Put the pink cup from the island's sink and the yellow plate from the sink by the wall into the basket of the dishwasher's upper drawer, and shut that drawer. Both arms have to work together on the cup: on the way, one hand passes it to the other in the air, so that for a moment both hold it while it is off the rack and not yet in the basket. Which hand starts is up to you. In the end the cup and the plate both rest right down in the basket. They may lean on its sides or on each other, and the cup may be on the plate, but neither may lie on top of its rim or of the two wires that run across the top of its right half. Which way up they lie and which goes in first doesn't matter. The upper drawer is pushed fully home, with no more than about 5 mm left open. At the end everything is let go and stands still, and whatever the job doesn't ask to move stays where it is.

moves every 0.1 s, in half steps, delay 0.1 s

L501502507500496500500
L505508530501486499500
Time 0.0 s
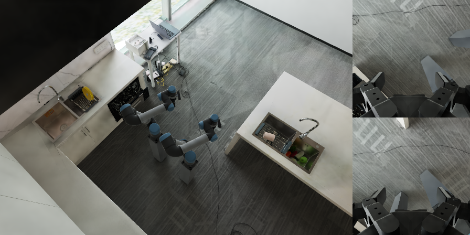C563 R594999492501600499514499401085 L496999573503600502517502401085

L509518567503472497500
L508530608506456498500
L497542644506444498500
L477558679507430496500
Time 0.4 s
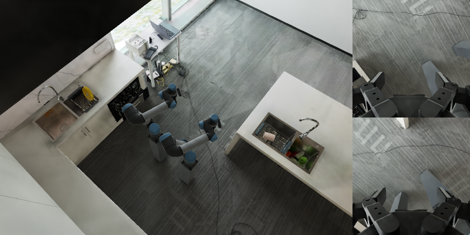C563 R594999492501600499514499401085 L497999584504600504531503405085

L448578707509422495500
L409598726512412495500
L363618734512406495500
L314636730513402496500
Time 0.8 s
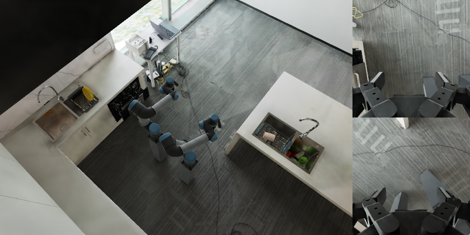C563 R594999492501600499514499401085 L486999625503599513576507436085

L366594644509436498500
L338604625509436498500
L289626621510426496500
L308616604507436499500
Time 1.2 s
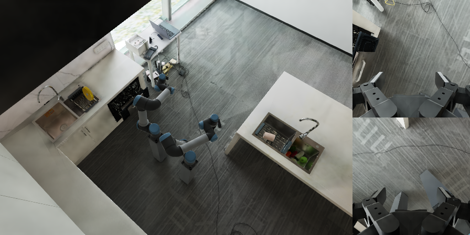C563 R594999492501600499514499401085 L464999651498598519595507471085

L293618572507436499500
L260636553510430499500
L285620541510438499500
L294618509510444499500
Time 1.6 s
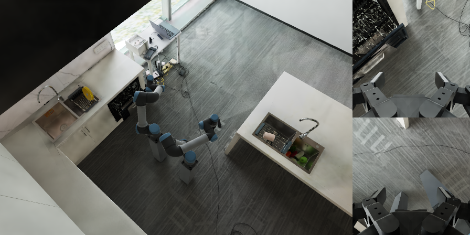C563 R594999492501600499514499401085 L416999670488597523597506524085

L278626486510440499500
L303612483507446499500
L329600465506454500500
L334600449508454500500
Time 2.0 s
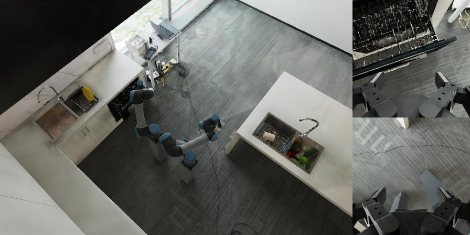C563 R594999492501600499514499401085 L381999669481595523584503554085

L300622429510444502500
L352590436507458502500
L412556455503476500500
L462526478501490499500
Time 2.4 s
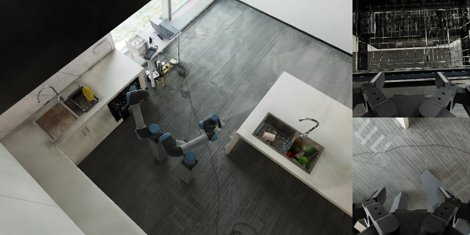C563 R594999492501600499514499401085 L351999659474594522566501575085

L491510492
L500504497
L500504497
L500504497
L500504497
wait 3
L497512500
L494524502
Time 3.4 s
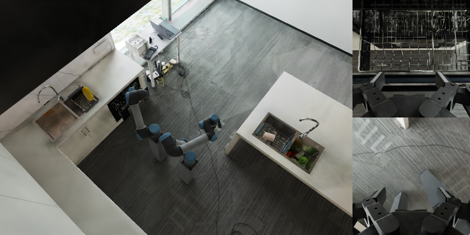C563 R594999492501600499514499401085 L348999657474594522564500577085

L493532507
L493532507
L491530508
L491530508
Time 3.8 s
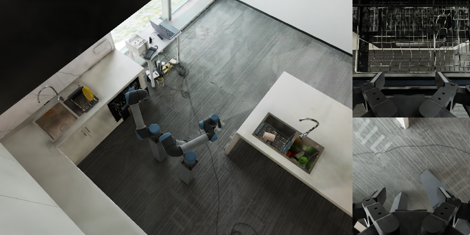C563 R594999492501600499514499401085 L348999658474594521563500577085

L491530508
L491530508
L493520507
L494520508
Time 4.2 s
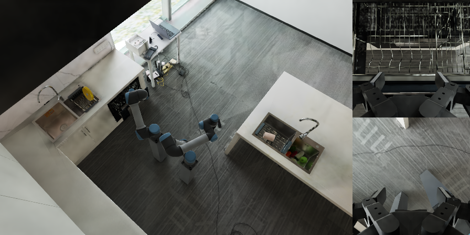C563 R594999492501600499514499401085 L346999659474594521563500577085

L494522508
L491530508
L491530508
L491530508
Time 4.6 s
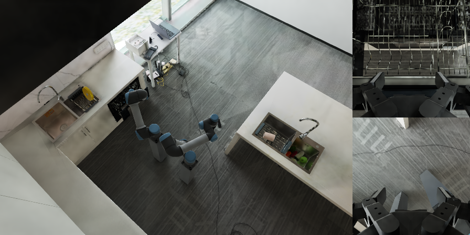C563 R594999492501600499514499401085 L345999660474594521563500577085

L491530508
L493518507
L493518507
L494522508
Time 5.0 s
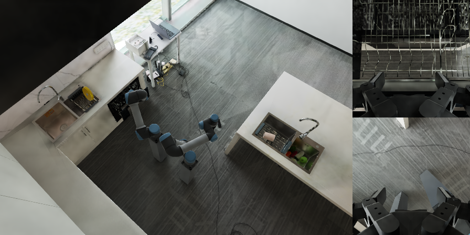C563 R594999492501600499514499401085 L344999661474594521563500577085

L495520507
L494520505
L494522505
L501526499
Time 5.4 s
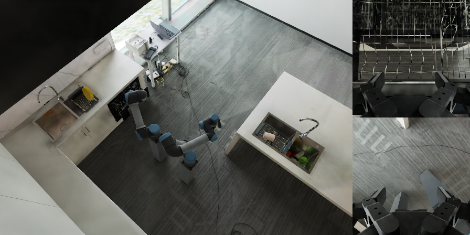C563 R594999492501600499514499401085 L343999662474594521563500577085

L512522492
L521510484
L525506483
L518500487
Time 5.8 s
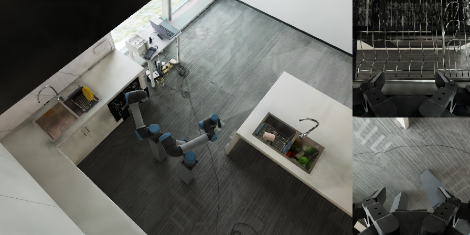C563 R594999492501600499514499401085 L344999660474594522563500577085

L518498490
L521496487
L527496482
L528496480
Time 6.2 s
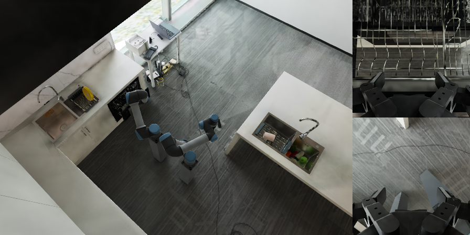C563 R594999492501600499514499401085 L348999657474594521563500577085

L527496482
L528496480
L527496482
L528496480
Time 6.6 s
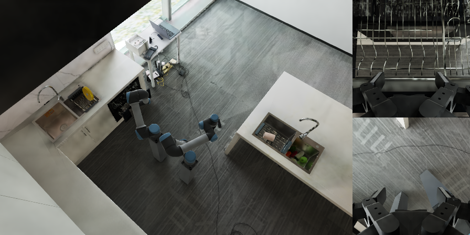C563 R594999492501600499514499401085 L353999653474594521563500577085

L519496488
L519494488
L521494487
L527494482
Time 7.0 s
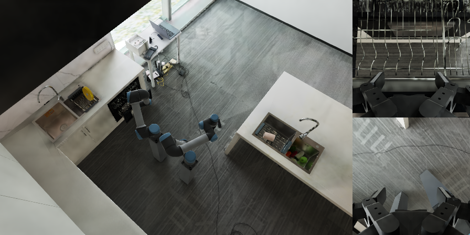C563 R594999492501600499514499401085 L356999650474594521563500577085

L527496482
L527496482
L528496480
L519496488
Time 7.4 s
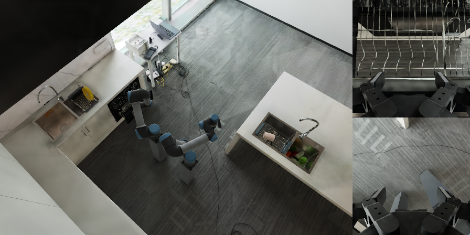C563 R594999492501600499514499401085 L361999646474594521563500577085

L519496488
L519494486
L516494488
L509488495
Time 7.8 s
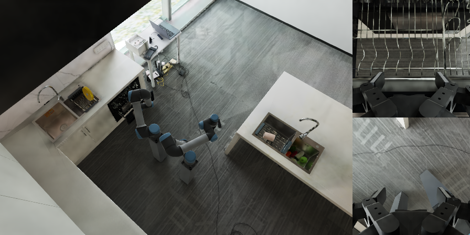C563 R594999492501600499514499401085 L364999643474594521563500577085

L506482500
L501474504
L494468508
L494476508
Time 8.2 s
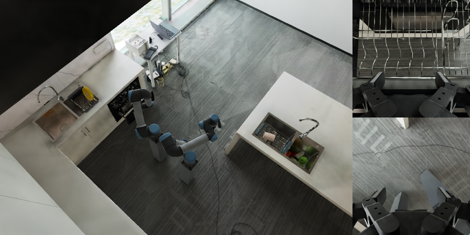C563 R594999492501600499514499401085 L365999643474594521563500577085

L494474508
L494472508
L494474508
L495474507
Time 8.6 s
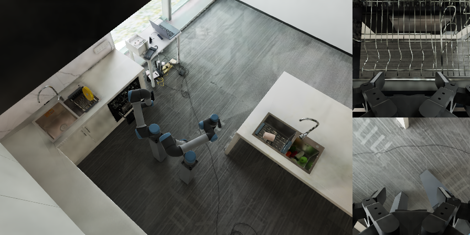C563 R594999492501600499514499401085 L364999644474594521563500577085

L495470507
L497472505
L497472505
L498472504
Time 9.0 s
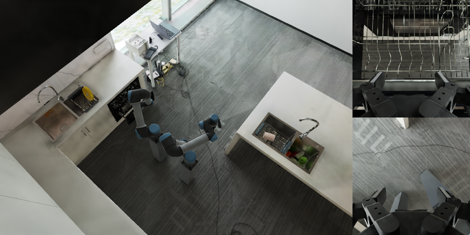C563 R594999492501600499514499401085 L363999645474594521563500577085

L497462505
L496462504
L496462504
L496462504
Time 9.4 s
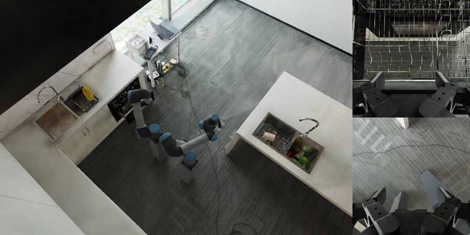C563 R594999492501600499514499401085 L363999645474594521563500577085

L497462503
L497462503
L499474501
L497474503
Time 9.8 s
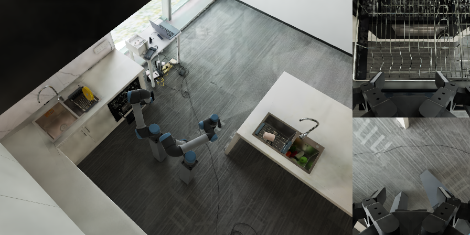C563 R594999492501600499514499401085 L362999646474594521563500577085

L497470503
L496462504
L496462504
L496462504
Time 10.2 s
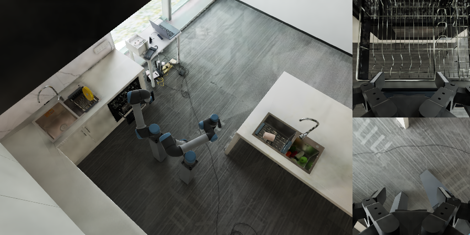C563 R594999492501600499514499401085 L362999646474594521563500577085

L496462504
L496462504
L496462504
L498472504
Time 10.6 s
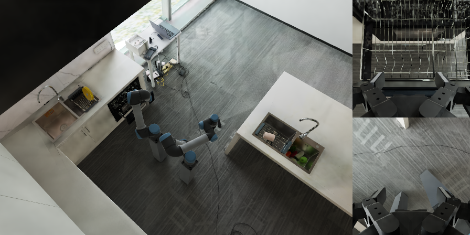C563 R594999492501600499514499401085 L361999646474594521563500577085

L497472505
L497468505
L495460507
L495460507
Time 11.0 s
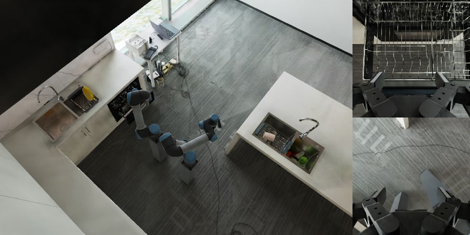C563 R594999492501600499514499401085 L361999647474594521563500577085

L497472505
L498482504
L498492504
L500492503
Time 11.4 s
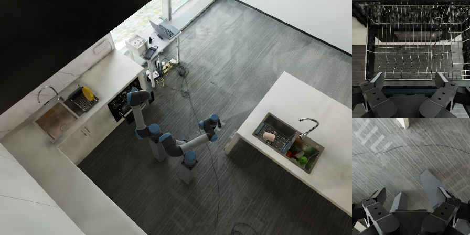C563 R594999492501600499514499401085 L360999647474594521563500577085

L500492503
L500494503
hold
hold
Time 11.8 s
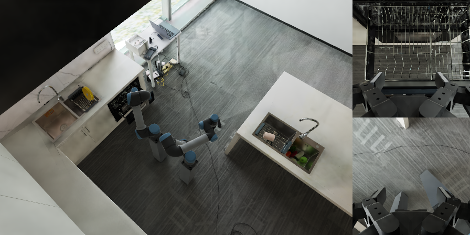C563 R594999492501600499514499401085 L360999647474594521563500577085

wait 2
L490498506
L459488523504502504500
L413474543508504509500
L364460557512506516500
L319448562513506521500
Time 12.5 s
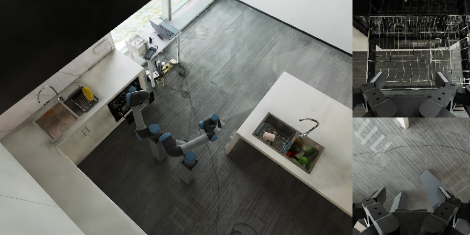C563 R594999492501600499514499401085 L350999653471592525565500576085

L283436554513506526500
L254424540511504530500
L236416516509504535500
L229410487506502537500
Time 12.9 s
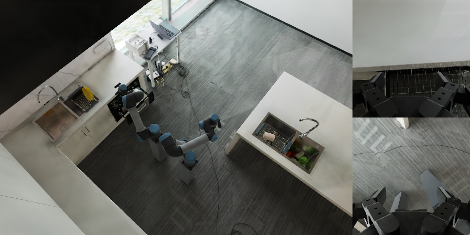C563 R594999492501600499514499401085 L311999662457584534567505574085

L235406461503502540500
L253410439501500537500
L279416426498498534500
L318430422497496530500
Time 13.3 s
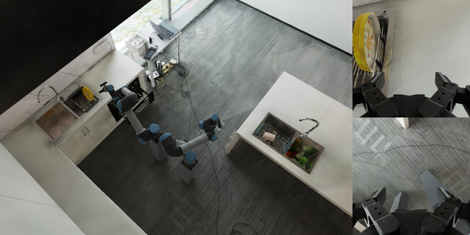C563 R594999492501600499514499401085 L264999656439570537565519573085

L364448431496496522500
L418472453496498514500
L463494477497498505500
L491506492
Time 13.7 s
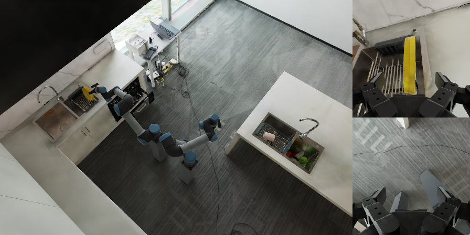C563 R594999492501600499514499401085 L241999645430562535561528574085

L497510497
L499510499
L500510500
L500506500
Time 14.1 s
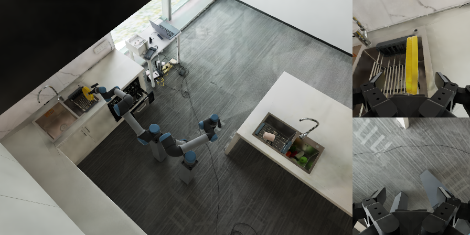C563 R594999492501600499514499401085 L240999645429562534561529574085

hold
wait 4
R507498502
R525494507500502497500
R553486514498502494500
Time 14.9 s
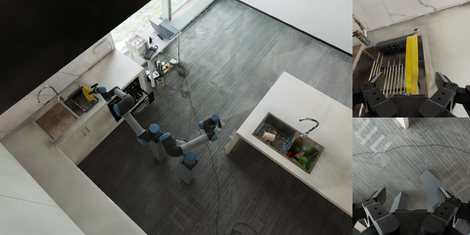C563 R595999492501600499514499401085 L240999645429562534561529574085

R585478523496504490500
R614474529495504488500
R641474538495506486500
R666476542494508481500
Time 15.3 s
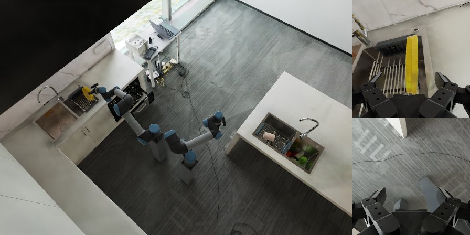C563 R607999495506600497512496401085 L240999645429562534561529574085

R687482548493510480500
R705492553493510477500
R719504556493510477500
R730520557491512475500
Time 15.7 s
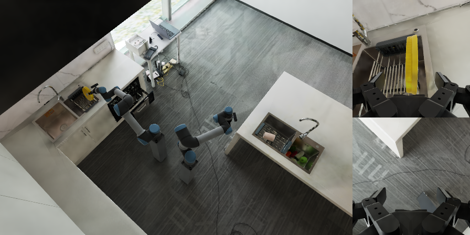C563 R645999505519598492505490401085 L240999645429562534561529574085

R738538556491514475500
R739556555493516474500
R736574552494516473500
R727590547494516473500
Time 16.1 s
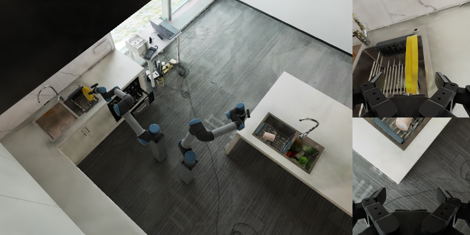C563 R687999515533593485494486401085 L240999645429562534561529574085

R714606542493514474500
R698620535493514474500
R680630527494516476500
R659636519496516474500
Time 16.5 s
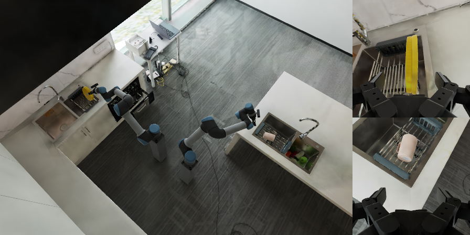C563 R726999523547586477483484403085 L240999645429562534561529574085

R638638511496516477500
R617636505497514479500
R598630501498512480500
R577620499498510483500
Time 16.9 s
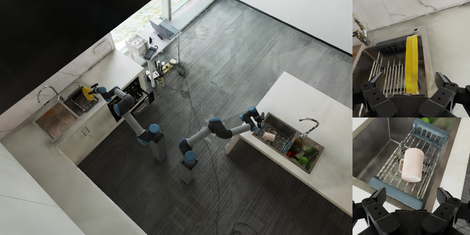C563 R750999526556578471472485405085 L240999645429562534561529574085

R560606495498510486500
R544586493498510489500
R530566492499508490500
R516540494499504493500
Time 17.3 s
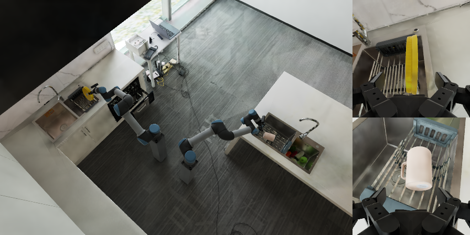C563 R760999525561572466465486407085 L240999645429562534561529574085

R507520496
R503506497
R501504499
R501506499
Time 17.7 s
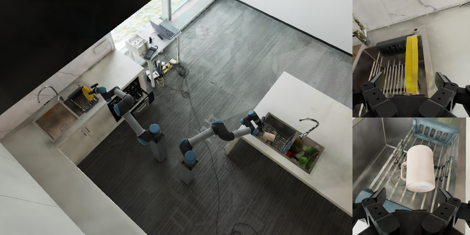C563 R762999525562570465464487408085 L240999645429562534561529574085

R501506499
R501506499
hold
hold
hold
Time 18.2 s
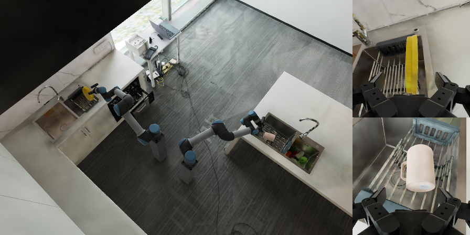C563 R762999525562570465464487408085 L240999645429562534561529574085

hold
R509502492 L491506505500502500492
R516502485501500501500 L484510509500502500492
R522504480 L478516511499502501486
R524506482504502502500 L478516509499500501493
R525506480 L478516509499500501487
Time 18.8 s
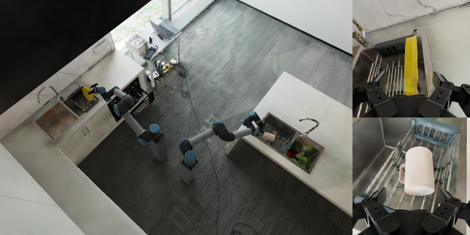C563 R765999522562571466463487408085 L238999647429562534561529573073

R525506480 L477516507500500500493
R522506480501500501500 L477518507500502500490
R521508481 L477518507500502500495
R522508480503500503500 L477518507497500500493
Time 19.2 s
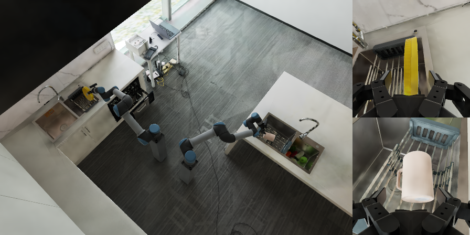C563 R769999519561571466462489408085 L234999648429561535561529573063

R524508482 L478520506
R524506482503502503500 L477520504499500499494
R524506482 L478520506
R524506482 L484512503
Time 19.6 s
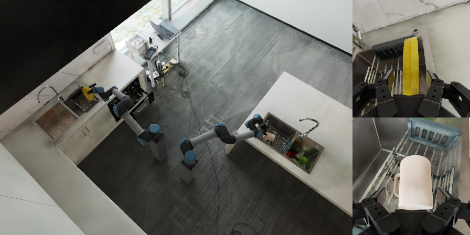C563 R774999515560573467462490408085 L230999650429562534561530573054

R524508482503500500500 L493508498
R522508480 L499502496
R522508480504500502500 L499502496
R519512483 L499500496
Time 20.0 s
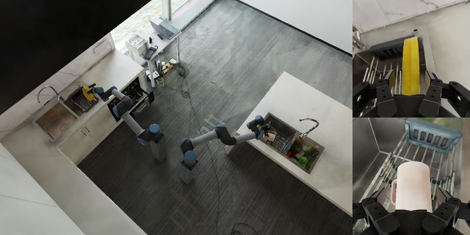C563 R778999511560573468461491408085 L229999651429562535562530573053

R515516487 L499500496
R508524491
R502530496
R499534499
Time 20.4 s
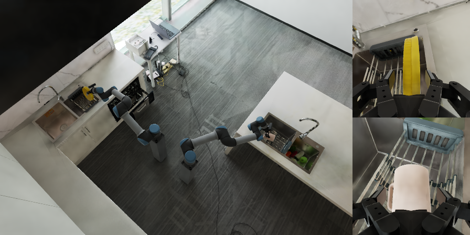C563 R781999509560574468461492408085 L229999651429562534562530573053

R499534499
R499534499
R499534499
R499532499
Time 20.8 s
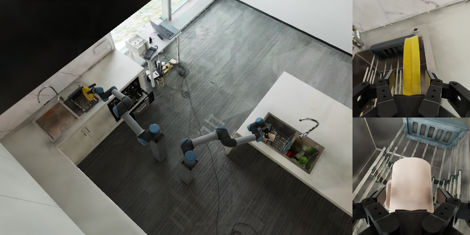C563 R781999508560574468461492408085 L229999651429562534562530573053

R500530497
R500526497
R499522499
R500514500
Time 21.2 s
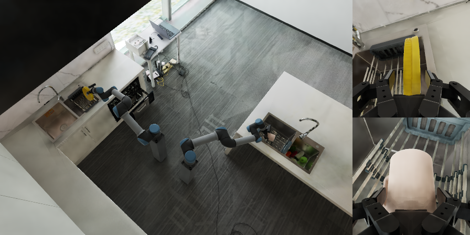C563 R781999508560574468461492408085 L229999651429562534562530573053

R500508500
R500504500
hold
R499502501500500503460 L500500500500500500460
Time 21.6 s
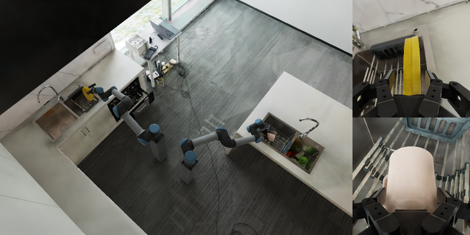C563 R781999508560574468461492408085 L229999651429562534562530573053

R499502501500500503460 L500500500500500500460
R499502501501500501460 L500500500500500500460
R499504501500500500460 L500500500500500500464
R499504501500500500460 L500500500500500500473
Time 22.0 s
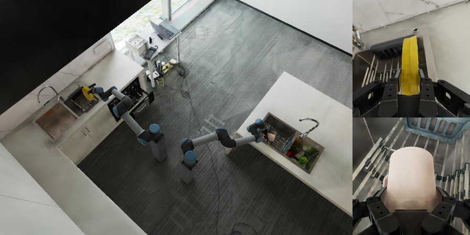C563 R781999508559574468461492408077 L229999651429562534562530573027

R499504501499500501460 L500500500500500500473
R499504501 L500500500500500500473
R499504501
R499504501
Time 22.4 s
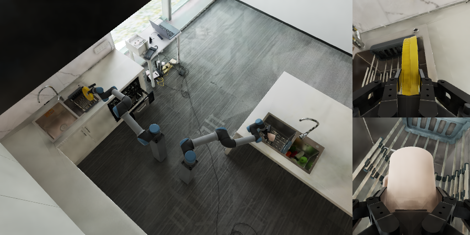C563 R781999508559574468461491408077 L229999651429562534562530573027

R499504501
R499504501
R499496501 L500490500
R499488501 L499478499
R497478500 L499468499
R499466501 L497466500
R499456501 L499464501
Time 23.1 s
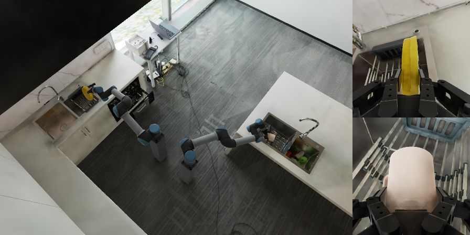C563 R780999508558574468461491408077 L229999650430562534562530573027

R500452503 L499462501
R501462501 L499472501
R501460501 L499472501
R499456501 L500468500
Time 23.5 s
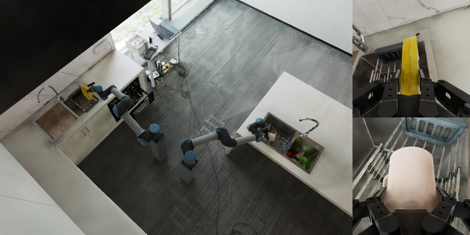C563 R780999507558575468461490408077 L229999650430562534562530573027

R499458501 L500472500
R500458500 L500472500
R499456501 L500470500
R500458500 L500472500
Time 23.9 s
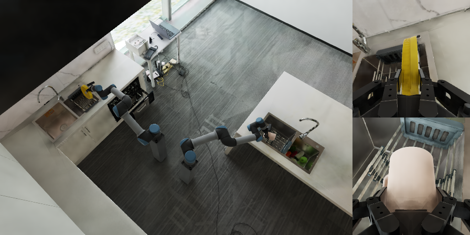C563 R779999507558575468461490408077 L229999650430562534562530573027

R499456501 L500472500
R497454500 L501470499
R499458499 L501474499
R499458499 L501474499
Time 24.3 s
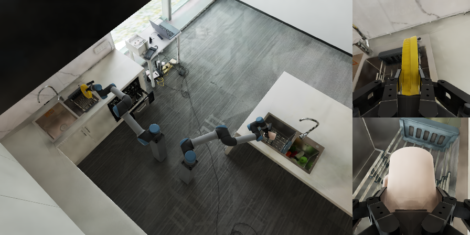C563 R778999507558575468461490408077 L229999650430562534562530573027

R497456500 L501472499
R497458500 L501476499
R499458499 L503476497
R496456498 L503474497
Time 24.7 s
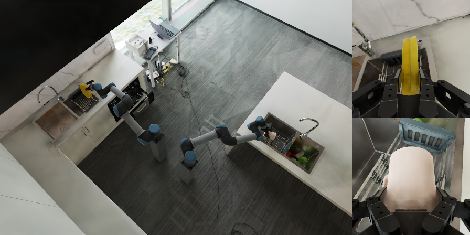C563 R777999507558575468461490408077 L230999649430562534562530573027

R497458500 L503476497
R497458500 L501476499
R497454500 L503474497
R496458498 L503476497
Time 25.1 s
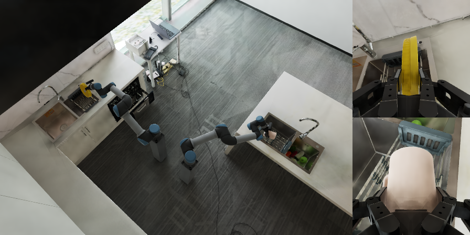C563 R775999506558575468461490408077 L230999649430562534562530573027

R496458498 L503474497
R496456498 L503472497
R499460499 L501476499
R497458500 L501476499
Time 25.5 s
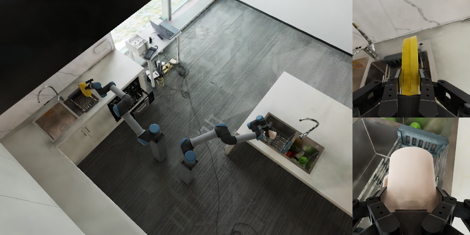C563 R774999506558575468461490408077 L231999648430562534562530573027

R496458498 L504474499
R496460498 L504476499
R499472499 L501486499
R503480500 L499494501
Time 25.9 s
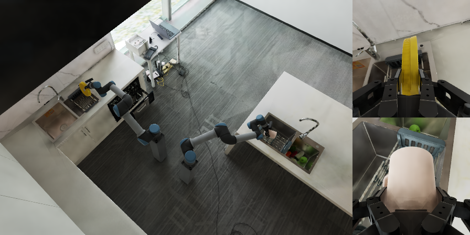C563 R773999506558575468461491408077 L231999648430562534562530573027

R503480500 L500496503
R503480500 L500496503
R503484500
R503488500
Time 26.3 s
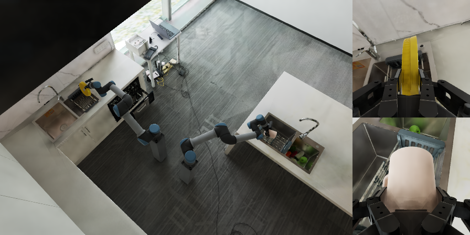C563 R773999506558574468461491408077 L231999648430562534562530573027

R503490500
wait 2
L504500502
L518504502503504495490
L540506502508508488490
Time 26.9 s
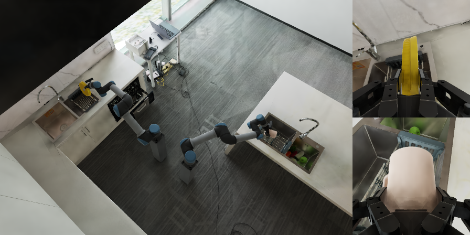C563 R773999506559574468461491408077 L231999648429562534562530573027

L562508501513512478490
L585510496516514470490
L608510492518518463490
L633508484521518457490
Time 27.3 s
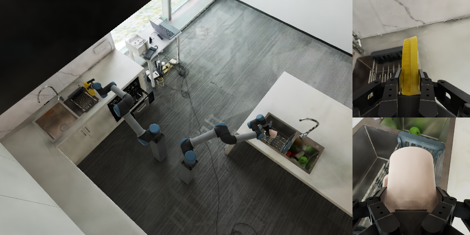C563 R773999506559574468461491408077 L241999648440567543569517570027

L656506474521520452490
L676504463523518447490
L694498453525518443490
L707492441525516441490
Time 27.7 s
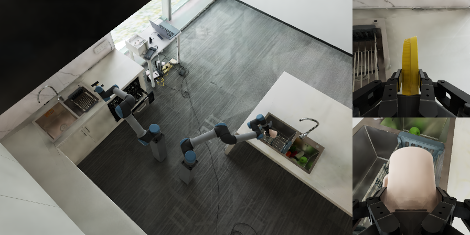C563 R774999506559574468461491408077 L273999644471574560578482560027

L715484432522516438490
L718476423522516438490
L714474419521514439490
L706470416519512440490
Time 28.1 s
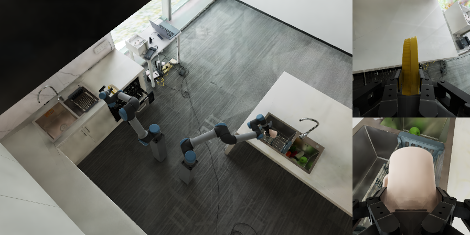C563 R774999506559574468461491408077 L312999632506569572569445547027

L690466416516510443490
L670468421514508447490
L646470426513506454490
L618476437511504464490
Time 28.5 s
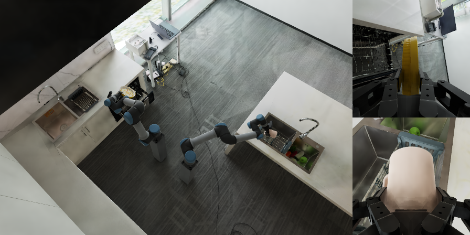C563 R774999506559574468461491408077 L343999619531556577550422537027

L586480453507504472490
L554488471505502482490
L522496486502500490490
L507502493
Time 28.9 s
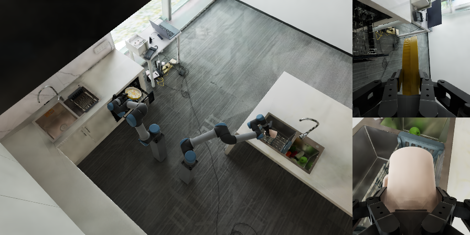C563 R774999506559574468461491408077 L360999610543545579535412531027

L502502496
L502502496
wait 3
L496504504
L482516516
L460534533
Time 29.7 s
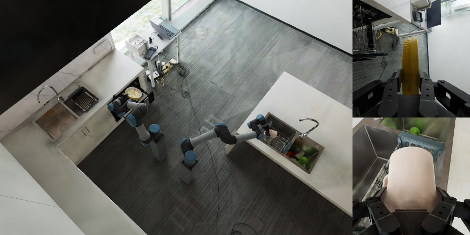C563 R774999506559574468461491408077 L360999610543544579534411531027

L439556549
L421578562
L411602571
L405626577
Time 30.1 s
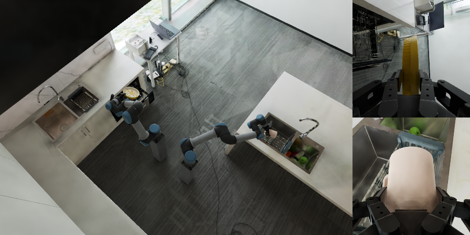C563 R774999506559574468461491408077 L351999617543544579534411531027

L404652575
L407672573
L416690565
L427700554
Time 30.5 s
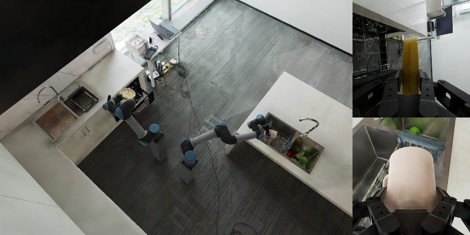C563 R774999506559574468461491408077 L332999632543544579534411531027

L441708542
L456706529
L471694518
L481676509
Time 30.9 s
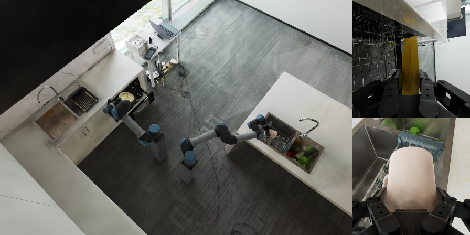C563 R774999506559574468461491408077 L322999639543544579534411531027

L490648504
L497614500
L500570497
L500532497
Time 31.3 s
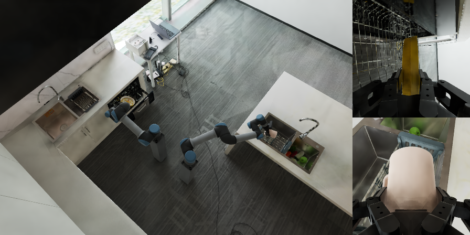C563 R774999506559574468461491408077 L320999640543544579534411531027

L500510500
L500504500
L500504500
L500504500
L500504500
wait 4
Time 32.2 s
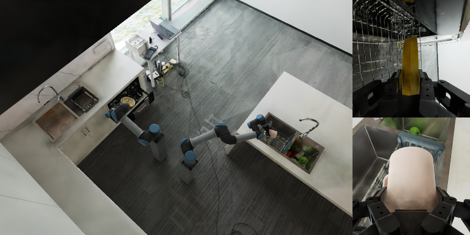C563 R774999506559574468461491408077 L320999640543544579534411531027

L500512503500504500490
L500522508500508500490
L498530510501510501490
L499530511500510500490
L501532510500510500490
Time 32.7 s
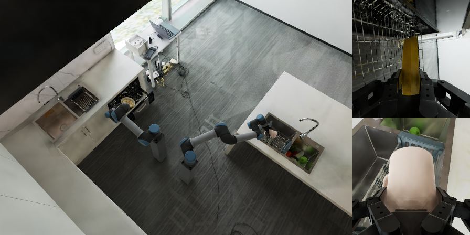C563 R774999506559574468461491408077 L320999641546544577535411530027

L499530511500512500490
L499530511501512501490
L499530511500510500490
L502530511500510500490
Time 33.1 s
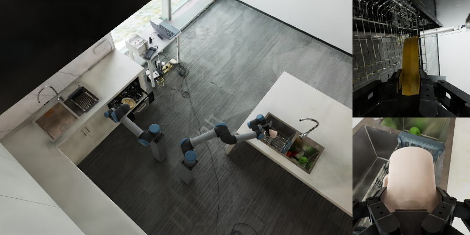C563 R774999506559574468461491408077 L320999643551544574538411527027

L502528514500510500490
L503526516500508500490
L505524517500506500490
L507522517500506500490
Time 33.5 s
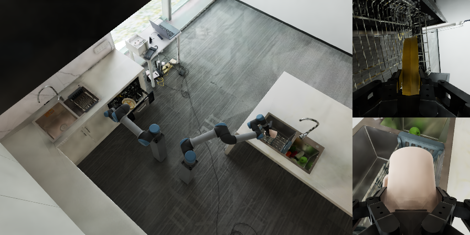C563 R774999506559574468461491408077 L320999645555544571539411525027

L509522519500508500490
L509520519500506500490
L509518519
L509518519500504500490
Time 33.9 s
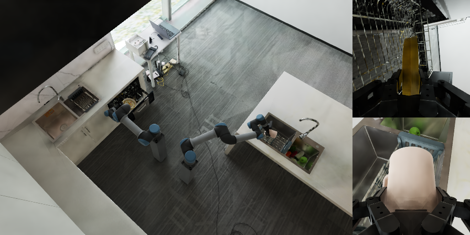C563 R774999506559574468461491408077 L321999648558544569540411524027

L510518520
L510518520500506500490
L510516520
L509516522500504500490
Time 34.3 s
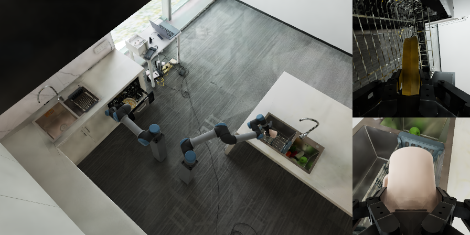C563 R774999506559574468461491408077 L322999651559544568540411523027

L510516520500504500490
L508512515500504500514
L507506507
L504506504498500504519
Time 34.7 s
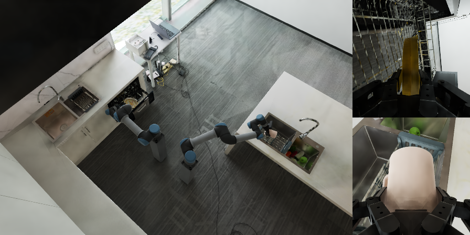C563 R774999506559574468461491408077 L323999654561544566541411522031

L503510503495500507512
L501520501491500516500
L501524501486500523500
L500524503484500530500
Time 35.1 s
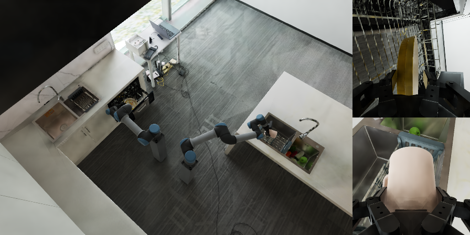C563 R774999506559574468461491408077 L323999654558550565546415525046

L500524503483500532500
L500522503482500534500
L500522503479500537500
L500522503479500537500
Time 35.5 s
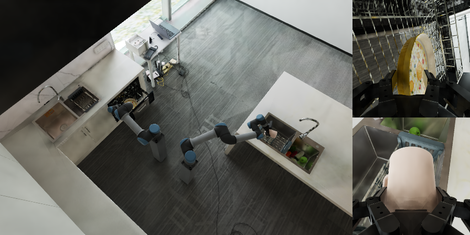C563 R774999506559574468461491408077 L323999654546568558562429533046

L501522504478500538500
L501522504479500540500
L501520504479500540500
L495504497487500528500
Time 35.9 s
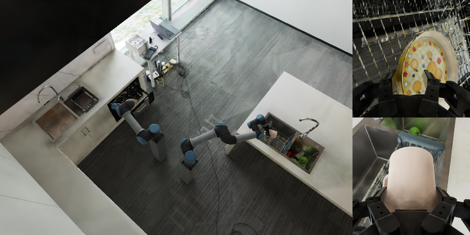C563 R774999506559574468461491408077 L323999654527584547577452542046

L489488491492500515500
L487472488497500505500
L488468489
L491464490
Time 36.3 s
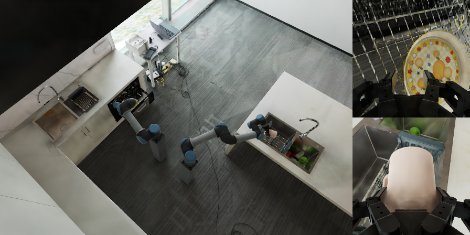C563 R774999506559574468461491408077 L322999652519588543581461544046

L494464490
L496474493
L499474493
L500472492
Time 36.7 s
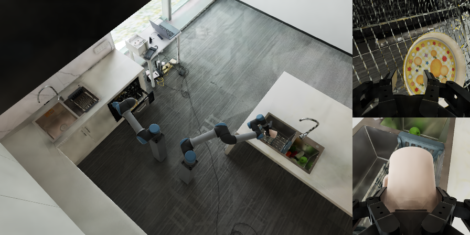C563 R774999506559574468461491408077 L321999651519588543581462544046

L502476493
L503476495
L506474492
L506474492
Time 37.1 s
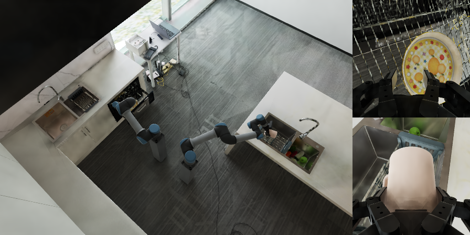C563 R774999506559574468461491408077 L322999649519588543581462544046

L507476493
L509472492
L507476493
L509476495
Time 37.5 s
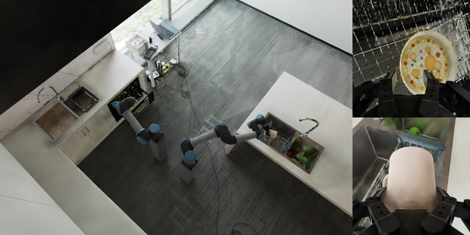C563 R774999506559574468461491408077 L323999648519589543581462544046

L509474495
L509476495
L509476495
L510474494
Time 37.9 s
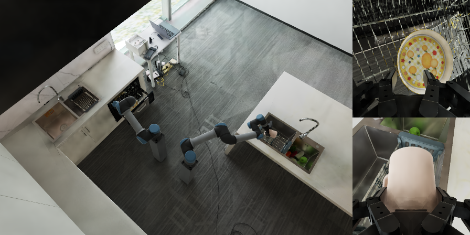C563 R774999506559574468461491408077 L325999646519588543581462544046

L509476495
L509476495
L510474494
L509476495
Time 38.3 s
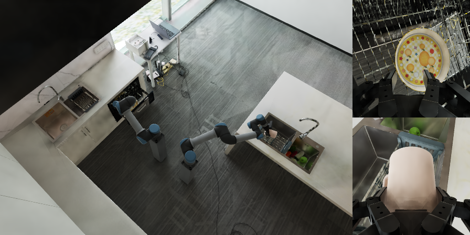C563 R774999506559574468461491408077 L327999645519588543581462544046

L509476495
L510474494
L509476495
L507476496
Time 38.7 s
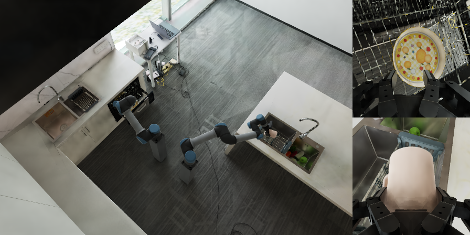C563 R774999506559574468461491408077 L328999644519588543581462544046

L510474494
L509476495
L504486499
L500494503
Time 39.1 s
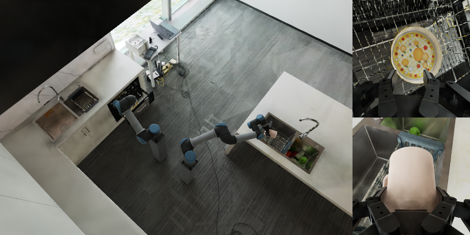C563 R774999506559574468461491408077 L330999642519588543581462544046

L501496501
L501496501
L500496500
hold
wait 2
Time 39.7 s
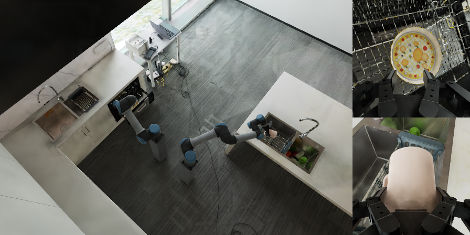C563 R773999506559574468461491408077 L330999643518588543581462544046

hold
R495502510501498501490
R485506537501490504490
R468510582501476507490
R447516627501462510490
R425518669502450511490
R398520704502438514490
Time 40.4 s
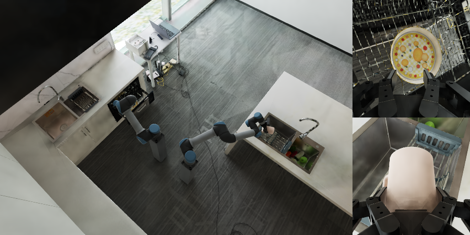C563 R767999521560577478477491403077 L330999643518588543581462544046

R369520732502428514490
R335520751502418514490
R302518762502410514490
R363508671502440509490
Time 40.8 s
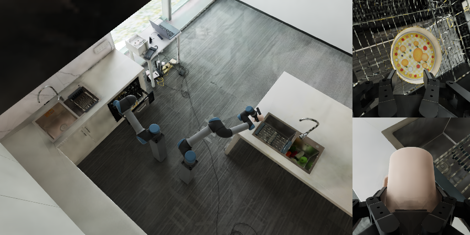C563 R742999563556583507524492403077 L330999643518588543581462544046

R340504672504436507490
R293504692505424506490
R315504668504432504490
R296496655505430503490
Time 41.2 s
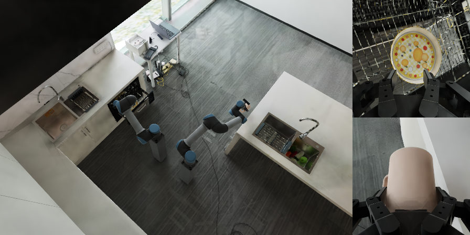C563 R709999598542585531564496424077 L330999643518588543581462544046

R246492662510418502490
R275494641507428502490
R261488622510426499490
R218482617514416498490
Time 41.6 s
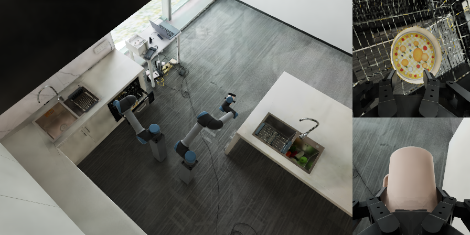C563 R670999623523584550591500459077 L330999643518588543581462544046

R248486599514426498490
R245478575517430498490
R210472560521422497490
R242476550519430497490
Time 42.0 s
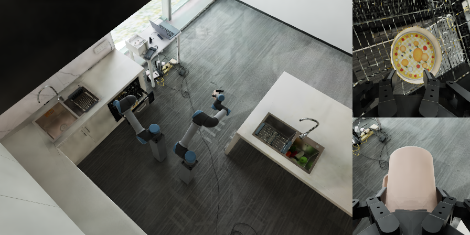C563 R624999640497578562600501504077 L330999643518588543581462544046

R252470525521434497490
R228464507526428499490
R262468503521438500490
R277466484524442500490
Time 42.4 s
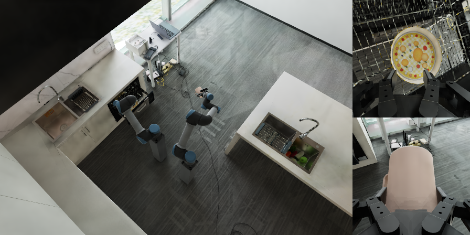C563 R574999645467569565587495549077 L330999643518588543581462544046

R265462465527440500490
R294466467524446500490
R317466457523452501490
R315464445527452503490
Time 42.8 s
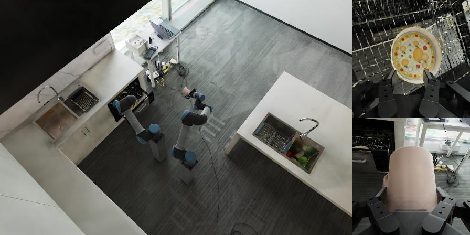C563 R537999640446560560566487574077 L330999643518588543581462544046

R268454423534440505490
R309460424529450506490
R351466432524460506490
R393476446517472504490
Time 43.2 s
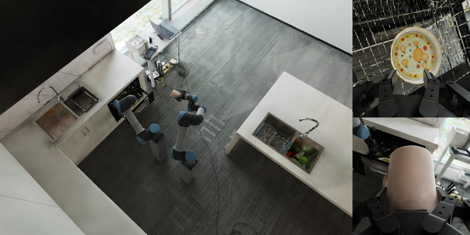C563 R502999627427548549541473587077 L330999643518588543581462544046

R435484467510482502490
R470494484506492500490
R490498495
R496500498
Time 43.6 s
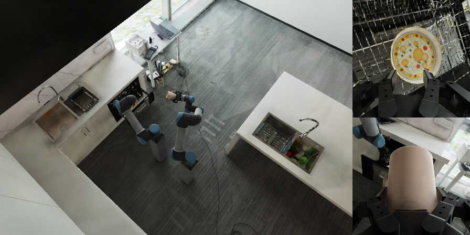C563 R491999622421544544532468589077 L330999643518588543581462544046

R496502498
R496502498
hold
hold
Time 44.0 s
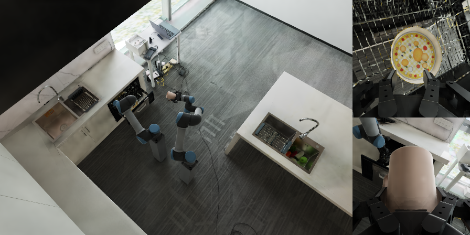C563 R491999622421543544532468589077 L330999643518588543581462544046

L505496503
L522488513498498494500
L545472527495494486500
L574456541493492477500
L601438550489490470500
L626424554485488465500
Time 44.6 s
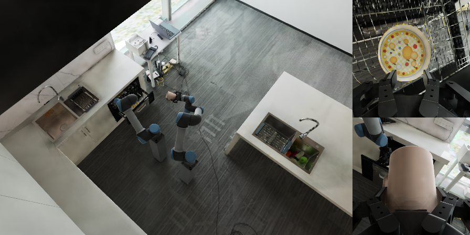C563 R490999622421543544532468589077 L339999647525588540576456548046

L644412554478484461500
L663402550474482459500
L679390544467482457500
L692380532463480455500
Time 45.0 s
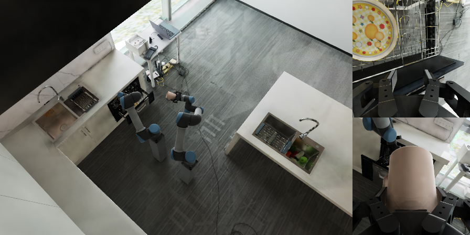C563 R490999622421543544532468589077 L365999656543585532558447562046

L700374520456480456500
L705370505451478458500
L704368492447480462500
L701366476444480464500
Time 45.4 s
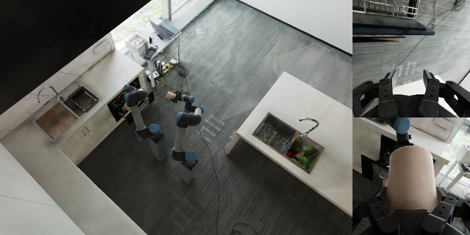C563 R490999622421543544532468589077 L396999660560578518538453580046

L693368464439482468500
L683370452439482474500
L670378445440484478500
L654386438443486481500
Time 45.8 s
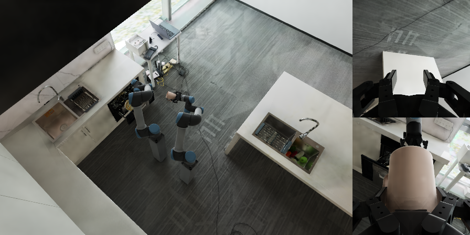C563 R490999622421543544532468589077 L435999652575566497518485597046

L637396437446488484500
L617406439450490489500
L598422445456492493500
L578438452463494495500
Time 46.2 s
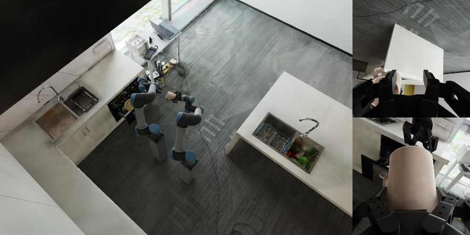C563 R490999622421543544532468589077 L459999641581555482510517598046

L557454462473496497500
L535472477483498499500
L516488491492500500500
L507498499
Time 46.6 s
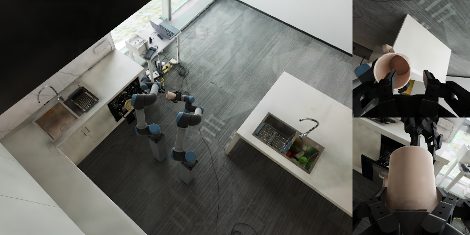C563 R490999622421543544532468589077 L468999635583551476508532594046

hold
hold
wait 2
L511506498500498500500
L522510494
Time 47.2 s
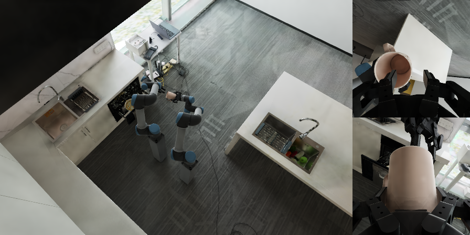C563 R490999622421543544532468589077 L469999635583550475508532594046

L530514492501496501493
L530512492503498500493
L530510492503498500491
L530510492
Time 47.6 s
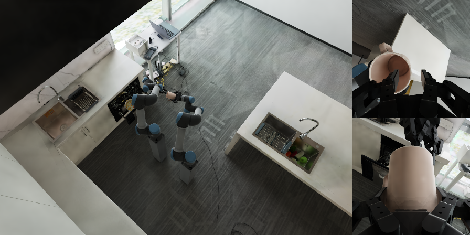C563 R490999622421543544532468589077 L474999634583551477507531595039

L530510492500498500494
L530512492
L530512492500500500495
L530512492
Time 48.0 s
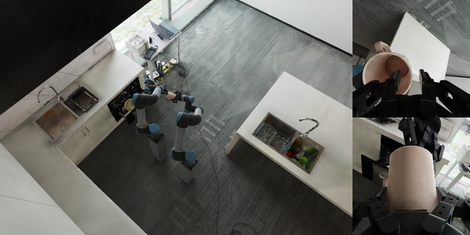C563 R490999622421543544532468589077 L478999632583551478506531595033

L519508494
L510506496
L501502499499500501469
L501502499499500501469
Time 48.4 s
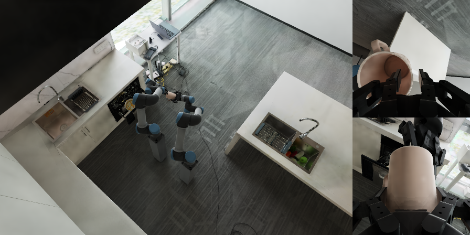C563 R490999622421543544532468589077 L482999632583551478506531595030

L499502499499500501472
L500502500500500500487
R500500500 L500500500500500500493
R500500500 L500500500500500500493
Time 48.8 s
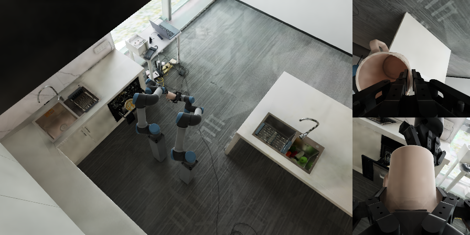C563 R490999621421543544532469589077 L482999632583551477506531595007

R500494506 L502498496500500500493
R501488501501500499460 L501496501
R500490506501500499460 L501494499
R500480506504500499460 L501492504
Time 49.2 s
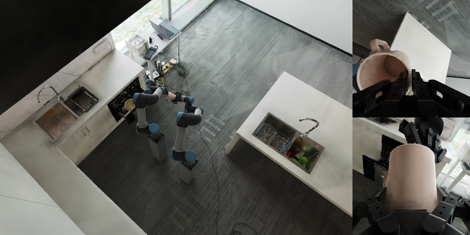C563 R490999621421543543533471590078 L482999631583551477507532595006

R502472506506500498460 L500484508
R504466513507500496460 L502480506
R504460513509500495460 L504476510
R503456516509500495460 L504468513
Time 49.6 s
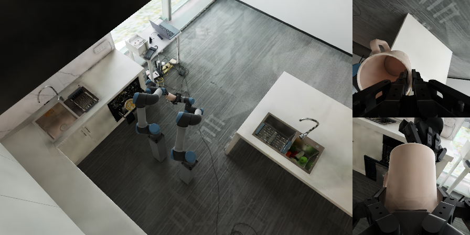C563 R490999620420543542533473590078 L482999630583551476507533594006

R503448524510500494460 L503464516
R503440521512500492460 L501456528507498499494
R503432530515498492460 L501450528508498500494
R507430526515500492460 L501452534507498499494
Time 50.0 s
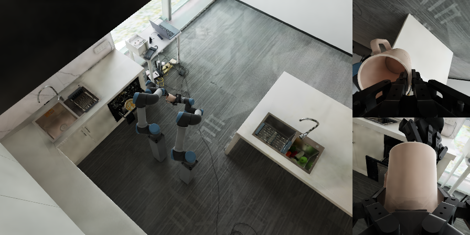C563 R489999618420543541533475591080 L481999629583551475507534594006

R507422529516500491460 L502446536507498499494
R510398542521498487460 L505430544510498499494
R510390544523498487460 L503420554511496498494
R505414544518500490460 L502436541510496499493
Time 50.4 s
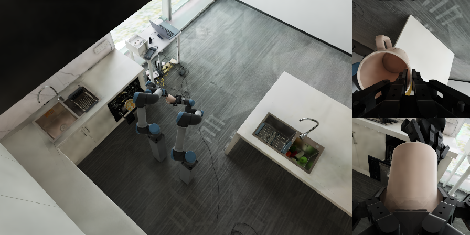C563 R490999615419543540534478592078 L481999627582550474508536593007

R505386554525498486460 L499416565513496499494
R508374560526498485460 L501408574517496498493
R510362569528498483460 L503400578517496498493
R513352572532498482460 L502394584520496498493
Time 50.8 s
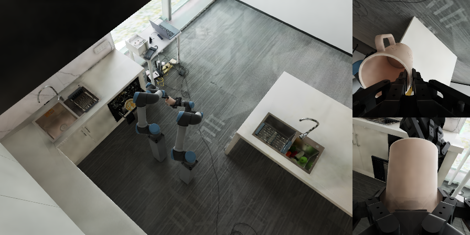C563 R489999612418543538535484592078 L481999623582550471508540591007

R513342577534498481460 L503382594521494497493
R516328590537498478490 L504374598524494497493
R519318593541498477460 L503362615524494497493
R512340591535498479460 L501374598524494497489
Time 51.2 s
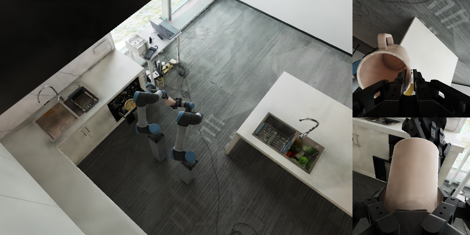C563 R489999609418542538535486593079 L480999621582549469509542590009

R514318606541496477460 L503356623529492496492
R514336584535498479460 L501380628523494498488
R522292617547496474460 L503364645523494498491
R513336587537498481460 L501398606518496500491
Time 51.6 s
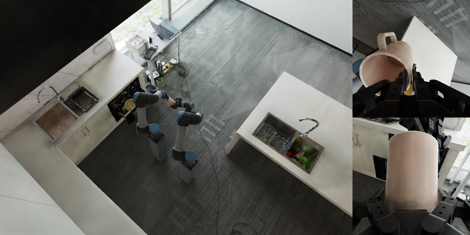C563 R490999612419543539535483592078 L480999624582550473508537593009

R498384555525496486460 L499430574508496500491
R499360559532494482460 L500412596511496501493
R498388542526496487460 L499432574510496502493
R490366543531494486460 L502424595510496502493
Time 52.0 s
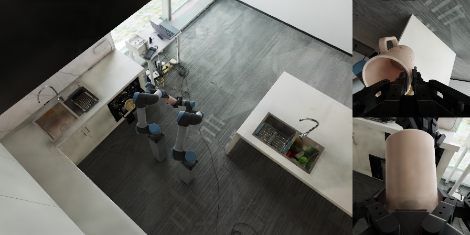C563 R492999614420544540536483592078 L480999624583549473508536593007

R490350546534494484490 L502420592510496502493
R488384535525494489460 L499444559507496502493
R478342541534492484460 L503420594510496502494
R481348541534492484460 L499414592508496503494
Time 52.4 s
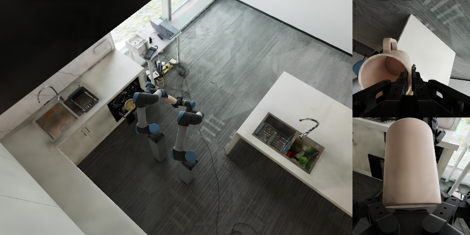C563 R493999613419544540538486592074 L480999625583549474509535593006

R479302561545490479460 L498406600508494503494
R483288571547490477460 L499400610510494505494
R487274579551488476460 L497392620510494505494
R487316557541490480460 L498416591508496503493
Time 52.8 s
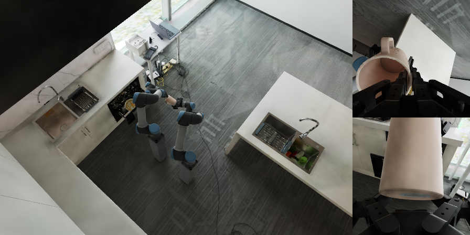C563 R492999612419544539538488592069 L480999625583549474509535593007

R476382540528490486460 L497456551501496504484
R482426516517494493460 L497484521498498504485
R476436516517492493460 L500480524498498504486
R463406528526488490468 L499488520497498505487
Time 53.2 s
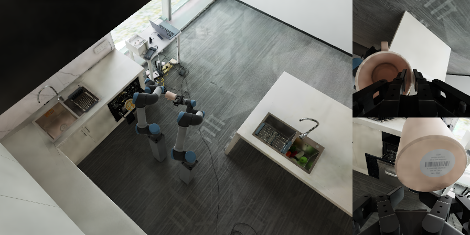C563 R496999616422545543537479590024 L480999634584550478508530595012

R466414522523490493484 L502484523497498505489
R476432516517492495495 L500508497499502501490
R475426514517492495500 L500506497499502501493
R466412522520492495500 L506508495499502501491
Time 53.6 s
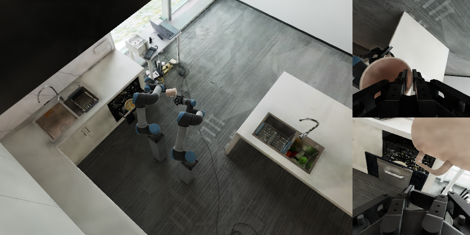C563 R494999617422545543534474590000 L479999637583551478506530595011

R490482501 L505508493496500501488
R478456509510496499500 L512516484494502502490
R485466508507496499500 L508512488496502501490
R484460506510496499500 L511514485496502501490
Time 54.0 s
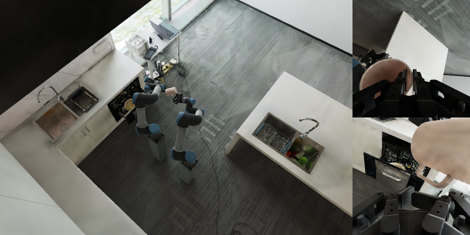C563 R494999618422545543534472590000 L478999638583551479506530595010

R486462505508496500500 L511512488
R487466501508496500500 L511512488
R486466502507496499500 L513510488
R489474499507498499500 L509508492
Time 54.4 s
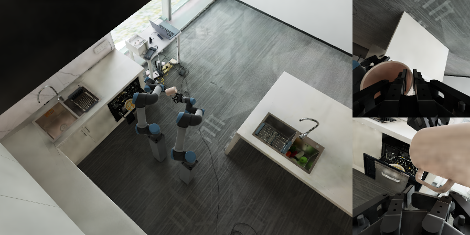C563 R494999618422544543533471590000 L478999638583551479505531595010

R484464503507496499500 L512510489
R489474502506498500500 L506510492
R484464503508498500500 L509512489
R490478501506498500500 L507508493
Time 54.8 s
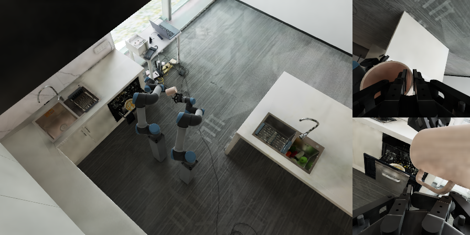C563 R494999618422545543533471590000 L479999638584551479505531595010

R484464506507496499500 L512514487
R489478502 L507508493
R484466506507496499500 L512510489
R489476502506498500500 L507508493
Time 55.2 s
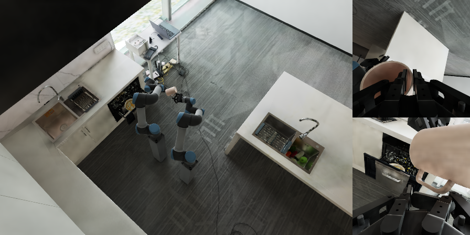C563 R494999618422545543533471590000 L478999638583551479505530595010

R483464505510498499500 L512510489
R491478502506498500500 L507508493
R485466508507498499500 L512510489
R490480501 L507508493
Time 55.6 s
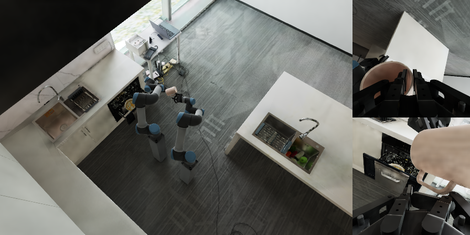C563 R494999618422544544533470590000 L479999638583551479505530595010

R485466508507496499500 L512512487
R490480501 L506508495
R484466506507496499500 L513512488
R490480501 L507508493
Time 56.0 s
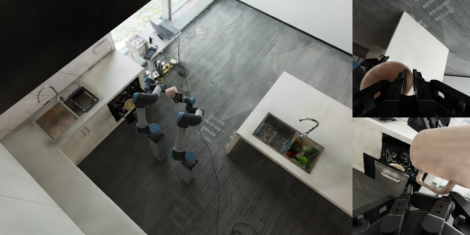C563 R494999618422544543533470590000 L479999638583551479505531595010

R486466505507496499500 L512510489
R489476502 L506510492
R484468506506498500500 L511510488
R489478502 L506508492
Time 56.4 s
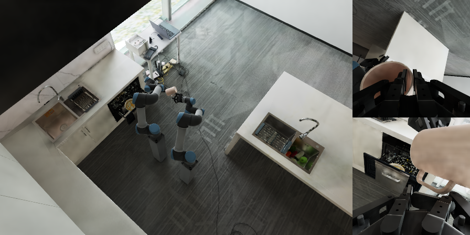C563 R494999618422545543533471590000 L479999638583551479505530595010

R483464505508496500500 L511512488
R490478501506496500500 L506508495
R486466505507496499500 L512510489
R491480502 L506508495
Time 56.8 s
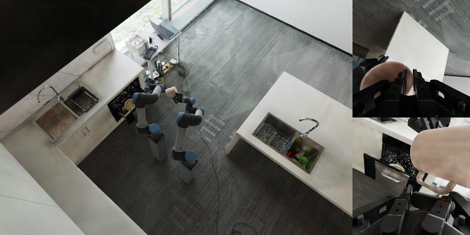C563 R494999618421544543533471590000 L479999638583551479505530595010

R485466508507498499500 L512512489
R490480501 L505508493
R484466506507496499500 L511512488
R490480501 L506506495
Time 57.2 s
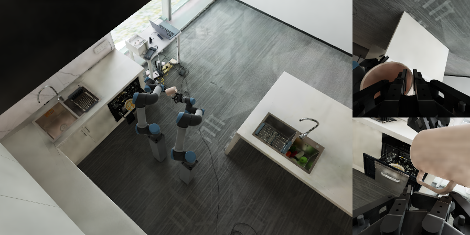C563 R494999618422544543533471590000 L479999638583551479505530595011

R484466506507496499500 L511512488
R490480501 L507506493
R486468505508498500500 L512510489
R490480501 L507506493
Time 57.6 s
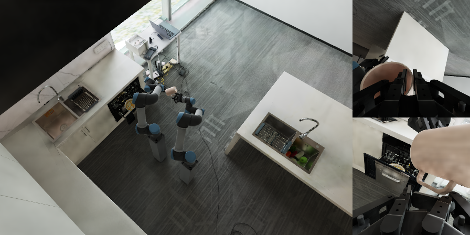C563 R493999618422545543533471590000 L478999638583551479505530595011

R486468505507498499500 L512510489
R491480502 L506508495
R487468506507496499500 L512512489
R491480502 L506508495
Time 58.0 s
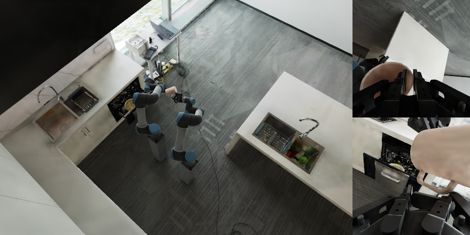C563 R493999618422544544533470590000 L479999638583551479505531595011

R485468508507496499500 L512512489
R491480502 L506506495
R487468506506498500500 L512510489
R489476502 L503508495
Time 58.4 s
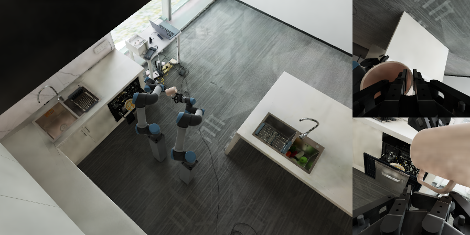C563 R494999618422545543533471590000 L478999638583551479505530595010

R481466503507496499500 L509510489
R487480501 L502506496
R483468505507496499500 L507508493
R490480501 L504506496
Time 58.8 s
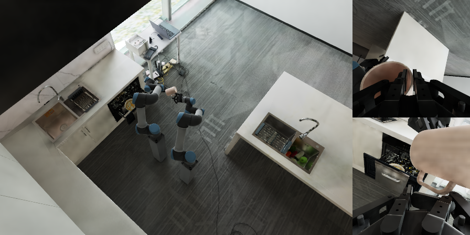C563 R494999618422544543533470590000 L478999638583551479506531595010

R484470506506498500500 L509508492
R491482502 L506506495
R487470506507498499500 L509510492
R491482502 L506506495
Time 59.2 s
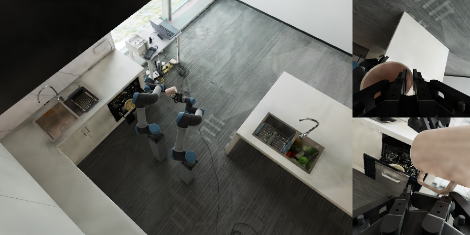C563 R493999618422544543533471590000 L478999638583551479506531595010

R487470506507498499500 L510510491
R491482502 L505506493
R487470506506496500500 L511510488
R491482502 L506506492
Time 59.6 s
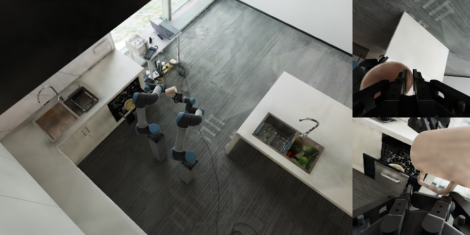C563 R493999618422544544533470590000 L478999638583551479506531595010

R487472506506498500500 L510508491
R491482502 L506504495
R487474506507498499500 L512506489
R493484501 L507504493
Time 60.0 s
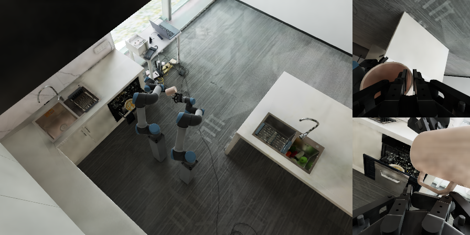C563 R493999618421544544533470590000 L478999638583551479506531595010

R487472506506496498500 L512506489
R493482501 L506504495
R487470506507498499500 L513506488
R493484501 L507504493
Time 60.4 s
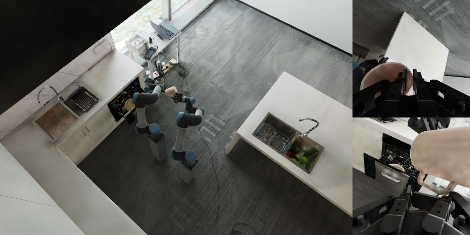C563 R493999618422544543533470590000 L478999638583551479505531595010

R487474506506498500500 L512506489
R491484502 L506502495
R487474506504496499500 L513504491
R492484500 L507502493
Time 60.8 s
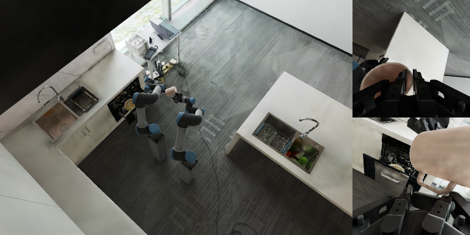C563 R493999618421544544533470590000 L478999638583551479505531595010

R497472497507498499500 L509494495500504500490
R500500500500500500500 L500500500500500500490
R500500500 L500500500
R504512502 L493502504
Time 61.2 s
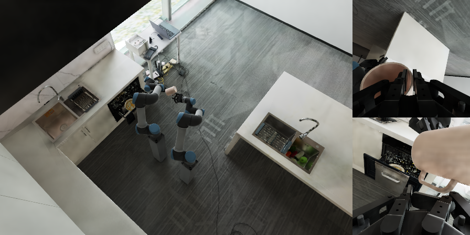C563 R494999618421544544533469589000 L478999638583551478506531595010

R504500496 L497500503
R501496501
R501496501
R501494501
R501494501
R509500498 L496490504503502500490
R516504494 L491482508504502499490
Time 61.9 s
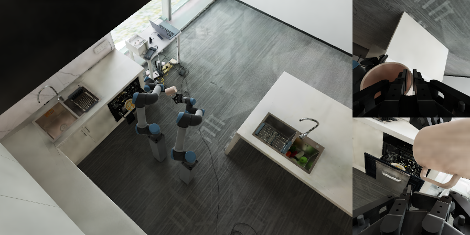C563 R494999617421544543532470590000 L478999638583551479506531595010

R517506493 L491478511506502498490
R518502490499502501528 L491478511511506498490
R519498488499502501528 L491476511517510495490
R521496487500500500527 L491476511520512495490
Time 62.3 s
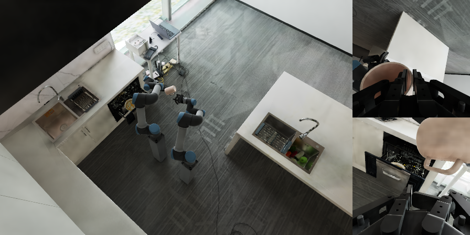C563 R497999616421544543533471590007 L476999640583551478509526596010

R519494488501500499515 L492478509519510494490
R516494491500500500530 L494480508517510495490
R516492491500500500528 L494480508516508497490
R515492492500500500528 L494480508514508498490
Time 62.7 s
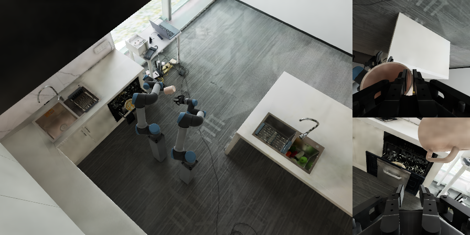C563 R500999614421544543533471590033 L475999641583551478516516597010

R512492492500500500517 L494482508513506496490
R510494494 L493484507513506496490
R510494494 L494486505511506498490
R510494494 L495486507510504499490
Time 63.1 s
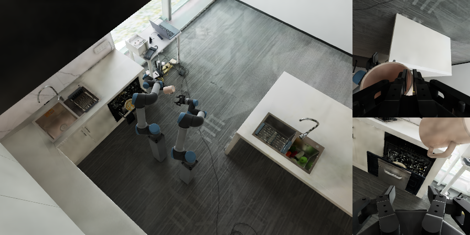C563 R501999613421544543533471590056 L474999642583551478520508598010

R509494495500500500529 L497486505509504498490
R507494496500500500529 L497488505509504498490
R507494496500500500529 L496488504509504498490
R507494496500502500516 L497488505507504499490
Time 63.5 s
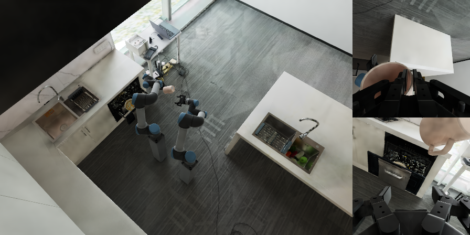C563 R503999612421544543532471590075 L474999643583551478523503597010

R507496496 L496488504507502499490
R506496495 L497488505507504499490
R506496495 L496490504506502498490
R507494496 L498492504506504498490
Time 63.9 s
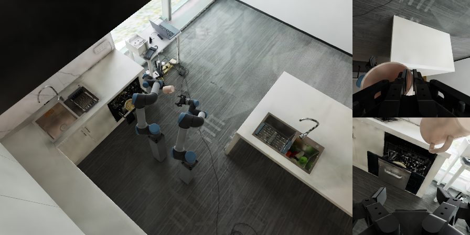C563 R503999612421544543533471590085 L473999643583551479525500597010

R506494498 L497492503506502498490
R506494498 L497492503507504499490
R504494496 L496492504506502500490
R507494496 L498492504507504499490
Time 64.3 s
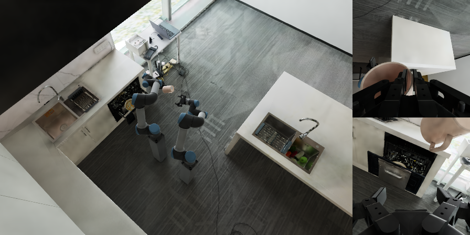C563 R504999611422544543533471590085 L473999643583551479527496596010

R507494496 L498492504506502498490
R506496498 L498490504506502498490
R503496497 L497494503
R503498497 L497494503
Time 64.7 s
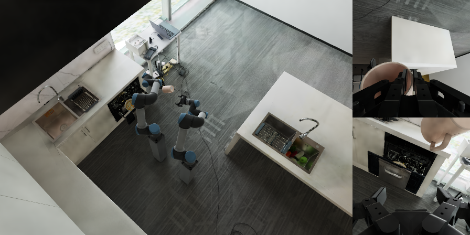C563 R505999611422544543533471590085 L473999644584551479528493596010

R501498499 L499496501
L499496501
hold
L499496501
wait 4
L499500501
L496502504504502499490
L490506509509502498490
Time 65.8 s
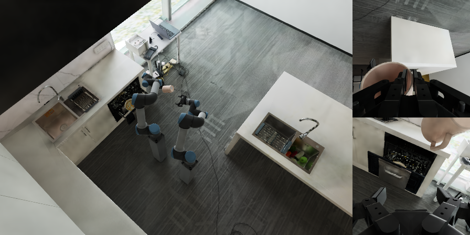C563 R505999610422544543533471590085 L472999644584551479529492596010

L482512516514504498490
L475520520516504497490
L467526524520506495490
L463530528524506494490
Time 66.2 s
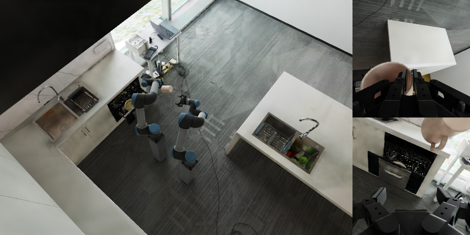C563 R505999610422544543533471590085 L469999647584551482531483594010

L457532533532508493490
L451536535534508493490
L444538536537510494490
L438542536540510494490
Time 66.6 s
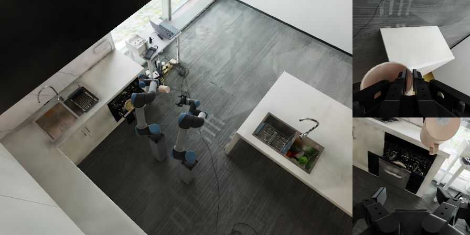C563 R505999610422544543533471590085 L461999653585551488534464587010

L433546539544510495490
L428550537546510497490
L423552537548512497490
L417556533550512499490
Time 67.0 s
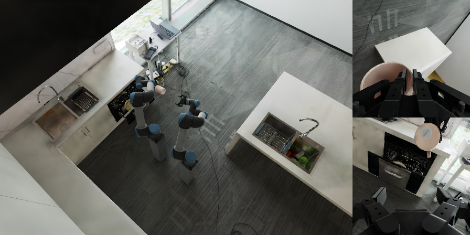C563 R505999610422544543533471590085 L450999658586551495538443573010

L412558533552512499490
L409560530552512502490
L406562527556514503490
L405564523556514506490
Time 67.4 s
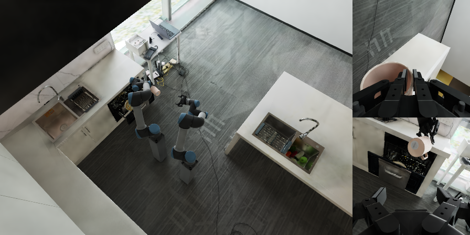C563 R505999610422544543533471590085 L432999665586551507543421544010

L401566518558514508490
L400566514556514509490
L399568510557514510490
L398568505556514512490
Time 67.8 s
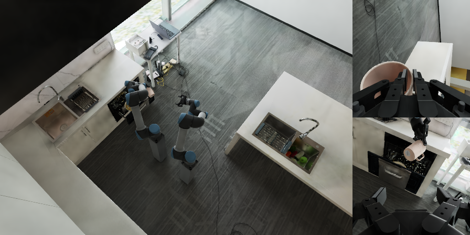C563 R505999610422544543533471590085 L414999668584550518550414508010

L398570500556514515490
L398570497554512516490
L401570492553512517490
L403568487551512519490
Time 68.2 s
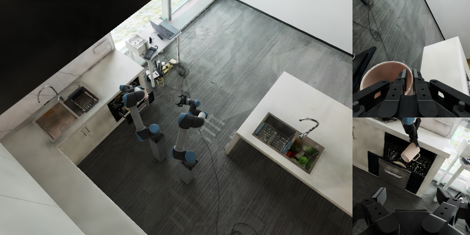C563 R505999610422544543533471590085 L395999668582550529557422474010

L407566483550514520490
L410566481548512521490
L415564480546512521490
L419562476543510521490
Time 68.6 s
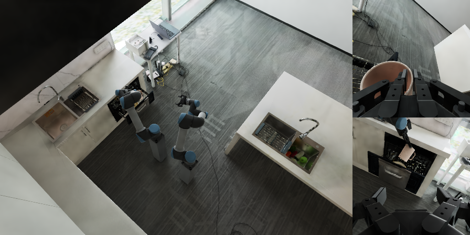C563 R505999610422544543533471590085 L378999665578550538563443447010

L424558474540510521490
L429556472539510519490
L435554472536510519490
L443550473533510519490
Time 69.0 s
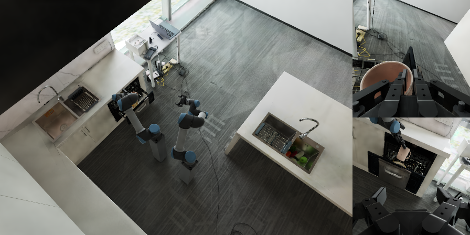C563 R505999610422544543533471590085 L364999661574549546565467431010

L449546473527508519490
L455540476523506517490
L460536476520504514490
L469532480519504512490
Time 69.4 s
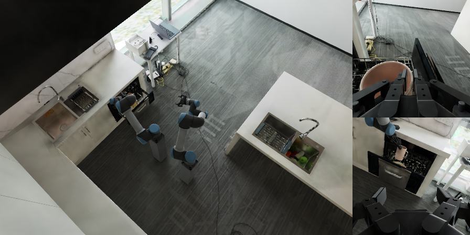C563 R505999610422544543533471590085 L354999656570549551564488424010

L477528483515504511490
L484522488509504508490
L491516492505502503490
L496512496
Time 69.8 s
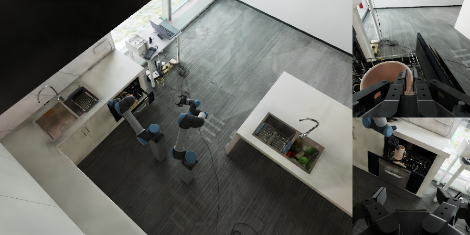C563 R505999610422544543533471590085 L350999654569549554562499422010

L500508497
L501506499
L501506499
L501506499
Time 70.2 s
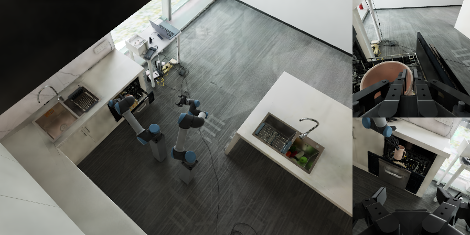C563 R505999610422544543533471590085 L350999654569548555562500422010

hold
hold
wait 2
L499512501
L499524501
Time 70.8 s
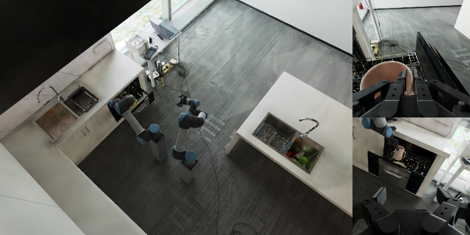C563 R505999610422544543533471590085 L350999653569548554562499422010

L497532503
L499532501
L497532503
L497532503
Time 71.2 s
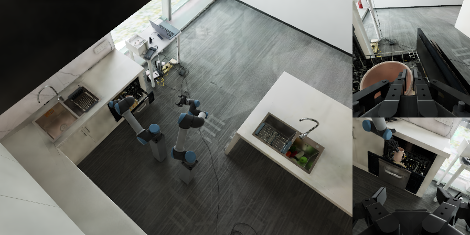C563 R505999610422544543533471590085 L349999654569548554562499422010

L497532503
L497532503
L497522500
L496522501
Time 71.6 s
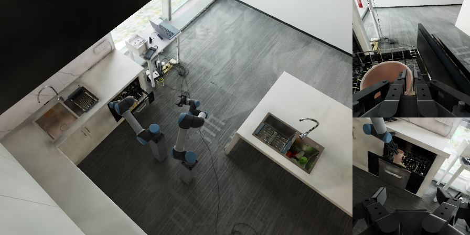C563 R505999610422544543533471590085 L349999654569548554562499422010

L497524500
L497532503
L499532501
L497532503
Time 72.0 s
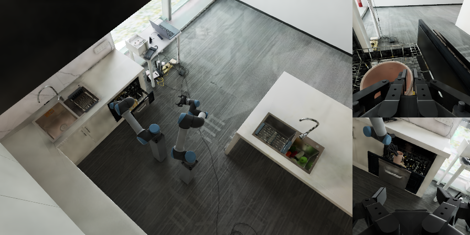C563 R505999610422544543533471590085 L349999654569548554562499422010

L497532503
L497532503
L496534501
L497522500
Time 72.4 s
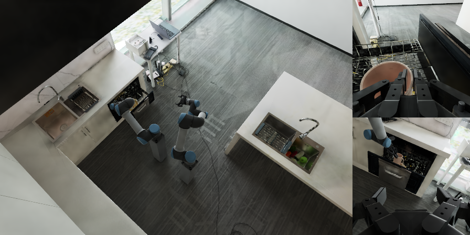C563 R505999610422544543533471590085 L348999655569548554562499422010

L497522500
L499524501
L499520501
L497520503
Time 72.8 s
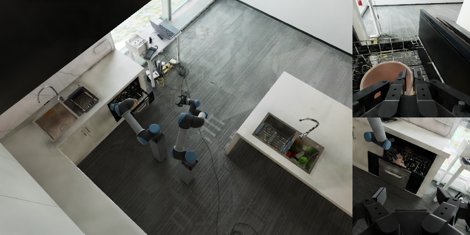C563 R505999610422544543533471590085 L348999655569548554562499422010

L497524503
L499520501
L500516500
L500516500
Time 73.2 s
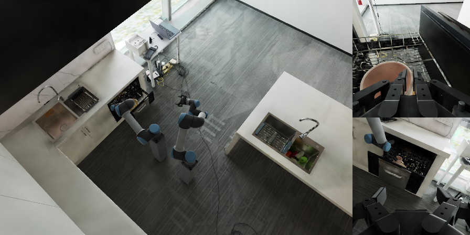C563 R505999610422544543533471590085 L348999655569548554562499422010

L499520501
L499520501
L500510500
L500504500
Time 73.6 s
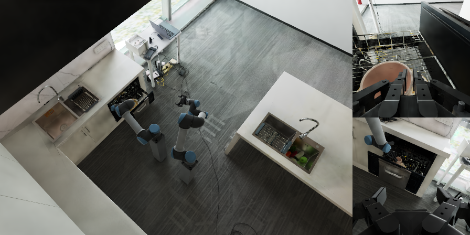C563 R505999610422544543533471590085 L347999655569548554562499422010

L501500499499500501524
L500500500499500501524
L500500500500500500524
L500498500500500500514
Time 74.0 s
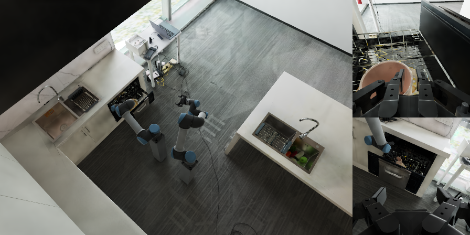C563 R505999610422544543533471590085 L347999655569548554562499422026

hold
hold
hold
hold
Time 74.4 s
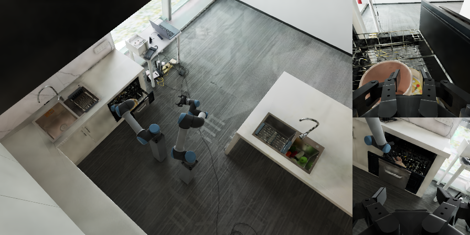C563 R505999610422544543533471590085 L347999655569549554562499422034

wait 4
L500490500
L500480500
L500472500
L500472500
L501472499
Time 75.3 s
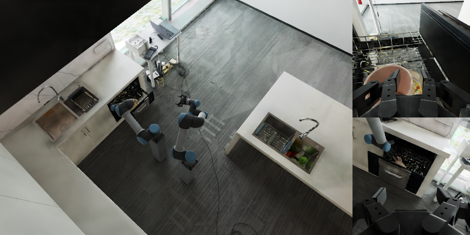C563 R505999610422544543533471590085 L347999655568549554562500422034

L503472497
L504472496
L506474495
L507474493
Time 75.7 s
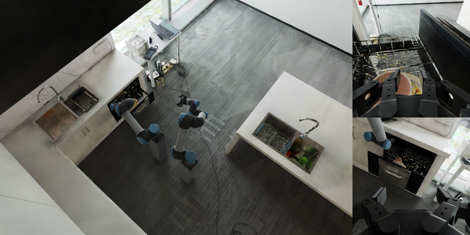C563 R505999610422544543533471590085 L348999655568549554562500422034

L509474495
L506482498
L503492497
L501500499
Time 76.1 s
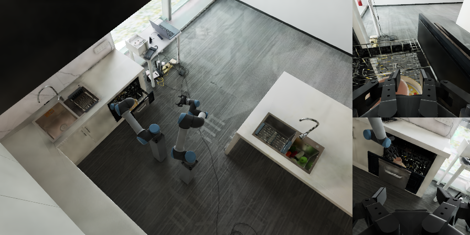C563 R505999610422544543533471590085 L349999654568549554562499422034

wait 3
L503498500497500500500
L508490500492498500500
L520478501483496499500
L531464499473492500500
L543454497464488502500
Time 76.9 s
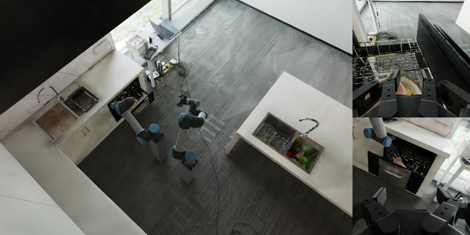C563 R505999610422544543533471590085 L351999654568552552564494423034

L549444491460484503500
L555440486456482505500
L556434479454478506500
L557432474454474509500
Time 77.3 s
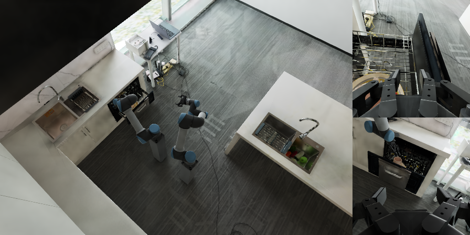C563 R505999610422544543533471590085 L360999652562566543571476434034

L556430466457470512500
L553432461460468512500
L551436455462466512500
L545440452468464512500
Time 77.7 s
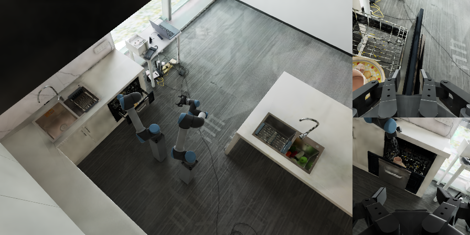C563 R505999610422544543533471590085 L370999645549580533584466457034

L538446453472466514500
L532454455478470511500
L525464462482474510500
L517474468488480508500
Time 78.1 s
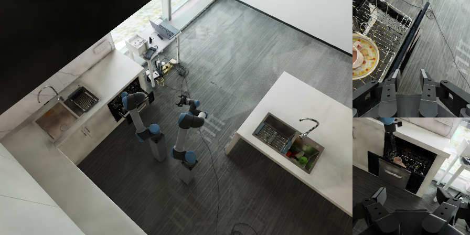C563 R505999610422544543533471590085 L377999637536589528593468481034

L510484481493488507500
L505492493497494503500
hold
hold
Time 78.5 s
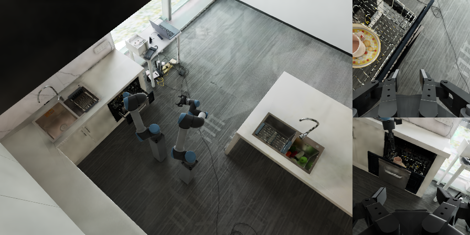C563 R505999610422544543533471590085 L379999634531591526595471489034

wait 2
L501506499
L499516496497494503500
L500532492493486507500
L499548487490476509500
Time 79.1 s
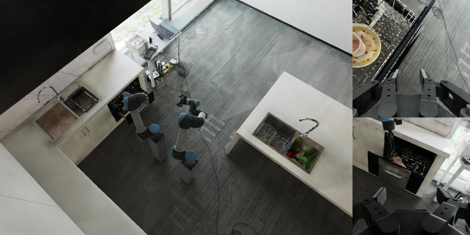C563 R505999610422544543533471590085 L379999633530592527595471492034

L501560483487470512500
L497566479486464515500
L496568474486458518500
L495568470489452518500
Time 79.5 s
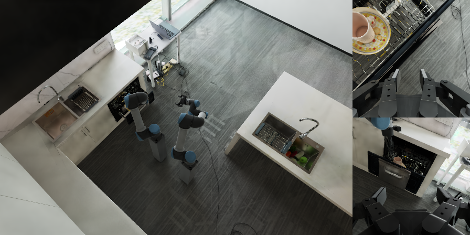C563 R505999610422544543533471590085 L378999631517596524597480512034

L493566468492450518500
L492560467496448520500
L491552465499448520500
L489542464502450520500
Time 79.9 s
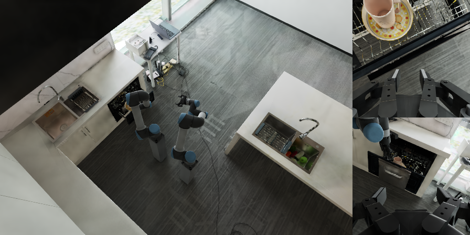C563 R505999610422544543533471590085 L377999625498597523590492543034

L488532465506452519500
L489524467507456517500
L490518471508462515500
L491512475508468512500
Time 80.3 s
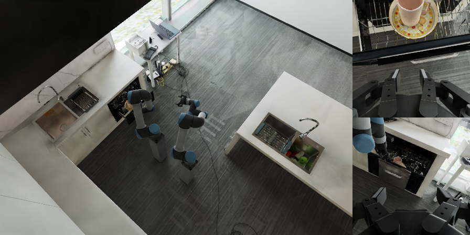C563 R505999610422544543533471590085 L375999619479595523574499568034

L494508481508476509500
L496506487505486506500
L499506493501494501500
L499506496
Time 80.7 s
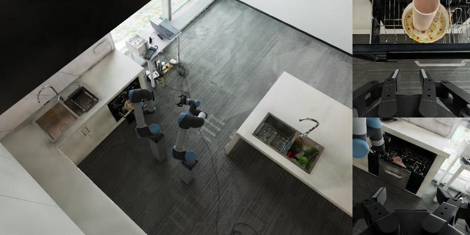C563 R505999610422544543533471590085 L374999617471593524564500577034

L500504497
L500504497
L500504497
hold
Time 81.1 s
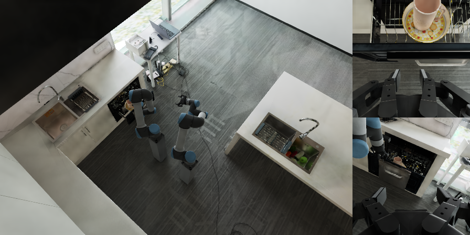C563 R505999610422544543533471590085 L374999616471593524563500577034

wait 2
L499512501
L499524501501500501500
L497534503
L497534503503500503500
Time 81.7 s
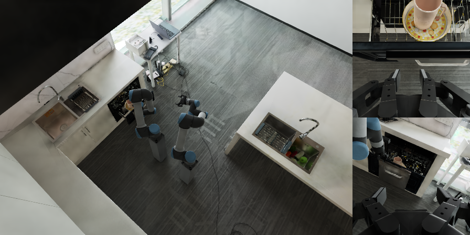C563 R505999610422544543533471590085 L374999616471593524563500577034

L496532504
L497532503503500503500
L497532505
L497532505503500503500
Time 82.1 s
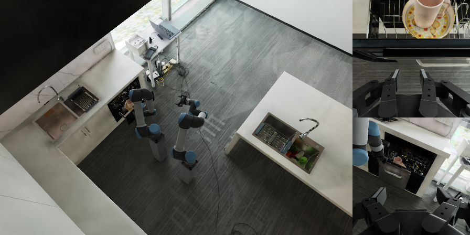C563 R505999610422544543533471590085 L373999616470592525563500577034

L495530507503500503500
L494530505504500504500
L488524513
L482520519503502503500
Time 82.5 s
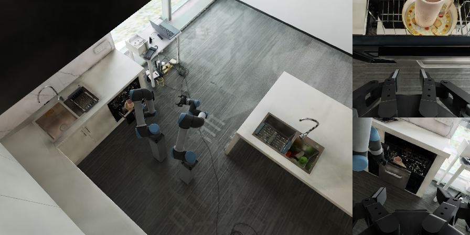C563 R505999610422544543533471590085 L372999617468591526563500578034

L476510524501502504500
L476506521502500506500
L475500523
L472500522504500504500
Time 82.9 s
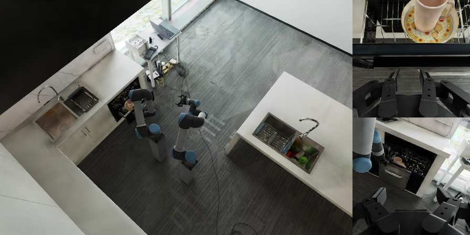C563 R505999610422544543533471590085 L369999621466590527563501577034

L470500524
L472498522504500504500
L473498524504500504500
L473498524504500504500
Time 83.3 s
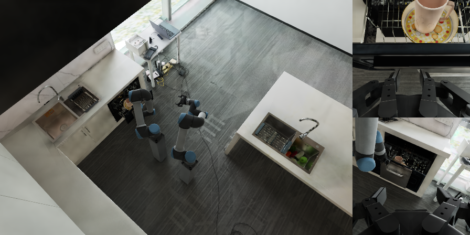C563 R505999610422544543533471590085 L364999624464589529563500577034

L472500525505500506500
L470500524505500506500
L470498524505500506500
L470498524505500506500
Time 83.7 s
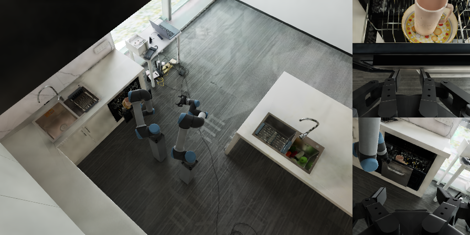C563 R505999610422544543533471590085 L359999628461587531563500577034

L470498524505500506500
L472498525505500506500
L470498524505500506500
L470498524505500506500
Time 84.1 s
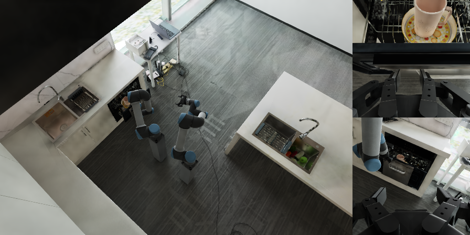C563 R505999610422544543533471590085 L355999632459585534563500578034

L470498524505500506500
L470498524505500506500
L470498524505500506500
L470498524504500507500
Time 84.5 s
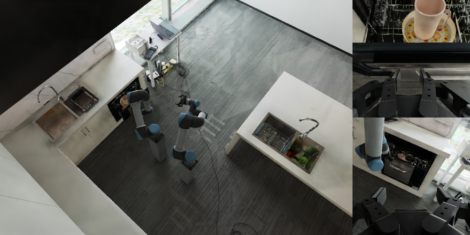C563 R505999610422544543533471590085 L351999635456583536563500578034

L470498524504500507500
L470498524507500507500
L470500524505500506500
L473498524505500506500
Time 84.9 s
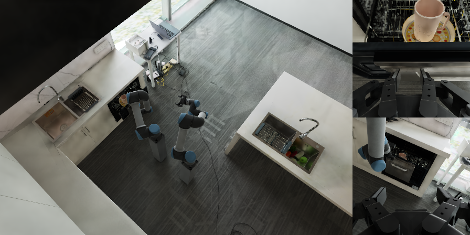C563 R505999610422544543533471590085 L345999640453579538563500577034

L472498522505500506500
L472498522505500506500
L470500524505500506500
L470500524504500507500
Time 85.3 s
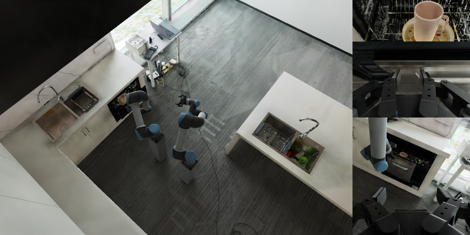C563 R505999610422544543533471590085 L341999644450577541563500577034

L470500524505500506500
L472498522505500506500
L472498522505500506500
L472498522504500507500
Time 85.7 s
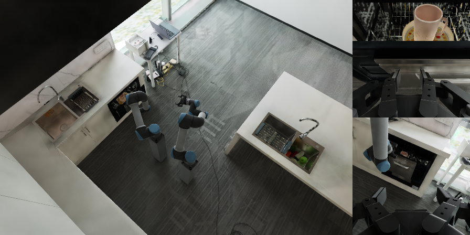C563 R505999610422544543533471590085 L336999647448574542563500578034

L470498524505500506500
L472498522505500506500
L472498522505500506500
L472498522504500507500
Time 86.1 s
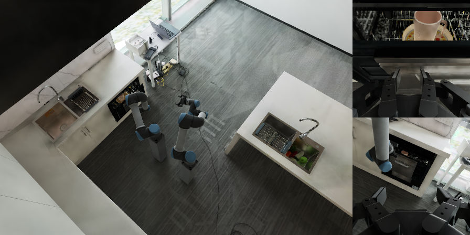C563 R505999610422544543533471590085 L331999651445571545563500577034

L470498524505500506500
L472498522505500506500
L472498522505500506500
L472498522505500506500
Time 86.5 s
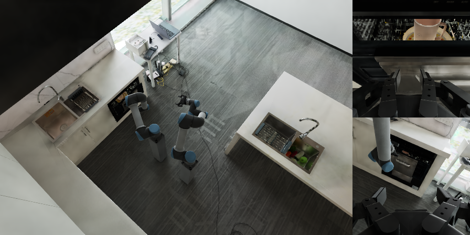C563 R505999610422544543533471590085 L326999655443568547563500578034

L470498524505500506500
L472498522505500506500
L472498522505500506500
L473498521505500506500
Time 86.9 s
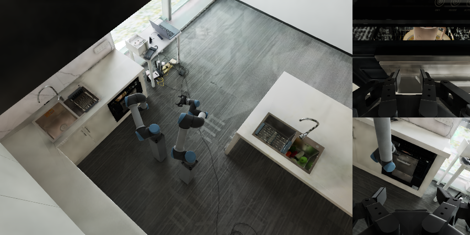C563 R505999610422544543533471590085 L322999659441564548563500578034

L482498516
L484498515
L482498513
L478498517
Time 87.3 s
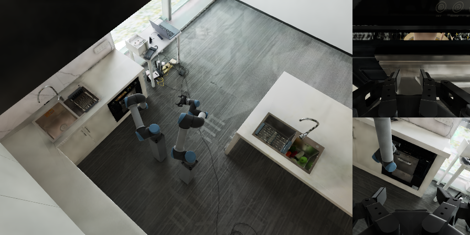C563 R505999610422544543533471590085 L319999661439562550563500578034

L481498514
L482498513
L484498512
L487500512
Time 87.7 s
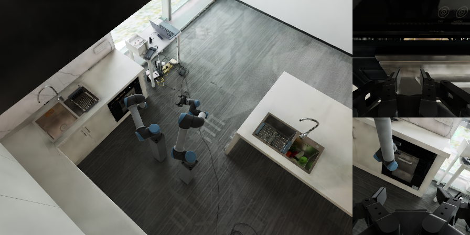C563 R505999610422544543533471590085 L315999664439562550563500578034

L488498511
L487498509
L488498508
L488498508
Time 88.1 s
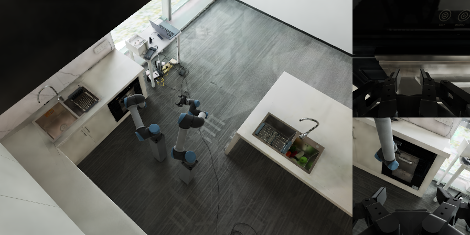C563 R505999610422544543533471590085 L314999666439562550563500578034

L490498506
L490498506
L494498505
L494498505
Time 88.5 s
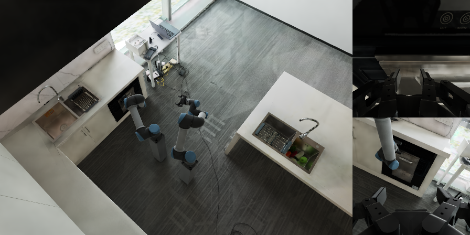C563 R505999610422544543533471590085 L312999667439562550563500578034

L493498504
L493500504
L494500505
L494498505
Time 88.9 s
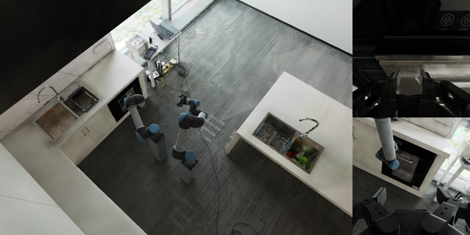C563 R505999610422544543533471590085 L312999667439562550563500578034

L493498504
L493498504
L493498507
L493498507
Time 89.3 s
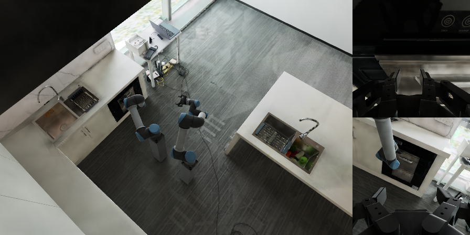C563 R505999610422544543533471590085 L311999668439562550563500578034

L493498504
L493498504
L494498505
L496498504
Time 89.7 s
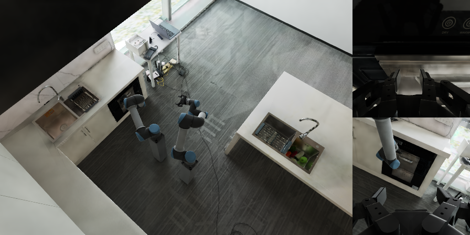C563 R505999610422544543533471590085 L310999669439562550563500578034

L497498503
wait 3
L496498501
L494500502
L496500504
L496500504
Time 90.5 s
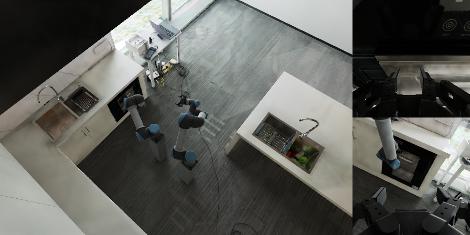C563 R505999610422544543533471590085 L309999669439562550563500578034

hold
hold
L507498493
L515494487
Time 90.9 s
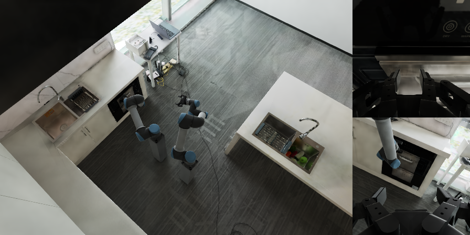C563 R505999610422544543533471590085 L309999670439562550563500578034

L519486486
L518478490
L515474492
L515472492
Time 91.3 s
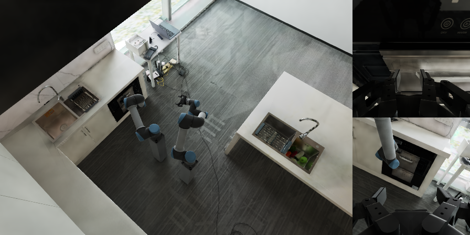C563 R505999610422544543533471590085 L312999667439562549563500578034

L515470492
L515470492
L515470492
L515470492
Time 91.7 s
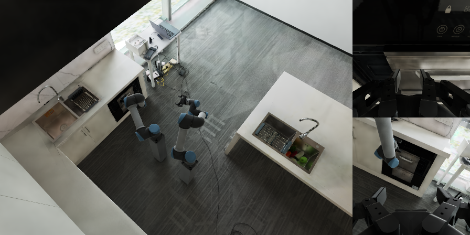C563 R505999610422544543533471590085 L314999665439562549563500578034

L515470492
L515470492
L510478496
L506486500
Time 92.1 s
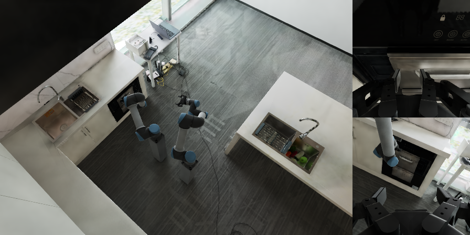C563 R505999610422544543533471590085 L316999663439562549563500578034

L503494503
L503494503
L501496501
hold
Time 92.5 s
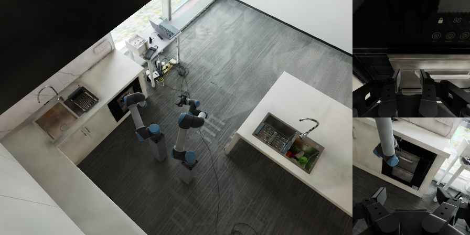C563 R505999610422544543533471590085 L316999663439562550563500578034

hold
hold
hold
hold
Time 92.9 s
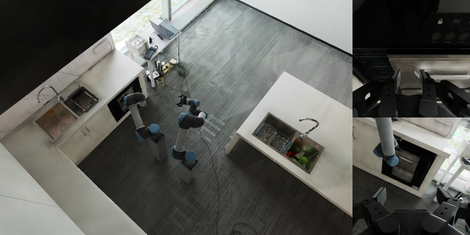C563 R505999610422544543533471590085 L316999663439562550563500578034

hold
hold
hold
hold
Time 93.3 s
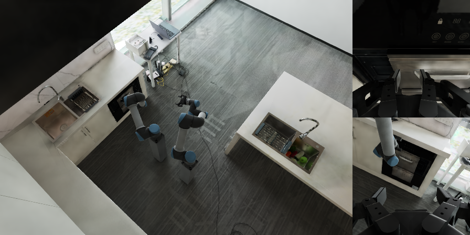C563 R505999610422544543533471590085 L316999663439562550563500578034

hold
hold
hold
hold
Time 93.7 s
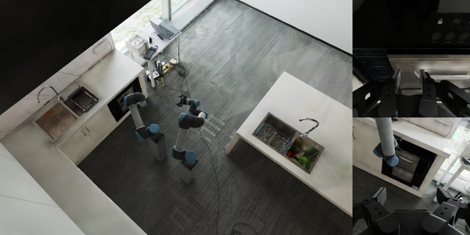C563 R505999610422544543533471590085 L316999663439562550563500578034

done
